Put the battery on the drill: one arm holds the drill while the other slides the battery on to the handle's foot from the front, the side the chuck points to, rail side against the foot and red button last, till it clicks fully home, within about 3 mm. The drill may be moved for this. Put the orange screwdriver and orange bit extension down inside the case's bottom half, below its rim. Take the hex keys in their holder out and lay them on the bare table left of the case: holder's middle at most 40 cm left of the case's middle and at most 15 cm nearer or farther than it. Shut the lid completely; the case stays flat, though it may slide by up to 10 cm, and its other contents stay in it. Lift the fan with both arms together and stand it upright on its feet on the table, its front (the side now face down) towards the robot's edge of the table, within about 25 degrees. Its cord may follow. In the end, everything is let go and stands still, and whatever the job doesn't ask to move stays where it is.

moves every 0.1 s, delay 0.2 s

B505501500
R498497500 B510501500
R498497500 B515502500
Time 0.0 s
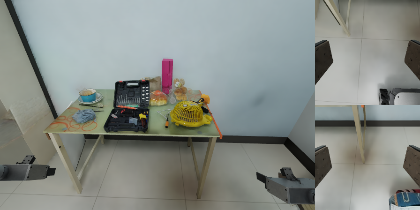C530 R611638343500562579600502499078e609614196 L388635345498581559600501501078e383630231 E500530

R499498501 B518502500
R499498501 B518503500
R498498500 B518503500
B518503500
B518503500
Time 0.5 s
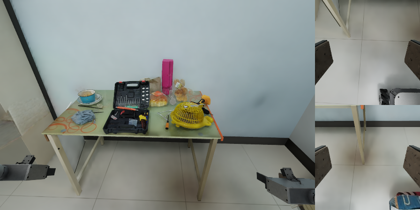C531 R611637344500562579600502499078e609613196 L388634346498581559600501502078e383629230 E500530

B518502500
B518502499
B518503499
B518503500
B518503500
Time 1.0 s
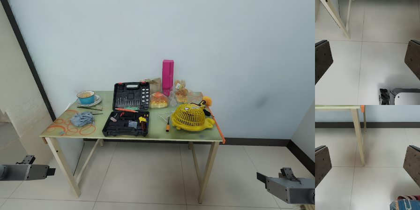C531 R609640344500562579600502499078e607616196 L386636346498581559600501501078e381632231 E500530

B518503500
B518503500
B518503500
B518503500
B518503499
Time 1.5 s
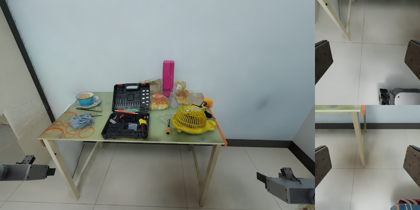C530 R616637344500562579600502499078e614614196 L393634346498581559600501501078e388630231 E500530

B518502499
B519502500
B519502500
B519503500
B518503499
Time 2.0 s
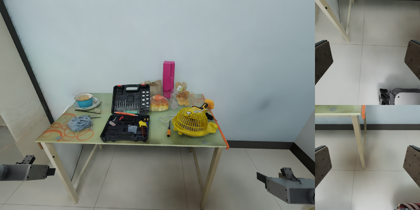C530 R607631349499562579600502500078e607607201 L385627349498581559600501502078e380623234 E500530

B518503499
B518503500
B518503500
B518503499
B518503499
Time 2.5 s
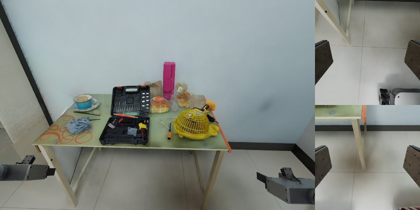C531 R612635347499562579600502500078e612611199 L389632347498581559600501502078e385627231 E500530

B518503499
B518503500
B518503500
B518502499
B518502499
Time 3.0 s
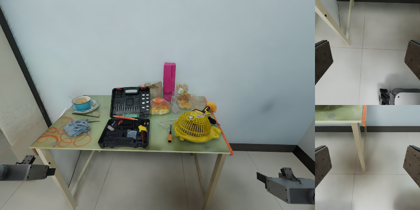C530 R615635341499562579600502499078e614611193 L392632342498581559600501502078e387627227 E500530

B518502500
B518503500
B518503500
B518503499
B518503499
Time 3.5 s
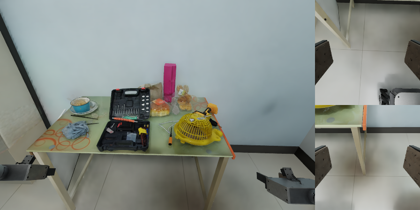C530 R613635347499562579600502499078e612611200 L390632348498581559600501502078e386628233 E500530

B518503500
B518503500
B518503499
B519503499
B519503500
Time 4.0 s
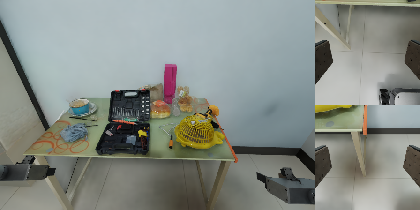C530 R609636345499562579600502499078e608612197 L386632346498581559600501502078e382628231 E500530

B519502500
B518502499
B518502499
B518503500
B518503499
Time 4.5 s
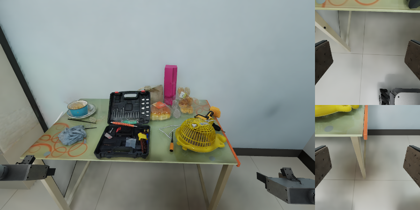C531 R612635347500562579600502499078e610611199 L389632349498581559600501501078e384627234 E500530

B518503499
B518503500
B518503500
B518503499
B518503499
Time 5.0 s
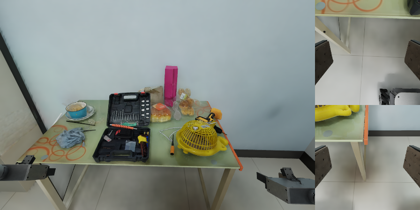C530 R611634345500562579600502499078e610610197 L389631347498581559600501501078e383626232 E500530

B518503500
B518503500
B518503499
B518502499
B518502500
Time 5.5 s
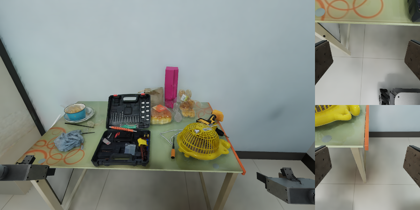C530 R613637349500562579600502499078e611613201 L390633351498581559600501501078e385629236 E500530

B518502499
B518503499
B518503500
B518503500
B519503499
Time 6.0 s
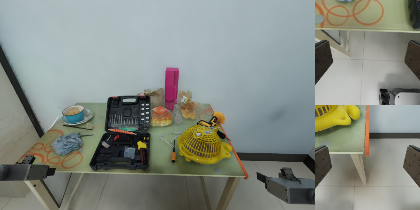C530 R612632343500562579600502499078e610608195 L389629346498581559600501501078e383625230 E500530

B519503499
B519503500
B518503500
B518503499
B518503499
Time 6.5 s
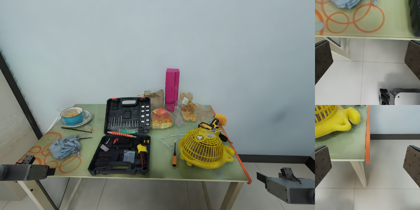C530 R612635342501562579600502498078e608611194 L389632347499581559600501500078e383627231 E500530

B518503500
B518502500
B518502499
B518502499
B518503500
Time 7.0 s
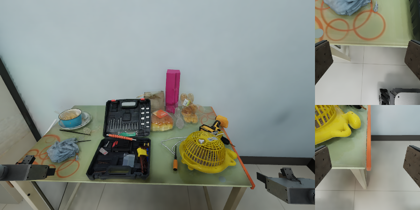C530 R611636350499562579600502499078e610612202 L388632351498581559600501502078e384628236 E500530

B518503500
B518503499
B518503499
B518503500
B518503500
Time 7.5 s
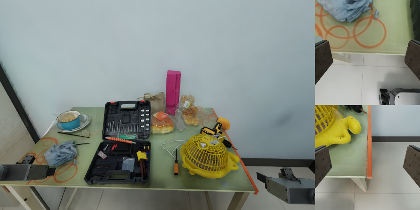C531 R611636344500562579600502499078e609612196 L388632346498581559600501502078e383628230 E500530

B518503499
B518503499
B518503500
B518503500
B518502499
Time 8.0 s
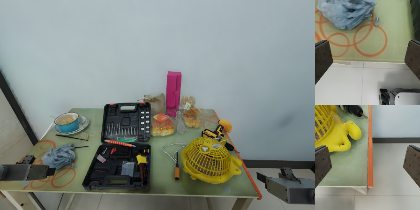C530 R611634342501562579600502498078e607610194 L388630346499581559600501500078e381626231 E500530

B518502499
B518502500
B519503500
B519503499
B519503499
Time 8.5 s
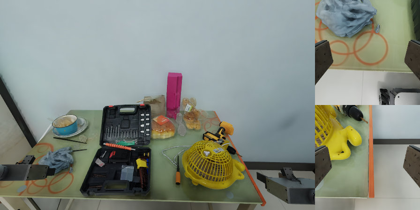C530 R609633350499562579600502499078e608609202 L386630351498581559600501502078e381625236 E500530

B518503499
B518503500
B518503500
B518503499
B518503499
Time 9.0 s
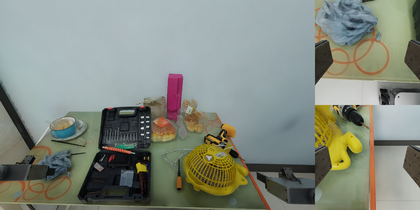C530 R609635347498562579600502501078e610611199 L387631345497581559600501503078e384627230 E500530

B518503500
B518503500
B518502499
B518502499
B518502500
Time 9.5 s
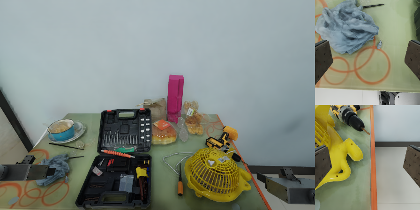C530 R612635345499562579600502499078e611612197 L389632346498581559600501502078e384628231 E500530

B518503500
B518503499
B518503499
B518503500
B518503500
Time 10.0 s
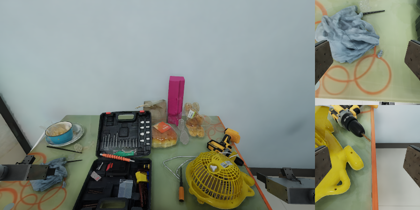C530 R610634346499562579600502499078e609611198 L387631346498581559600501502078e382627231 E500530

B518503499
B518503499
B518503500
B518503500
B519503499
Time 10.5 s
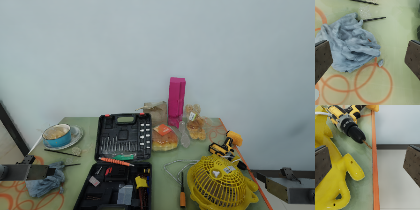C531 R611638344500562579600502499078e609614196 L388635346498581559600501501078e383630231 E500530

B519502499
B519502499
B518502500
B518503500
B518503499
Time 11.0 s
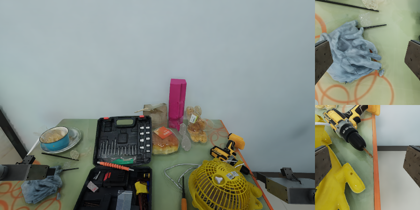C530 R612640348499562579600502500078e612616200 L389636348497581559600501503078e385632232 E500530

B513503500
B508502500
hold
hold
hold
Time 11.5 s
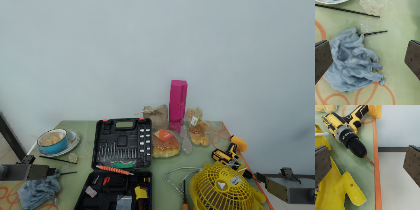C530 R611634342500562579600502499078e611610194 L388631344498581559600501502078e383626229 E500530

hold
Re515497500
Re530494500
Re535492500
Re536491502
Re540489503
Re545487505
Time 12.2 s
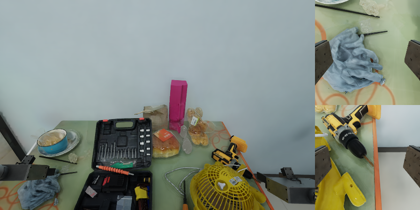C530 R611634342499562579600503499078e620608195 L388631344498581559600501502078e383626229 E500530

Re546486506
Re546484508
Re547483510
Re547481512
Re546480514
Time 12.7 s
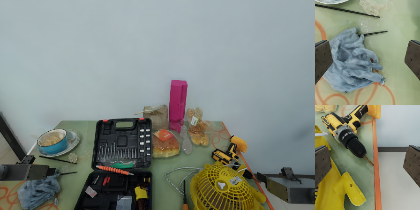C530 R611634342500562578600502499078e636603197 L388631344498581559600501502078e383626229 E500530

Re545479515
Re545478518
Re543477519
Re542476520
Re541475522
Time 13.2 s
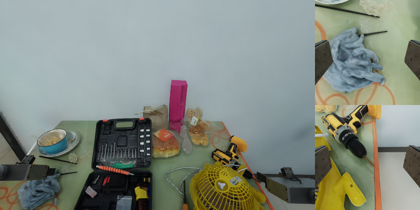C530 R611634342500562579600502499078e652596202 L388631344498581559600501502078e383626229 E500530

Re539475523
Re538474525
Re536473527
Re534472528
Re533472529
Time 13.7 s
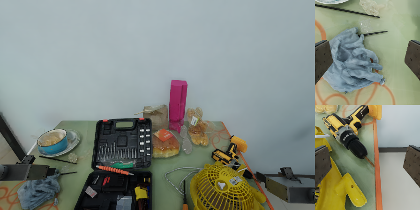C530 R611634343499562579600503499078e667588211 L388631344498581559600501502078e383626229 E500530

Re532471531
R502500500e529471532
R503500500e525473529
R503499501
R502500500
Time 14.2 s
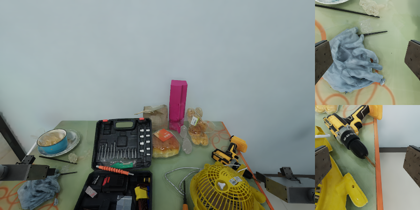C530 R610634343499562579600502500078e677580220 L388631344498581559600501502078e383626229 E500530

hold
hold
hold
hold
E500622
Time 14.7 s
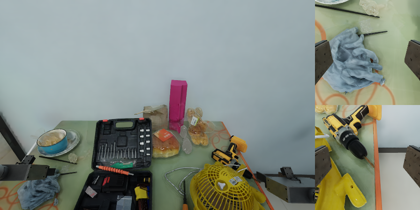C530 R611634343499561579600502499078e680576224 L388631344498581559600501502078e383626229 E500535

E500622
E500577
E500520
hold
hold
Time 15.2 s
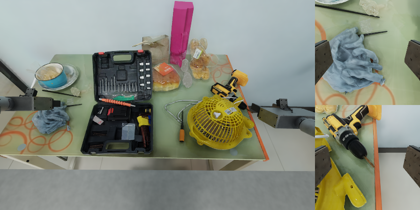C555 R610629338499561579600502500078e680571220 L387626337498581559600501502078e383622223 E500554

L515500499497499500479
L530500498494499499479
L548499499492499499493
L558499499490498499500
L566498499489499498500
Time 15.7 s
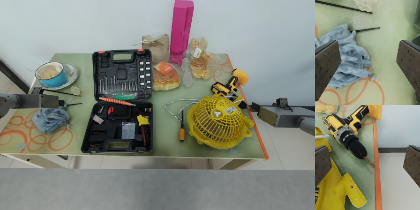C555 R610628338499561579600502500078e680570220 L398626336496585552600501505060e389623233 E500554

L565497499489499498500
L567498498489498499500
L567498498489498499500e538493546
L567498498489499498500e535490542
L565499498489499499500
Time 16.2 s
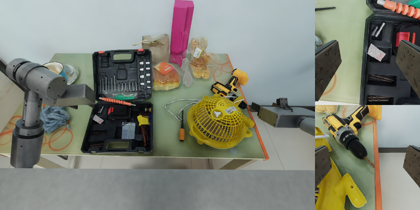C555 R610628338499561579600502500078e680570220 L433627334497595531599499510059e408624258 E500554

L565498498489498499500
Re500499500 L539497499494499499500e517490523
Re500499500 L511497500e490497517
Re500500500 Le486500511
L528500498495500499500
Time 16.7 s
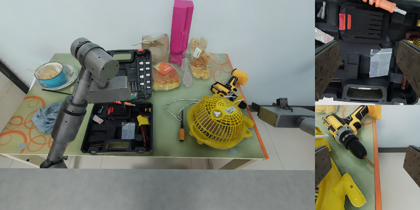C555 R610629337499562579600502500078e680570220 L456627333498598518599500513059e423619273 E500554

Re500500500 L528500498494500499500e512491516
Re500500500 L510499499e495496514
L527500499495499500500
Re500499500 L527500499495499500500e512490515
L537499498494499499500e516486518
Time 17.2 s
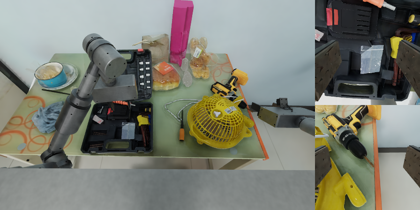C555 R610629338499562579600502500078e680570220 L468627332499600508599500514059e424616279 E500554

L539515498493498499500
L535528498494500499500
L516533498e488503502
L504534499e475506503
L499520500
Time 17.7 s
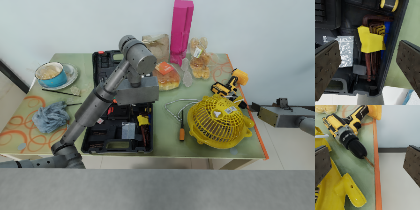C555 R610628338499561579600502500078e680570220 L483637331500600500599500516059e429613283 E500554

L498505501
hold
hold
L500509498
L500518497501499500500
L499519497
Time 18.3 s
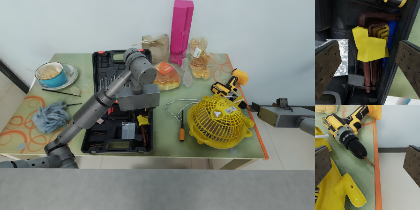C555 R610628338499561579600502500078e680570220 L483643331500600500599500516059e423615283 E500554

L499516498e483501505
L499515500e482499510
L499515501
L499508501
L499502500
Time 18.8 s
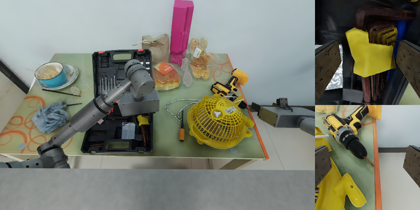C555 R610629338499561579600502500078e680570220 L482652331500600501599500517059e418616283 E500554

L500500500500500500460
L500500500500500500460
L500500500500500500460
L500500500500500500460
L500500500500500500460
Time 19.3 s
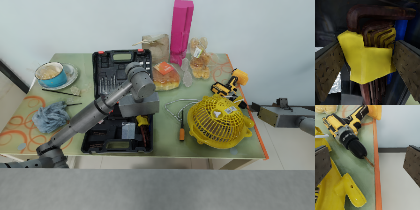C555 R610629338499561579600502500078e680570220 L482652331499600501599500517052e417616283 E500554

hold
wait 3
L500489500
L500478500
L500467500
L500459500e505487522
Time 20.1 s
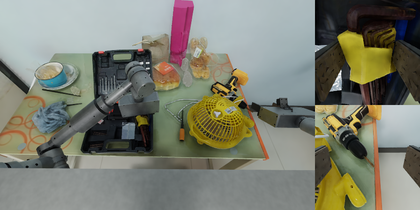C555 R610628338499561579600502500078e680570220 L482649331499600500598501517052e417615284 E500554

L479465502500500498490e486494518
L458473504501501497490
L444487504501500497490
L438497504500500497490
L436502503500499497490
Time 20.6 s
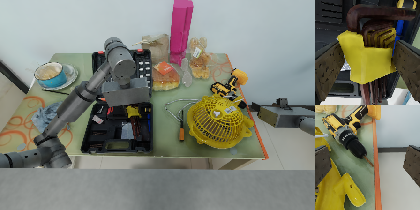C555 R610628338499561579600502500078e680570220 L468633332504600501599496516052e409614288 E500554

L436502504500499497490
L436502503500500497490
L436501503501500497490
L437501503500499497490e463503476
L436502503500499497490e465501476
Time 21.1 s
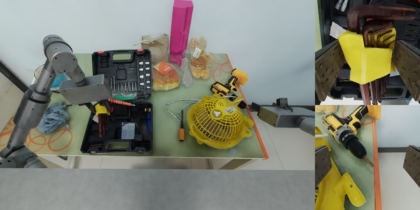C555 R610628338499561579600502500078e680570220 L434633334510600502598490515052e387618279 E500554

L447513502500499497490
L458525501500499498490
L476536500
L491543499
L498536497
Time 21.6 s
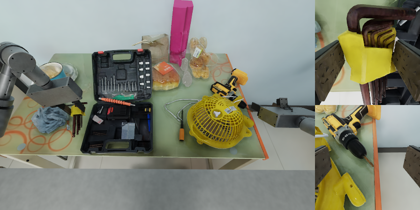C555 R610628338499561579600502500078e680570220 L409642336514599503598485516052e372619266 E500554

L499526498
L500518500
L500515499
L500507499
hold
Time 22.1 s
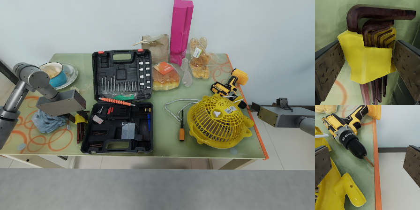C555 R610628338499561579600502500078e680570220 L409656335514599502598485516052e369620257 E500554

L500500500500500500516
L500500500500500500516
L499500500500500500510
hold
hold
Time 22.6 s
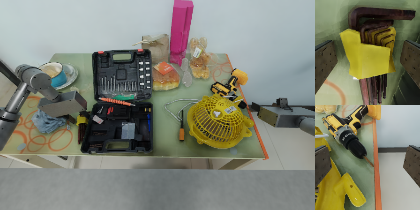C555 R610628338499561579600502500078e680570220 L409657335515599502598485516068e369620257 E500554

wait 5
L500486500
L500472500
L502463501500502500500
L504459502501504500500
L514467506502512500500
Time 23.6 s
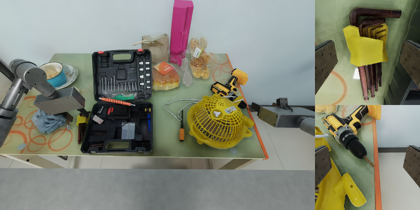C555 R610628338499561579600502500078e680570220 L410645335515599502598485514068e370618263 E500554

L522477508502519501500
L525487509502522502461
L526494510502524502461
L526496509501524502480
L526496509502524502500
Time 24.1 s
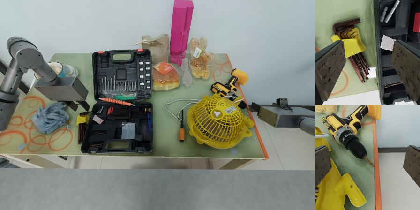C555 R610628338499561579600502500078e680570220 L422636338513599499596488476032e372615278 E500554

L527496509502524501500
L527497509502524501500
L527496509502524502500
L527496509502524502500
L527496510502524502500
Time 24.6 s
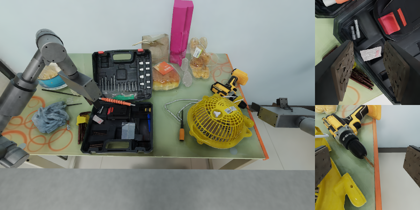C555 R610628338499561579600502500078e680570220 L434635342509600497578491438030e376610290 E500554

L526496509502523502500
L527496509502524501500e517490520
L527496509502524501500e518489519
L527496509502524502500
L528496509502524502500
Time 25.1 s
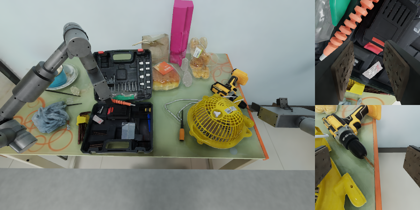C555 R610628338499561579600502500078e680570220 L448633347505600498543496410030e382603302 E500554

L527496509502523501500
L527496509502524501500
L526497509502523502500
L525498508502522502500
L517510505501514501500
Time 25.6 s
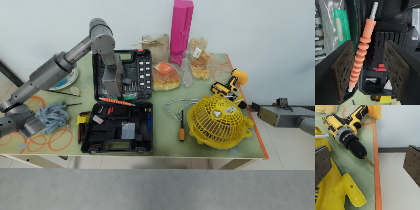C555 R610628338499561579600502500078e680570220 L462632352501600499498499400030e390596311 E500554

L508522503500506500500
L503516501500503500500
L500503500
hold
hold
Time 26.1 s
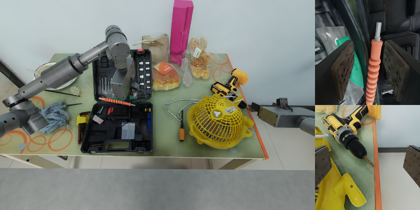C555 R610628338499561579600502500078e680570220 L467638353499600500484500401030e391596312 E500554

L497503497506502499500
L494506494512505498500
L490509492514505498500
L489511491515505497500
L492513496510504498500
L495517498504502499500
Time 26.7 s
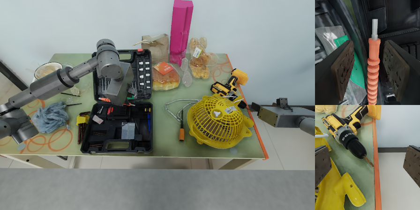C555 R610628338499561579600502500078e680570220 L465641351505598521476521405030e384599307 E500554

L499516502
L499516504
L501507502
L500500500
L500500500500500500500
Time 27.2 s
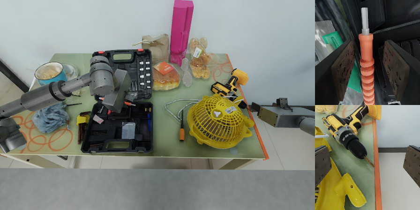C555 R610628338499561579600502500078e680570220 L464645351507596526474527407030e378601303 E500554

hold
hold
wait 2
L504498499500497500500
L508496498500493500500
L510499498500493500500
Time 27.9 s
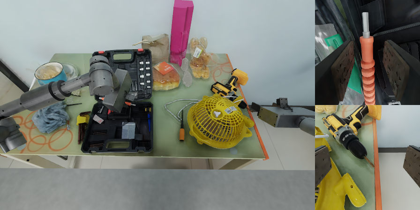C555 R610628338499561579600502500078e680570220 L464644350506596526475526407030e380601303 E500554

L511504499499493500500
L506507501499496500500
L503508502
L501510502
L500510502
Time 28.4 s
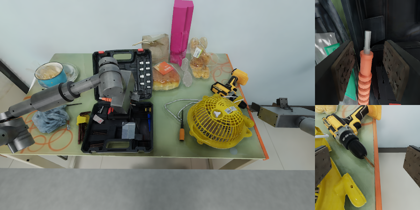C555 R610628338499561579600502500078e680570220 L468645350504597525484525405030e385602303 E500554

L500505501
hold
L500500500500500500471
L500500500500500500471
L500500500500500500487
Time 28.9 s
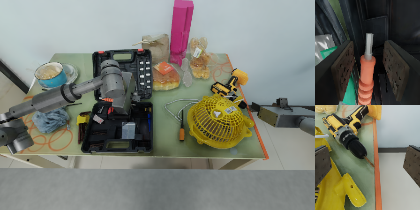C555 R610628338499561579600502500078e680570220 L468648351504597525484525405015e384603303 E500554

L500500500500500500487
L500500500500500500487
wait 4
L500490498
L499480495
L499478494
L500477494
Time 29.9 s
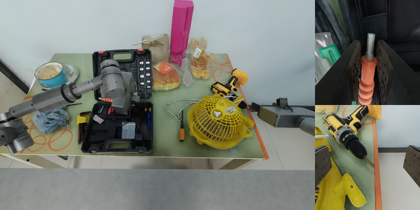C555 R610628338499561579600502500078e680570220 L468645350503597525484525404015e385602303 E500554

L500487497
L500496500
hold
hold
hold
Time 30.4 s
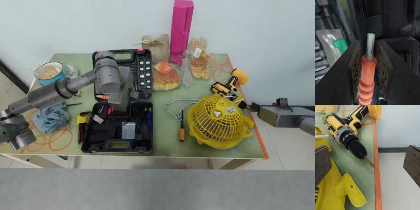C555 R610628338499561579600502500078e680570220 L468639348503597525484525405015e387601305 E500554

hold
L500487496500498500490
L500474493500496500490
L503481495499487498490
L505492498498478497490
L507499499497476497490
L507500499497475497490
L507500498498475497490
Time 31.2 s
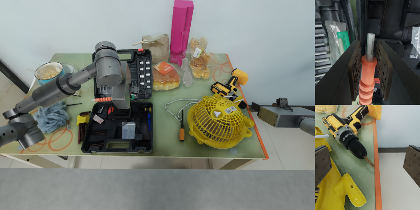C555 R610628338499561579600502500078e680570220 L469632346500597523514523404015e394602305 E500554

L507500498498476497490
L507501498497476497490
L507501499497475497490
L507500499497475497490
L506500498498475497490e523506489
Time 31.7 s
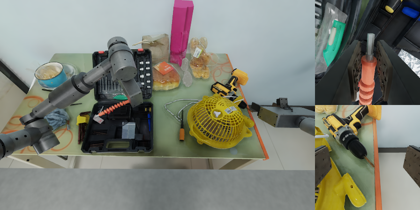C555 R610628338499561579600502500078e680570220 L472632346495598517559516421015e405605302 E500554

L507500498498475497490e523506488
L507501498497475496490
L506501498497475497490
L507501498497475497490
L507500499497475497490
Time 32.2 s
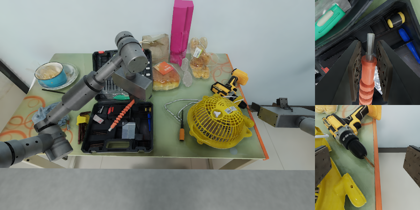C555 R610628338499561579600502500078e680570220 L475633345494599510590509458015e416608298 E500554

L507500499497475497490
L507501499498476497490
L507501499498476497490e505499499
L506505498497476497490e501500500
L506510499497477497490
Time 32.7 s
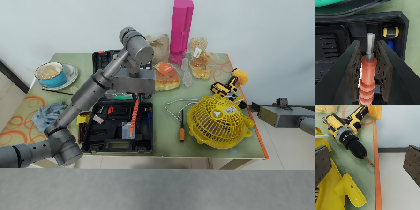C555 R610628338499561579600502500078e680570220 L479633344497600503600503505015e423609294 E500554

L503522499498487498490
L501532499499497499490
L499520499e489504498
L500505499e492500503
hold
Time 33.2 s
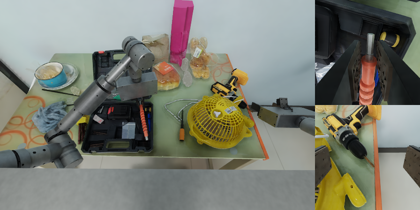C555 R610628338499561579600502500078e680570220 L480644344500600499596501527015e423611291 E500554

hold
hold
L501507499499501500490
L502515499498503499490
L501515500
L499513500e490500503
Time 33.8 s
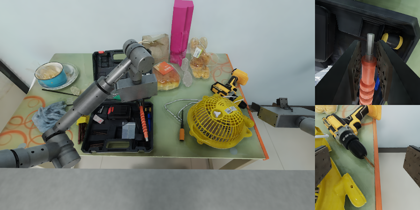C555 R610628338499561579600502500078e680570220 L481646344501600498597500525015e420611292 E500554

L500513499e489499505
L499513500
L499507500
hold
L500500500500500500514
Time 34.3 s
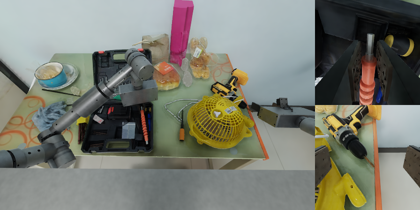C555 R610628338499561579600502500078e680570220 L481652344501600498597500524015e417611292 E500554

L500500500499500501511
hold
hold
hold
hold
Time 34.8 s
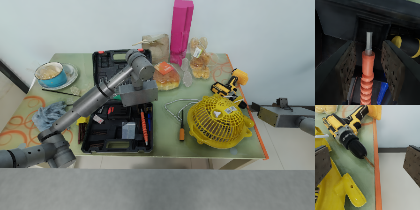C555 R610628338499561579600502500078e681572223 L481652344500600497597500524026e418611292 E500554

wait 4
R499491511495503501492 L500487500
R497482521490507502492 L500473500
R495475533485510504500 L497471501504504497500
R492470544481512506500 L494473501507508494500
R490478546480514506500 L489485501510513492533
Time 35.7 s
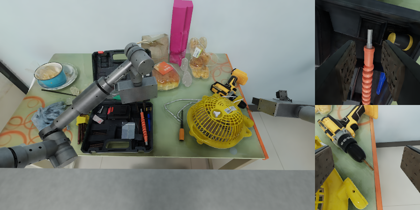C555 R610624344505573568599504489072e677578241 L481644344502600500598498521026e415611292 E500554

R487484548480514506500 L485494501513517490533e456514485
R490494547480513506500 L483499499513517490515e451514480
R491500546480514506500 L482500499513517490500
R490501547480514506500 L482500500513517490500
R491503546479514505500 L483499499513517490500
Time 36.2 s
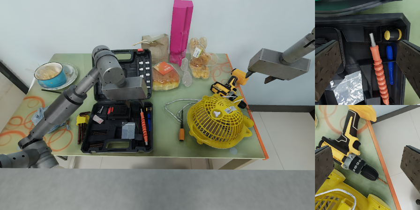C555 R607618370510594534592505461071e657589290 L474639345523596519597479488059e397616284 E500554

R491510544480513505500 L482500499513517490500
R491518540482512505500 L482499500514517490500
R494531524489507503500 L482500498513517490500
R497541510495503501500 L483499498512517490500
R498539503 L482500498512517490500
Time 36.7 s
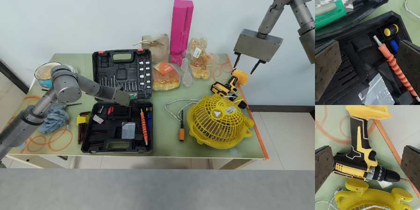C555 R602626391505600500581496442071e637585313 L466637344550582530581470449059e372617267 E500554

R501536500 L483499500514517490500
R500520499 L482498500513516490500
R500505499 L482498498512517490500
L484497498513517489500e480489484
L485497498513517489500e488493489
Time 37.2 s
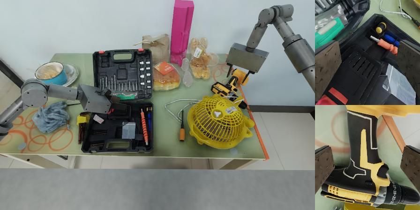C555 R602642390505600497580494441071e634588312 L459635343575561526550474417059e355613252 E500554

L484497500513517490500
L484497499512517489500
L484497499512517489500
L487495499512517489500
L490504500509513492500
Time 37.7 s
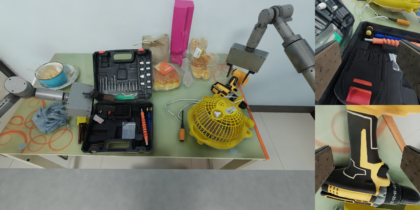C555 R602642390505600497580494441071e634588312 L450634343591539511515491402059e350610249 E500554

L493514500506509494500
L496520500504504497500
Re496504498 L500523500
Re496504499 L500514500
L500503500
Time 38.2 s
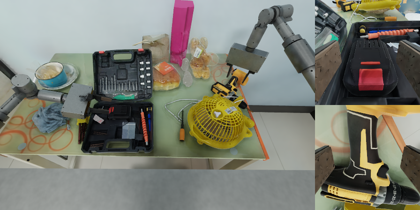C555 R603641391505600498580495441071e634588312 L446641343595530501501502400059e353612254 E500554

hold
hold
hold
R497509500501498500500 L500504499
R494518500501496500500 L499508498
R496518499 L499508498
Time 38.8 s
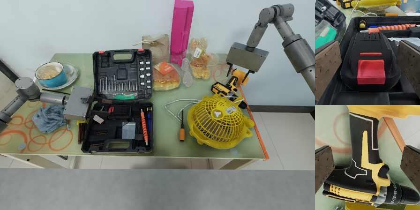C555 R602642391504600498581495442071e633589312 L446643343595530502501502400059e354613254 E500554

R498515499 L500507499
R500514499 L500504500
R501514499
R501514500 L500500500499500501460
R500513500 L500500500500500501460
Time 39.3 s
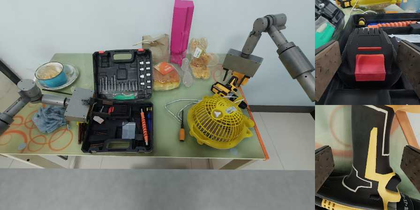C555 R601651390504600499583496444071e632592310 L446645343595530502501502400059e355613253 E500554

R500507500 L500500499500500500460
L500500500499500500461
R500500499500499500460 L500500500500500500461
R500500500500499500460
R501500500500500500460
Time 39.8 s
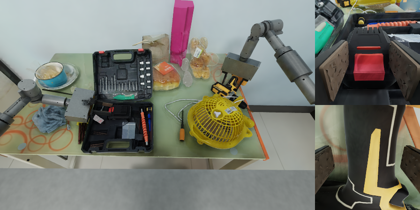C555 R601654390505600498583495444052e632593309 L446645342595530501501501400041e355613253 E500554

R500500500500500500460
R499500500500500500460
R500500500500500500460
hold
hold
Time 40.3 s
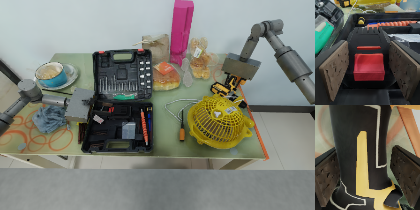C555 R601654390505600498583495445048e632593309 L446645342595530501501501400041e355613253 E500554

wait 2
R501487501500501501490
R501474502500502502490
R500470501499501503490
R502465504500501503490
R501464503500503505490 L500489500
R499466502500504507490 L500478500
R495465500500506511490 L500473500
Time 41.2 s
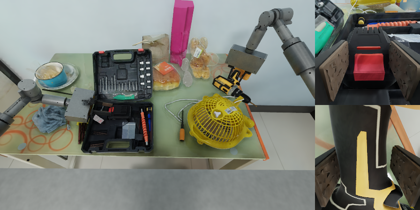C555 R601639391498600497580500440048e634589311 L446644342595531501501501400041e354612253 E500554

R492463498500509515490 L501471500
R489463496501511519490 L505462501
R487463495501512521490 L510452501500498500490
R487466494500513521490 L530459503501493500490e508506496
R487467494500513522490 L548470505501489499490e520513493
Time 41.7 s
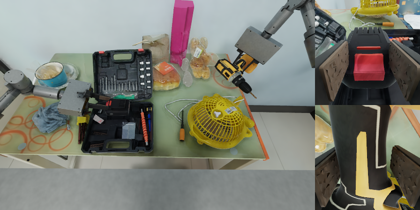C555 R596621390470595501566521428048e636589310 L448626342595531502502500400041e352611253 E500554

R487469494500512522490 L555475505500488498490
R487472494500513522490 L556477504500488499490
R487475495500513522490 L556477504501488500490
R487477495500512521490 L557477505501488499490e538516504
R487480495500513521490 L557478505501488499490e552520502
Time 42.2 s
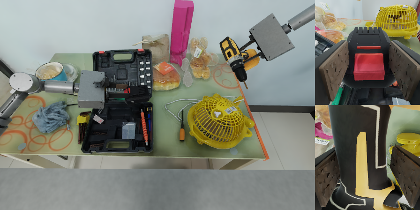C555 R589605387436576513532542415048e636597301 L476613346592532524525501403041e364617252 E500554

R487482495500513522490 L558478505501488499490
R488486495500513522490 L559481505501487499490
R488487496500513522490 L560484505501487499490
R488488496500513523490 L562488504501487499490
R488489496500512523490 L561492504501487500490
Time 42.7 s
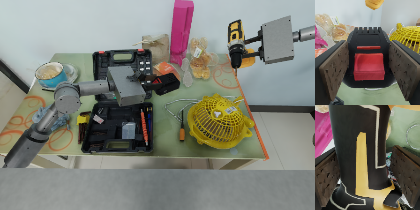C555 R584596385418546533491547412048e627610288 L507604349583530546548501413041e391624252 E500554

R493495497500507513490e477513482 L537493501501493499490e529497500
R498499499500502503490e493503496 L509497500e487501518
R499498500e500499501 L499500502e483501516
R495493499500505510490 L525500503500494500490
R496493499500505510490e483508487 L526500503500494500490e523497499
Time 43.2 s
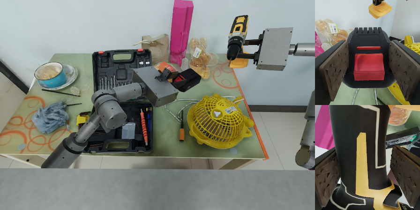C555 R580594384415529543472544415048e617618278 L522602350577529556558501419041e410625250 E500554

R498498498500502504490e493503495 L512496498e497499512
Re499500500 L499498501e486501516
R500498500e500499501 Le487500514
R499498500e501499501 Le488500514
R495493499500505510490 L526500503501494499490
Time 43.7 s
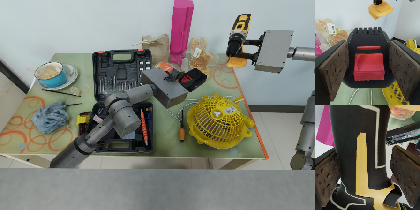C555 R579592384415522548464542417048e612620274 L529603351574530560563501422041e413624254 E500554

R496494499500505510490e481506487 L526500503500494499490e522496503
R498499498499501503490e493502495 L510499498e493498520
Re499500499 L499498502e484499522
Re500500499 Le485499520
R496495499501506509490 L524500502501495500490
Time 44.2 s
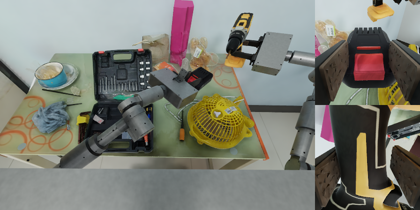C555 R578591384415515551457538418048e607621271 L535603352571529564567501425041e416623257 E500554

R496495499501506509490e479505485 L523501503501494500490e519495509
R498500499499501503490e493501495 L509498499e495497522
Re500500500 L499498502e486498525
R496494499500506509490 L524500503500495500490
R496494499500506509490e478504484 L524500503500495500490e519492514
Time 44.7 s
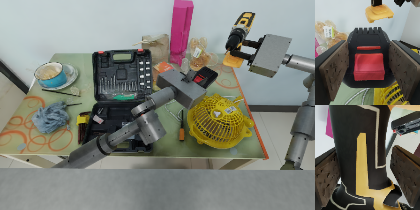C555 R577590384417508556450534421048e602623267 L541603353568529568571501429041e420622262 E500554

R498499499500501503490e493501495 L509498499e495495524
R496497498501503506490 L512499504501496499490
R498497499500504506490e486501490 L511500505501496499490e505493520
Re496500497 L505498500e492494527
R497497499500503505490 L512498504501496500490
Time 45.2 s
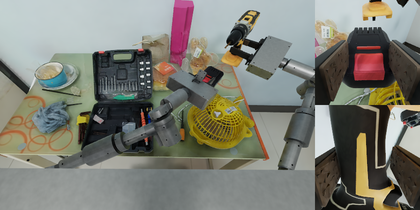C555 R575588383422498563439527425048e595623263 L552603352564529572575500434041e425619268 E500554

R497496499500503506490 L511500505501496500490
L504498501e498496513
L499497502e493497514
L498499503
L498499503
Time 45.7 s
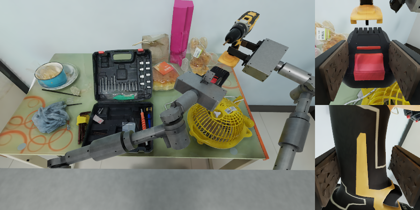C555 R574587383424494565436524427048e591623260 L554604354560529574577502437041e428617272 E500554

L498498503
L499499502
hold
hold
hold
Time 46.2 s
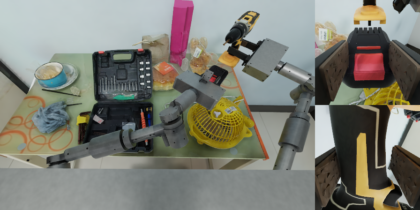C555 R574587383424494565436524427048e591623260 L554604354560528575578501437041e427616274 E500554

hold
L505501504500500499490
L510503508500501498490
L512502509e498490526
L511501509501500499490e497487531
L512498513
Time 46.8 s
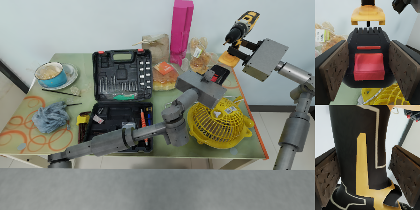C555 R574587383424494565436524427048e591623260 L557605356562527574577499436041e428615278 E500554

L512499514
L513499514e505485524
L513499514e504482528
L512497515
L512498515
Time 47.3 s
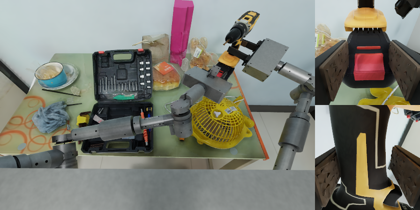C555 R574587383424494565436524427048e591623260 L564605364561526574577500436041e430608290 E500554

L511498513
L509498510e503484519
L508498510e502482522
L508498510
L507499509
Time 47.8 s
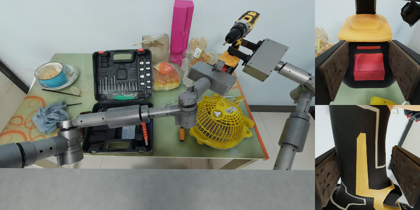C555 R575587383424494565436524427048e591623260 L569604370561526575577500436041e434601297 E500554

L507499509
L505499505e501490510
L502499501e498493509
L497498497
L494499494
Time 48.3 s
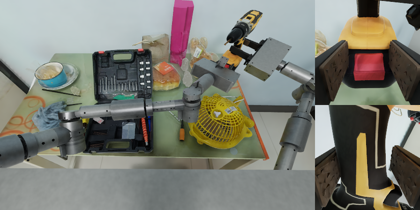C555 R577587384426494566435526429048e591623260 L572604373562526574577500436041e435597301 E500554

L492500493
L492500493e490499507
L496500496e493496507
hold
hold
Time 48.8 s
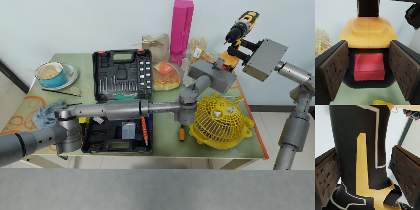C555 R574587383423494564436523426048e591623260 L568604371561526575577500437041e432597303 E500554

hold
L499499500500500500519
L500499500500500500519
L500499500500500500513
hold
hold
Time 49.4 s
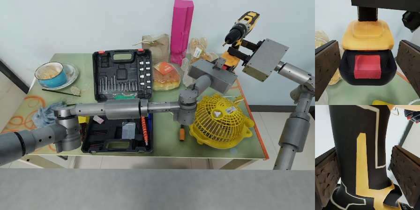C555 R575588384424494565436524428048e591623260 L569603370562525575577500436060e432597303 E500554

hold
L491499489
L483498479
L475500475497498500500
L469501473494496501500
R502504501502496495490 L467503475487492502500
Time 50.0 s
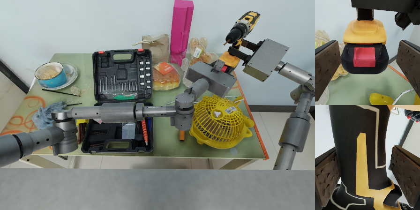C555 R575588383424494565436524427048e594623262 L561601361561527575578498438060e429600301 E500554

R504508503503492489490 L466508481481488503500
R507512504505488484490 L468509483480487503500e512499496
R508514505506485482490 L471508483480487504500e514494500
R509514506506484481490 L471507484480487504500
R509514506506484480490 L471505484480487503500
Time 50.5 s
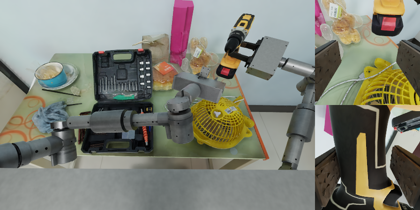C555 R576593384414507550457541419048e605621271 L544606352542553573590487457060e430603297 E500554

R509514505506484480490 L472506482480488503500e514491502
R509514505506484481490 L472506483480487503500e511488509
R509514506507484481490 L472506484480487504500
R510515506507484480490 L470505486481487504500
R510514506506485480490 L472506483480488503500e506491507
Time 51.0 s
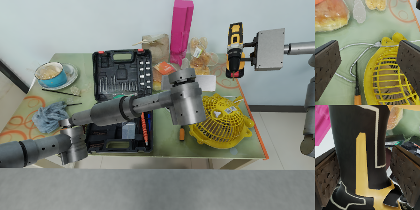C555 R581603387410539521507559420048e625609291 L527609342520582553598482490060e437600297 E500554

R510514506506485480490 L471506483480487504500e502490512
R510514506506484480490 L471505484481488504500
R510515506506484481490 L471505484480487503500
R510515506506484481490 L472506484480487503500e498496507
R510514506506484480490 L473506484481488503500e493496510
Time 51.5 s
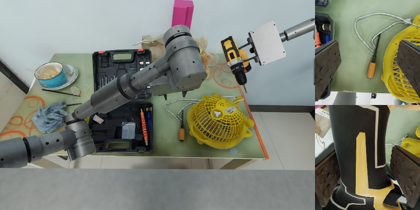C555 R586610389425566503548558434048e633596304 L513612334506597525598489518060e440597298 E500554

R510514506506484480490 L477504487485491503500
R510516506506485480490 L482503490488492502500
R510520506506484480490 L490502495493496501500e491497509
R510523507506484480490 L498501499e488494514
R510529506506484481490 L499500501
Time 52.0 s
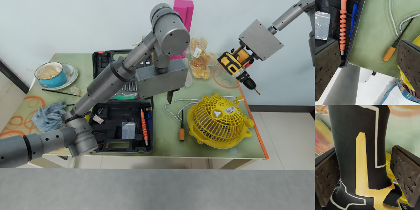C555 R591620392455589493583539461048e633587313 L502615327500600499594501535060e439597300 E500554

R510534506507483480490
R510541506506484480490
R510547506506485481490 Le491493512
R509543505505487484490 Le488492515
R508538504504489486490
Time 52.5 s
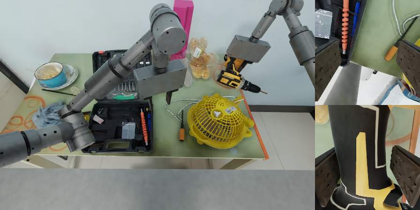C555 R596639395491600496599508492048e631586315 L502615327499600499594501535060e436595303 E500554

R505528503503493491490
R503519501501497496490
R502516501 Le490492512
R501517500 Le490491513
R501509500
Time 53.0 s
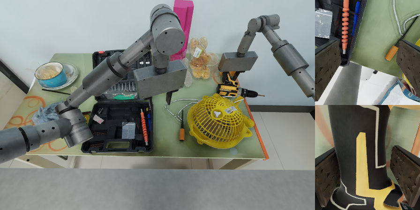C555 R598654396505600500600495503048e629590313 L502615328499600499594501535060e434594306 E500554

R502503500
R502501500500499500523
R502501500500499500523
R502500500500500499516
R502500500
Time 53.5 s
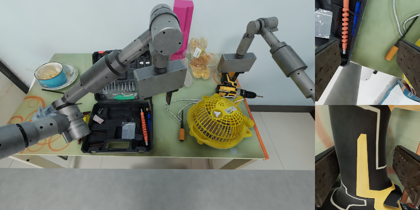C555 R598654397504600501600496503070e628590313 L502615328499600499594501535060e432592308 E500554

hold
hold
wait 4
R500487500
R499473500
R497463496501501502500
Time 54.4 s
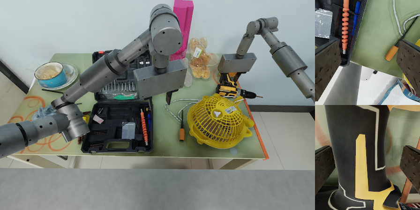C555 R598654396505600500600495504070e629590313 L502615328499600499594501535060e432592309 E500554

R499459492501503503500
R502457477503508509472
R502458465505512514472
R503463457506513515489
R506468453506515516500
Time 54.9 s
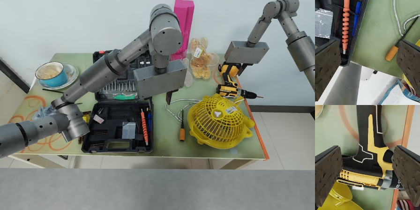C555 R597631388492600505599508492045e637591307 L502615328499600499594501535060e432592309 E500554

R506478451505515517500
R505485450505515518500
R506493450505516518500
R506497449505516518500
R506500447505515517500
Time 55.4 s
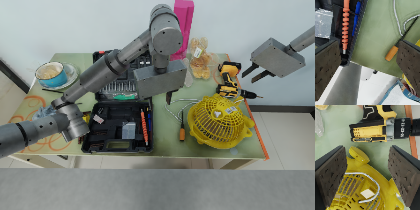C555 R600619363465591523585541467043e648604276 L502615328499600499594501535060e432592309 E500554

R507501447505516517500
R507501448505517518500
R506500448505516518500
R507501447504516518500
R506500448504517518500
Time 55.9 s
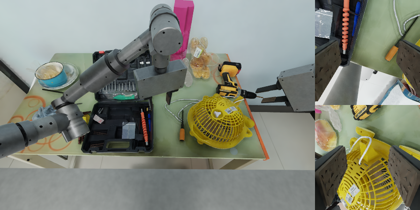C555 R603617336447572546554570453043e635613230 L502615328499600499594501535060e432592309 E500554

R505504451504516517500
R505509452505516518500
R502523466503513514500
R499536480501509510500
R497541494501504505500e476487487
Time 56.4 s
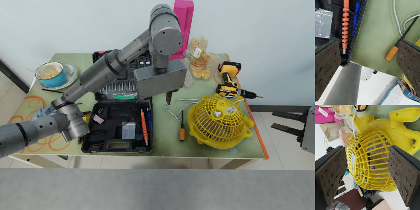C555 R605621311445550567517585451043e600607193 L502615328499600499594501535060e432592309 E500554

R496543502e496492491
R495538503
R496532503
R498517502
R499503501e505497495
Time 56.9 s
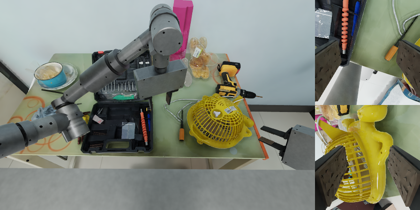C555 R603642311445547569513586451043e589603188 L502615328499600499594501535060e432592309 E500554

Re506496494
hold
hold
hold
hold
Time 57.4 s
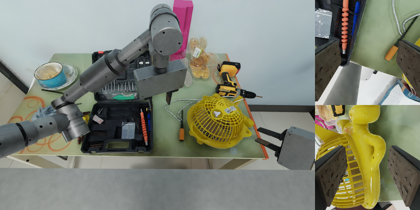C555 R603643311445547569512586451043e590603188 L502615328499600499594501535060e432592309 E500554

R496508504500500501500
R491517508499499502500
R490516510
R491512510e511502500
R492509509e512500498
R491508509
R495505505
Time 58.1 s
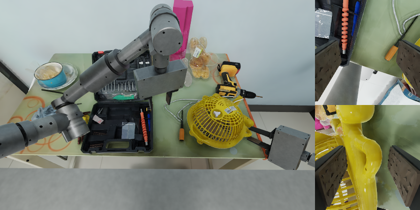C555 R598650316443546568511586450043e591605190 L502615328499600499594501535060e432592309 E500554

R498501502
R500499500500499500460
R500499500500499500460
R500499500500500500475
R500501500500500499476
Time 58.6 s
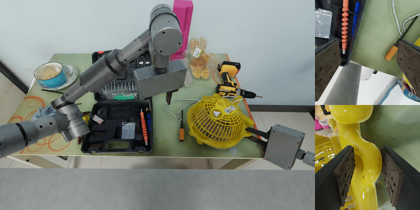C555 R597650318443546568510586451025e592605190 L502615328499600499594501535060e432592309 E500554

R500501500500499500476
R500500499500499500476
hold
hold
hold
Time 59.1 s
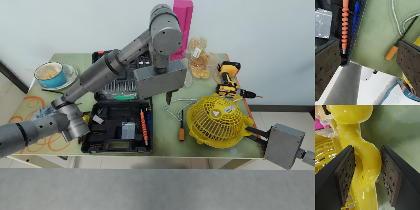C555 R597650318442546568511586451025e597607193 L502615328499600499594501535060e432592309 E500554

hold
R506500505500494500490
R512500510500488500490
R515499513500485500490
R517499515501483500490
R515498516501483499490 L510507497501505499479e496495505
R514498516500484499490 L519514494501510498479e497495505
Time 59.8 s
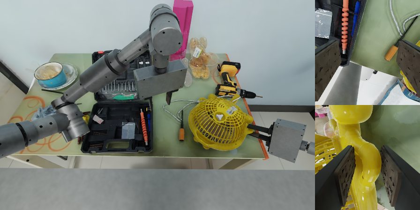C555 R602651323429545554520587455025e613612202 L502615328499600499594501535060e432592309 E500554

R512498516500484500490 L527522491500515497493
R511499516501483500490 L535528489500519496500
R510498516501483500490 L538531488501521495500
R508498515501483500490 L539533487501521495500
R507498514500483499490 L528535490500515497500
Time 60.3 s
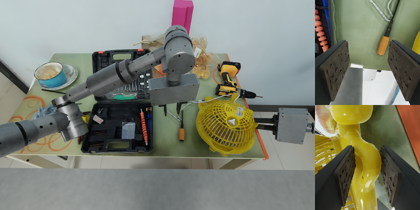C555 R609651331415545527535587465025e637615228 L520629323507600500600493501040e433591308 E500554

R506497515500483499490 L517537494500509498500e498503498
R504498514501485500490 L508535497500504499500e494503500
R503498512501486500490 L500530500
R502498507500492500490 L499516500
R500498504 L500504500
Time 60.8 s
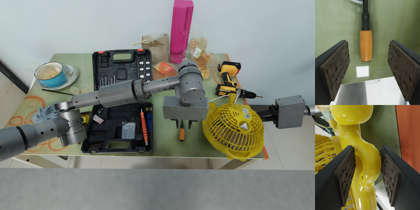C555 R611651336411545503543587476025e646613247 L527645320510599499599490488040e434593306 E500554

hold
hold
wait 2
L501509498
L502518496
L501519497
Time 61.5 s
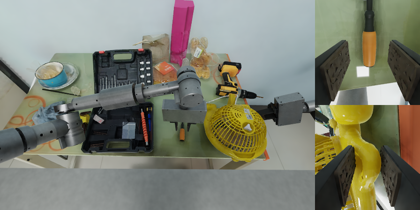C555 R611651337411545501544587477025e648612251 L527648320510599499599490489040e433594305 E500554

L501516499
L502515499e497498503
L502515499e497497504
L500509500
L500502501
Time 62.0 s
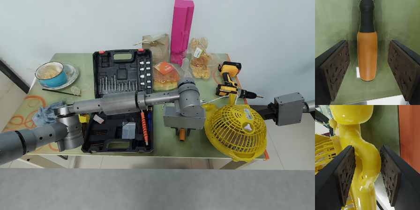C555 R611651337411545501544587477025e648612251 L528657318510599498599490488040e432596304 E500554

L500500500500500500461
L500500500500500500461
L500500500500500500480
L500499500500500500481
L500500500500500500481
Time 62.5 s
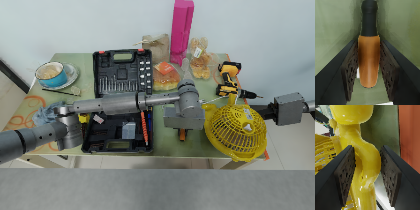C555 R611651337411545501544587477025e648612251 L528658318510600498599490488021e432595305 E500554

L500500500500500500481
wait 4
L498486500
L497472500
L494457502501501500490
L492446503501502500490
L477458509502512500490
L462473513502521500490
L455488515502523500490
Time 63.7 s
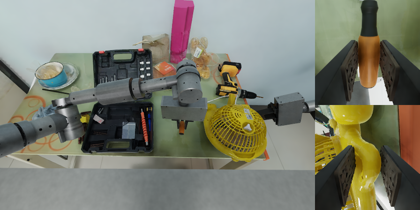C555 R611651337411545501544587477025e648612251 L523637320510599500597490479021e428591310 E500554

L457496514502524500490
L456500516503523500490
L456500515503523500490
L456500514502523501490
L457500515502523500490e461501500
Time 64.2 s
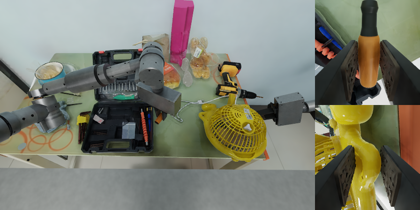C555 R611651337411545501544587477025e648612251 L500634328509600500578492437021e408589317 E500554

L457500515502523500490e461502497
L456500514502523501490
L456500514503523500490
L456499515503523500490
L457500514502523501490
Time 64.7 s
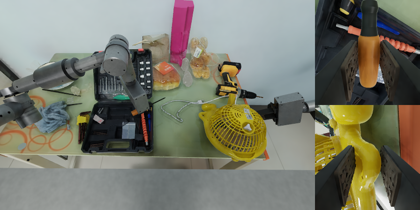C555 R611651337411545501544587477025e648612251 L476634335508600500541496409021e387588317 E500554

L456499515502524500490
L460505513502521500490e465497488
L463512512502518501490e469500485
L479522506501510500490
L493530502
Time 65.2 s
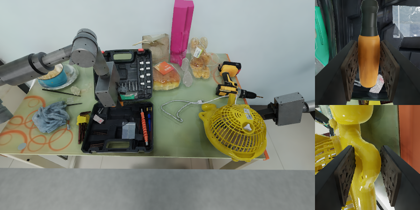C555 R611651337411545501544587477025e648612251 L455636342508600500498500400021e369585313 E500554

L499519499
L499505499
hold
hold
L501510500
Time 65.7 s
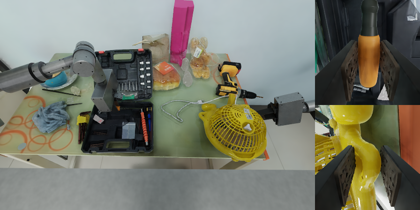C555 R611651337411545501544587477025e648612251 L452644342508600499497499400021e364587309 E500554

L501520501500501500490
L501519500
L500516499
L500515499
L499516500
L500509500
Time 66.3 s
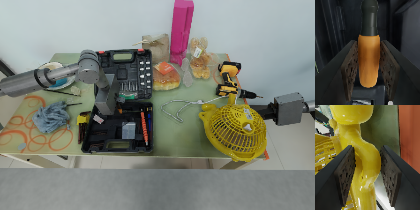C555 R611651337411545501544587477025e648612251 L453653342508600500496500400021e364589307 E500554

L500502500
L500500500500500500515
L500500500500500500515
L500500500500500500508
hold
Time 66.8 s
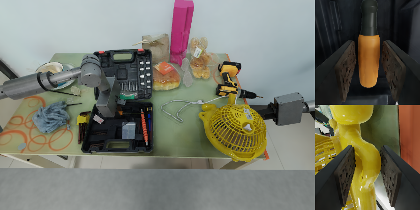C555 R611651337411545501544587477025e648612251 L453654342508600500496500400036e364590307 E500554

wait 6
L500487500
L500474500
L499469502
L499467503500499499500
L494462510498495494535
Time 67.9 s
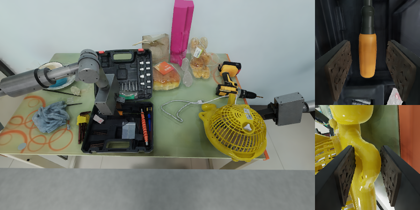C555 R611651337411545501544587477025e648612251 L453647342508600499495500400036e363588308 E500554

L488459517497491489535
L483456523496487486517e479498489
L480452527494484484500e480500488
L478460528494484483500
L477469527494484483500
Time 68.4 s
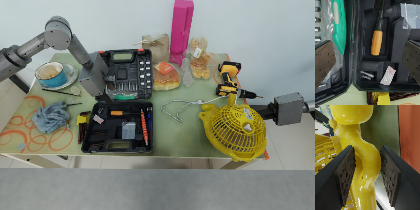C555 R611651337411545501544587477025e648612251 L447623351530595496513492401071e356585306 E500554

L475479527494484483500
L475487528494484483500
L474497527493484483500
L474501527494484483500
L475505525494484483500
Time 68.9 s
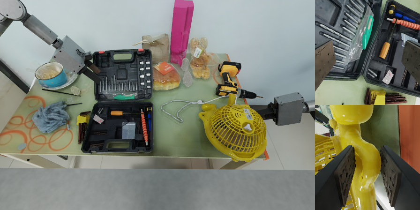C555 R611651337411545501544587477025e648612251 L434613366559581499536473410071e348588296 E500554

L474506525494484483500e502519480
L474506526493484483500e505518483
L474504527493484483500
L474505526494484483500
L474505527494484483500
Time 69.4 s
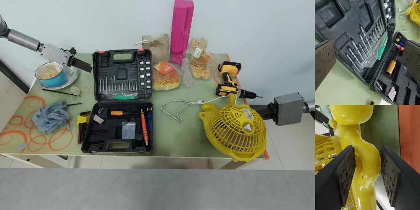C555 R611651337411545501544587477025e648612251 L420615381580559513548450428071e347596286 E500554

L477506526494485484500
L478507526494485484500
L499509520496491490500
L519511514499497496500
L515506507
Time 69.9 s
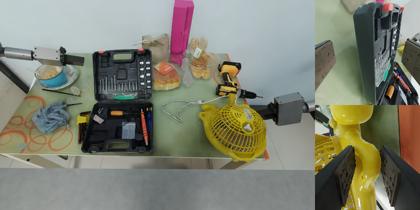C555 R611651337411545501544587477025e648612251 L410620395588537531548430448071e350602282 E500554

L504500501
hold
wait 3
L508503503
L515506506
L515506505
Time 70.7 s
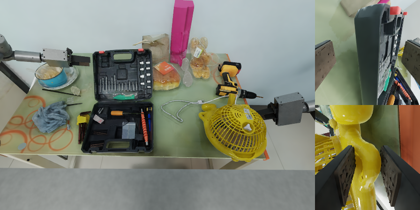C555 R611651337411545501544587477025e648612251 L416621397588536531547429447071e354604284 E500554

L513504504
L511504504
L511504504
L511504504
L512504504
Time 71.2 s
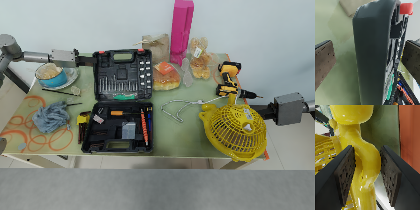C555 R611651337411545501544587477025e648612251 L422624399588536531547429447071e357604285 E500554

L507502502
L502501500
L500500500499500500460
L500500500499500500460
L500500500500500500460
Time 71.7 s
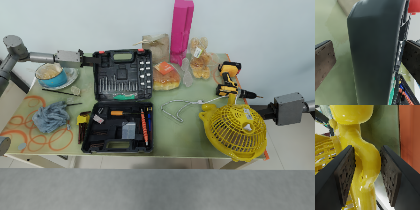C555 R611651337411545501544587477025e648612251 L426625400588536530547429447053e359605286 E500554

L500499500500500500461
L500499500500500500461
L500500500500500500461
hold
hold
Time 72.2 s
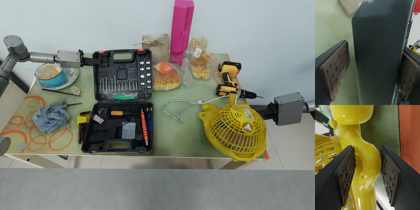C555 R611651337411545501544587477025e648612251 L425625400588536531547429448040e358606284 E500554

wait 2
L500490494506499500490
L500481488513499500490
L499477480518500500490
L499471476521500501490
L499474473522499501490
L500474469523499501490
L499479467523499501490
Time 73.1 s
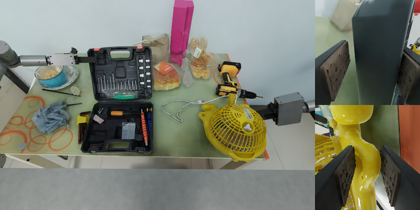C555 R611651337411545501544587477025e648612251 L426612390588524541548450428040e359612270 E500554

L499482465522500501490
L500483463522500501490e524516458
L499488462523499501490e529515457
L501490461523499500490
L500494461522499500490
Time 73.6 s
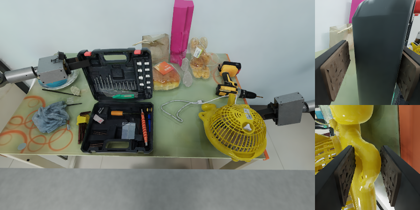C555 R611651337411545501544587477025e648612251 L426600369587503549549490413040e369620245 E500554

L500496460523499501490
L500499460523499501490
L501503459522500501490
L501506460522500502490
L502509465520504505517e516500488
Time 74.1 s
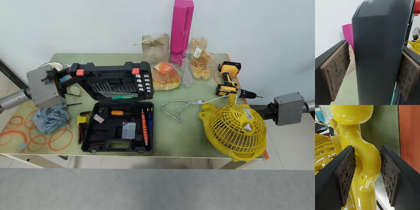C555 R611651337411545501544587477025e648612251 L427598350587485547549524416040e381623229 E500554

L504511467517509509517e502500500
L503512470516510512512
L503513472515510513500
L502515474514510514500
L502517475514509515500
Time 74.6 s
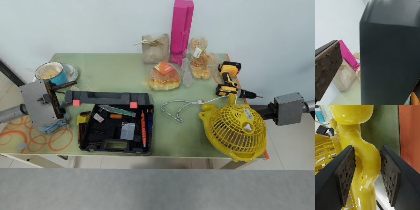C555 R611651337411545501544587477025e648612251 L428604332595487528530559425057e384623224 E500554

L503519476514508515514
L503521476514507516514
L502523478513506517500
L502524479513505517500
L502523483511503515500
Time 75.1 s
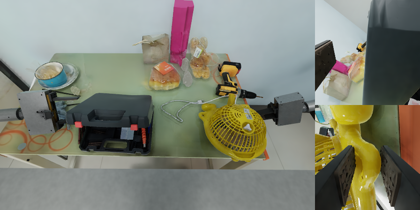C555 R611651337411545501544587477025e648612251 L430615319598512514498582442071e379621222 E500554

L502521486509501513500
L502520488509501512500
L501520489508500512500
L501521489508499512500e516495480
L501521490508498512500e519494478
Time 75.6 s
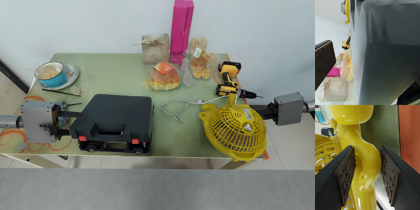C555 R611651337411545501544587477025e648612251 L431627311593535514474588460071e381618214 E500554

L502520492508498511500
L501519493507498510500
L495511496503498506500
L489504498
L487501499e487496497
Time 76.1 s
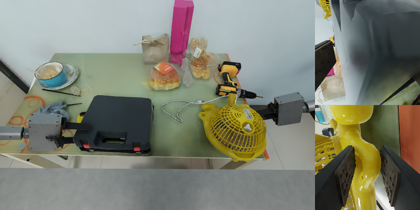C555 R611651337411545501544587477025e648612251 L431637307585548522459586470071e387615204 E500554

L487500499e485496498
L486500499
L486500500
L492500500
hold
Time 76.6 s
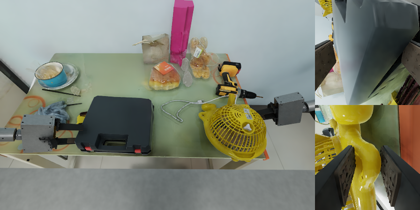C555 R611651337411545501544587477025e648612251 L424636307584548523459586469071e383614203 E500554

hold
hold
L499485500
L498470500
L506458503
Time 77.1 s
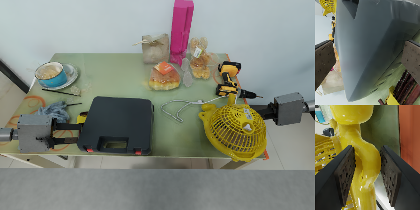C555 R611651337411545501544587477025e648612251 L423634307584548523459586469071e381614204 E500554

L515450505
L537469509501500501471
L555490513501500501471
L563497514500500500489
L563500514
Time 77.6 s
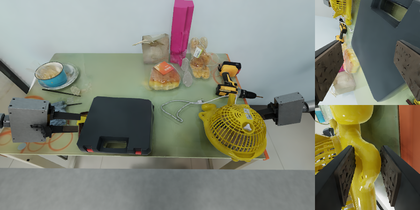C555 R611651337411545501544587477025e648612251 L437618311583550523458585469046e381617211 E500554

L564499514500499500500
L562499514
L562500515
L562500515500499500500e510507527
L563499514e503506531
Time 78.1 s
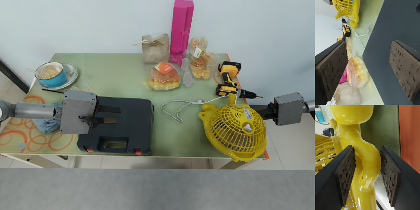C555 R611651337411545501544587477025e648612251 L474618319583550525459585468044e396622223 E500554

L563499513
L562502515500500501500
L564501514e514504541
L558506513500499500500e502503541
L554510513
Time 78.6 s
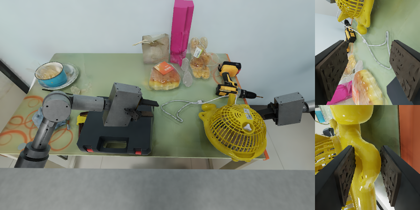C555 R611651337411545501544587477025e648612251 L504618326583550525459585466044e404625236 E500554

L548516511
L542518509500500501500e503499529
L538523508e495498533
L536526509
L536526509500499500500
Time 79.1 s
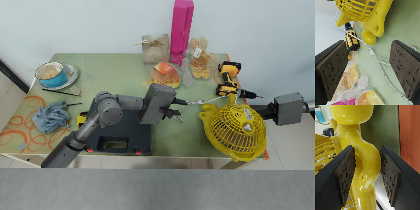C555 R611651337411545501544587477025e648612251 L528628333581552527458584466044e409625252 E500554

L536526508e508495525
L532521507e501495531
L528518507
L515511504
L504501500e500499506
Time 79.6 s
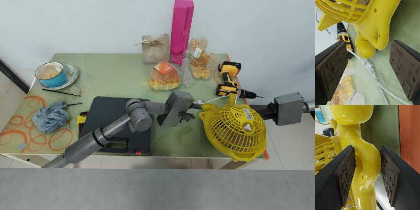C555 R611651337411545501544587477025e648612251 L545642337581552527458584466044e412623262 E500554

Le497499505
hold
hold
hold
L499499500500499501500
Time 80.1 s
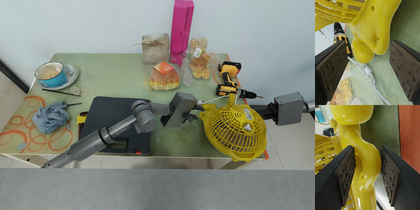C555 R611651337411545501544587477025e648612251 L547643337581552528458584465044e413623265 E500554

L499499499
Le494499509
Le494498510
hold
hold
hold
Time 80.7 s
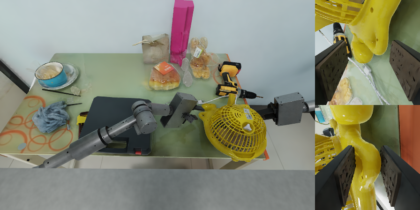C555 R611651337411545501544587477025e648612251 L547643337580553528457583465044e412622266 E500554

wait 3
L505509501
L509518502
L510516502501500500500
L511511503e499496515
L511509503e498495520
L511509504
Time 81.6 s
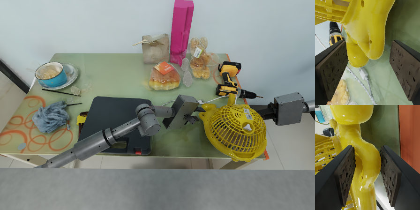C555 R611651337411545501544587477025e648612251 L551648337581552528458584465044e413622267 E500554

L506504503
L502500501
L500500500500500500460
L500500500500500500460
L500499500500500500474
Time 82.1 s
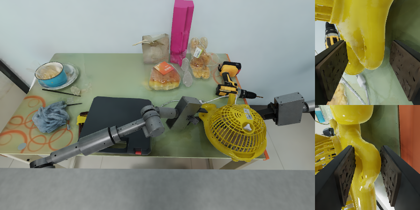C555 R611651337411545501544587477025e648612251 L553651340580552529458584466028e414620272 E500554

L500500500501500500474
L500500500501500500474
hold
hold
hold
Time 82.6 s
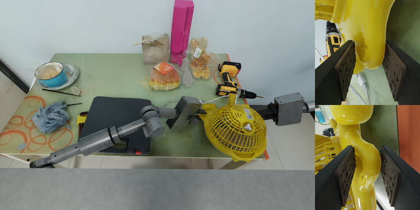C555 R611651337411545501544587477025e648612252 L553652340580552529458584465027e414620273 E500554

hold
R500486500 L500487500
R500473500 L500474500
R500471498495500500490 L500469498495500500490
R500470496491500500490 L499469497490500501490e498490528
R499478495487500501490 L499478496486500501490e497488532
R498487495483500501490 L499486495484500500490
R498491495483499501490 L498490494483499501490
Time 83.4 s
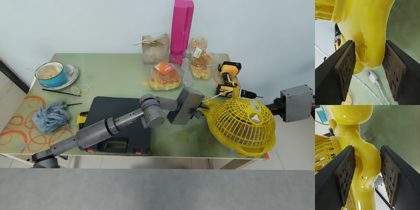C555 R611638335411545495543583465025e650610254 L553638338580556522457578454027e414618279 E500554

R498491494483499501490 L498491493482500501490
R498491494482500501490 L499490493483500500490e501489522
R498492494483500501490 L499491493483500501490e500488522
R498493493482499501490 L499491493482500501490
R498493493483499501490 L499492494482499500490
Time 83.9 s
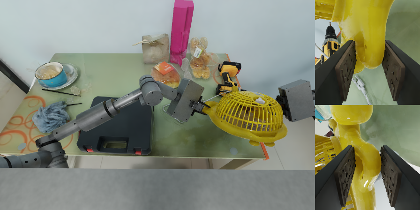C555 R610634331410539481542567439025e651609261 L552634334579562503457557430026e416613289 E500554

R498495494483500501490 L499495492483500501490
R498497493483500502490 L499495493483500501490e502491513
R498498493482499502490 L499497492482500500490e500491513
R498499493483499501490 L498499493482500500490
R497501493483499501490 L498500493483500501490
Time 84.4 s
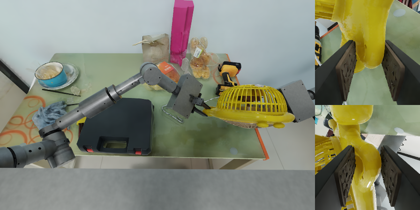C555 R609632328409528468541543420025e649609266 L551632330578560482458529414025e419609295 E500554

R498502492483499502490 L498501492483500501490
R498504492483500502490 L499503492483500500490
R498505493483500501490 L499504492483500500490
R498505492483499502490 L499504492482500501490e502495506
R498505492483499502490 L499504492482500501490e502494507
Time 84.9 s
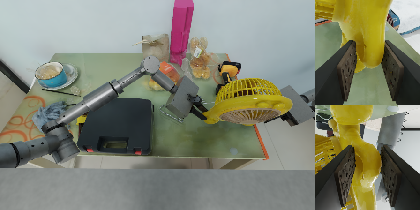C555 R608634324409514461541514410025e647609270 L550634326577552464458499409025e421607297 E500554

R497505492483500502490e500500503 L498505493483500500490
R498505492483500502490e500500502 L498505492483500500490
R499505493485499501490 L499503493484500501490
R498504494486499501490 L500502493486500500490
R499502497493500501490 L500501496492500500490
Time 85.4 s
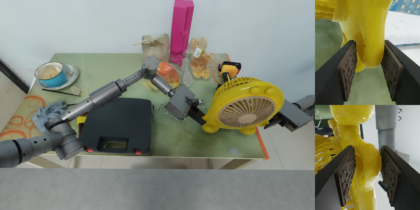C555 R607637320409498458542484411025e645610272 L549637322577539449459468414024e424605299 E500554

hold
hold
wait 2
R500506500505500501490 L500506500504500499490
R500514500508500501490 L500514501508500499490
R500513501507500500490 L500514500506500500490
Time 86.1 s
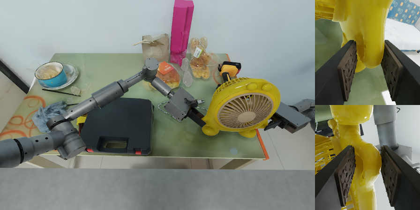C555 R607639319409496458542479412025e644610273 L548639321577536447460463416024e425605298 E500554

R500510501504500500490 L500511500504500500490
R501509500 L500509500
R500509500 L500509500e496498504
R500505500 L500505500e496498504
hold
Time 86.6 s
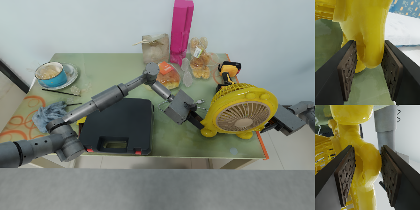C555 R607644319409498458542485411025e644609275 L549644321577539450460469414024e425606297 E500554

R500500500501500500526 L500501500500500500527
R500500501501500500526 L499501500500500500527
R500501500500500500517 L499500500500499501518
L500500501
hold
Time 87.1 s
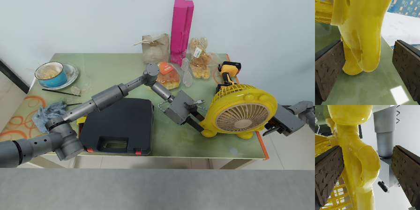C555 R607645318410499457543487411050e644609276 L549643320577539449458471414050e424605298 E500554

hold
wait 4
R508500505 L492496505
R517500509 L484492510499501499500
R520496510 L482488512
R520491511 L483483512
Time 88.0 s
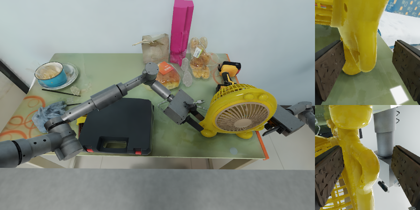C555 R610646320410498457543487411050e645607279 L546642322577538449458471414050e422605299 E500554

R511494506 L491491507
R502498502 L498499502
hold
hold
hold
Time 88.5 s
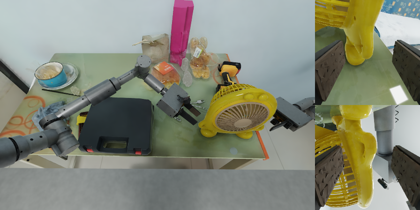C555 R615643323410499457543487410050e648602285 L541638326577538449458471414050e419605300 E500554

Re509497497
Re519492496
R499501498e524488497
R503499500e528480501
R504499504e531473507
R504497509500502497500e529472509
R503499507500501497500e525475508
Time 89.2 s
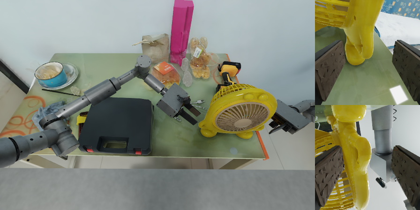C555 R614644320411497455545487411050e654600284 L542638326577538449458471414050e419605300 E500554

R502498508e522479507
R502498504e521482505
R502499502e519484504
R502500502
R502500501e509494500
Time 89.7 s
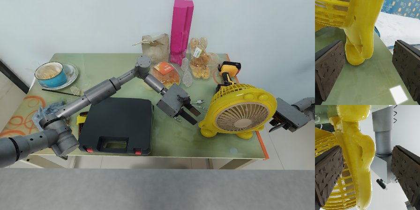C555 R615644322410499456544487411050e658596285 L542638326577538449458471414050e419605300 E500554

Re509496499
Re509496499
R506486502499501499500 L496483502501500500500
R511471504498502499500 L492465505
R511470503 L493465505
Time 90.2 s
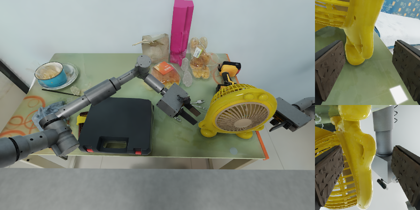C555 R615641323410499456544486411050e661592285 L541636325577538449458470414050e418605301 E500554

R510474502 L494471504
R506486501e505497495 L496484503
R501497499e498503498 L499496502
R500501498
hold
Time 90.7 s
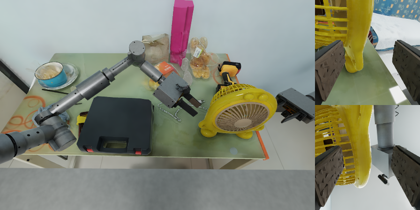C555 R620630326409500458541487410050e668586282 L539623327577538449457472414050e415604303 E500554

hold
hold
hold
hold
hold
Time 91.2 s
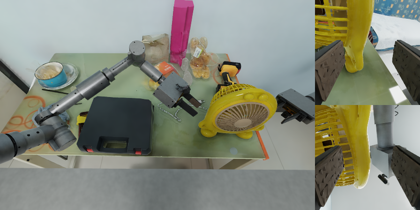C555 R620630325409500458542486410050e668587282 L539623327577538449457472414050e415604303 E500554

hold
hold
hold
hold
hold
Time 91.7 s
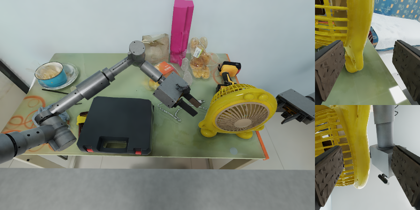C555 R620630325409499458542486410050e668587282 L539623327577538449457472414050e415604303 E500554

hold
hold
hold
hold
hold
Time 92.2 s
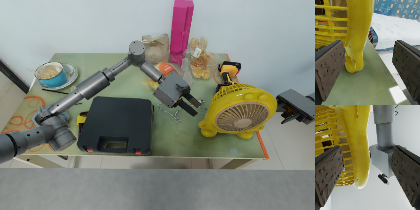C555 R620630325409499458542486410050e668587282 L539623327577538449457472414050e415604303 E500554

hold
hold
hold
hold
hold
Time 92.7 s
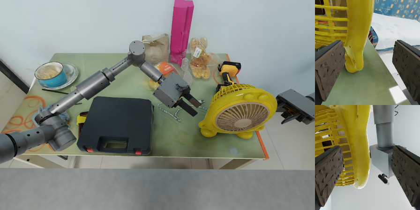C555 R620630325409499458542486410050e668587282 L539623327577538449457472414050e415604303 E500554

done
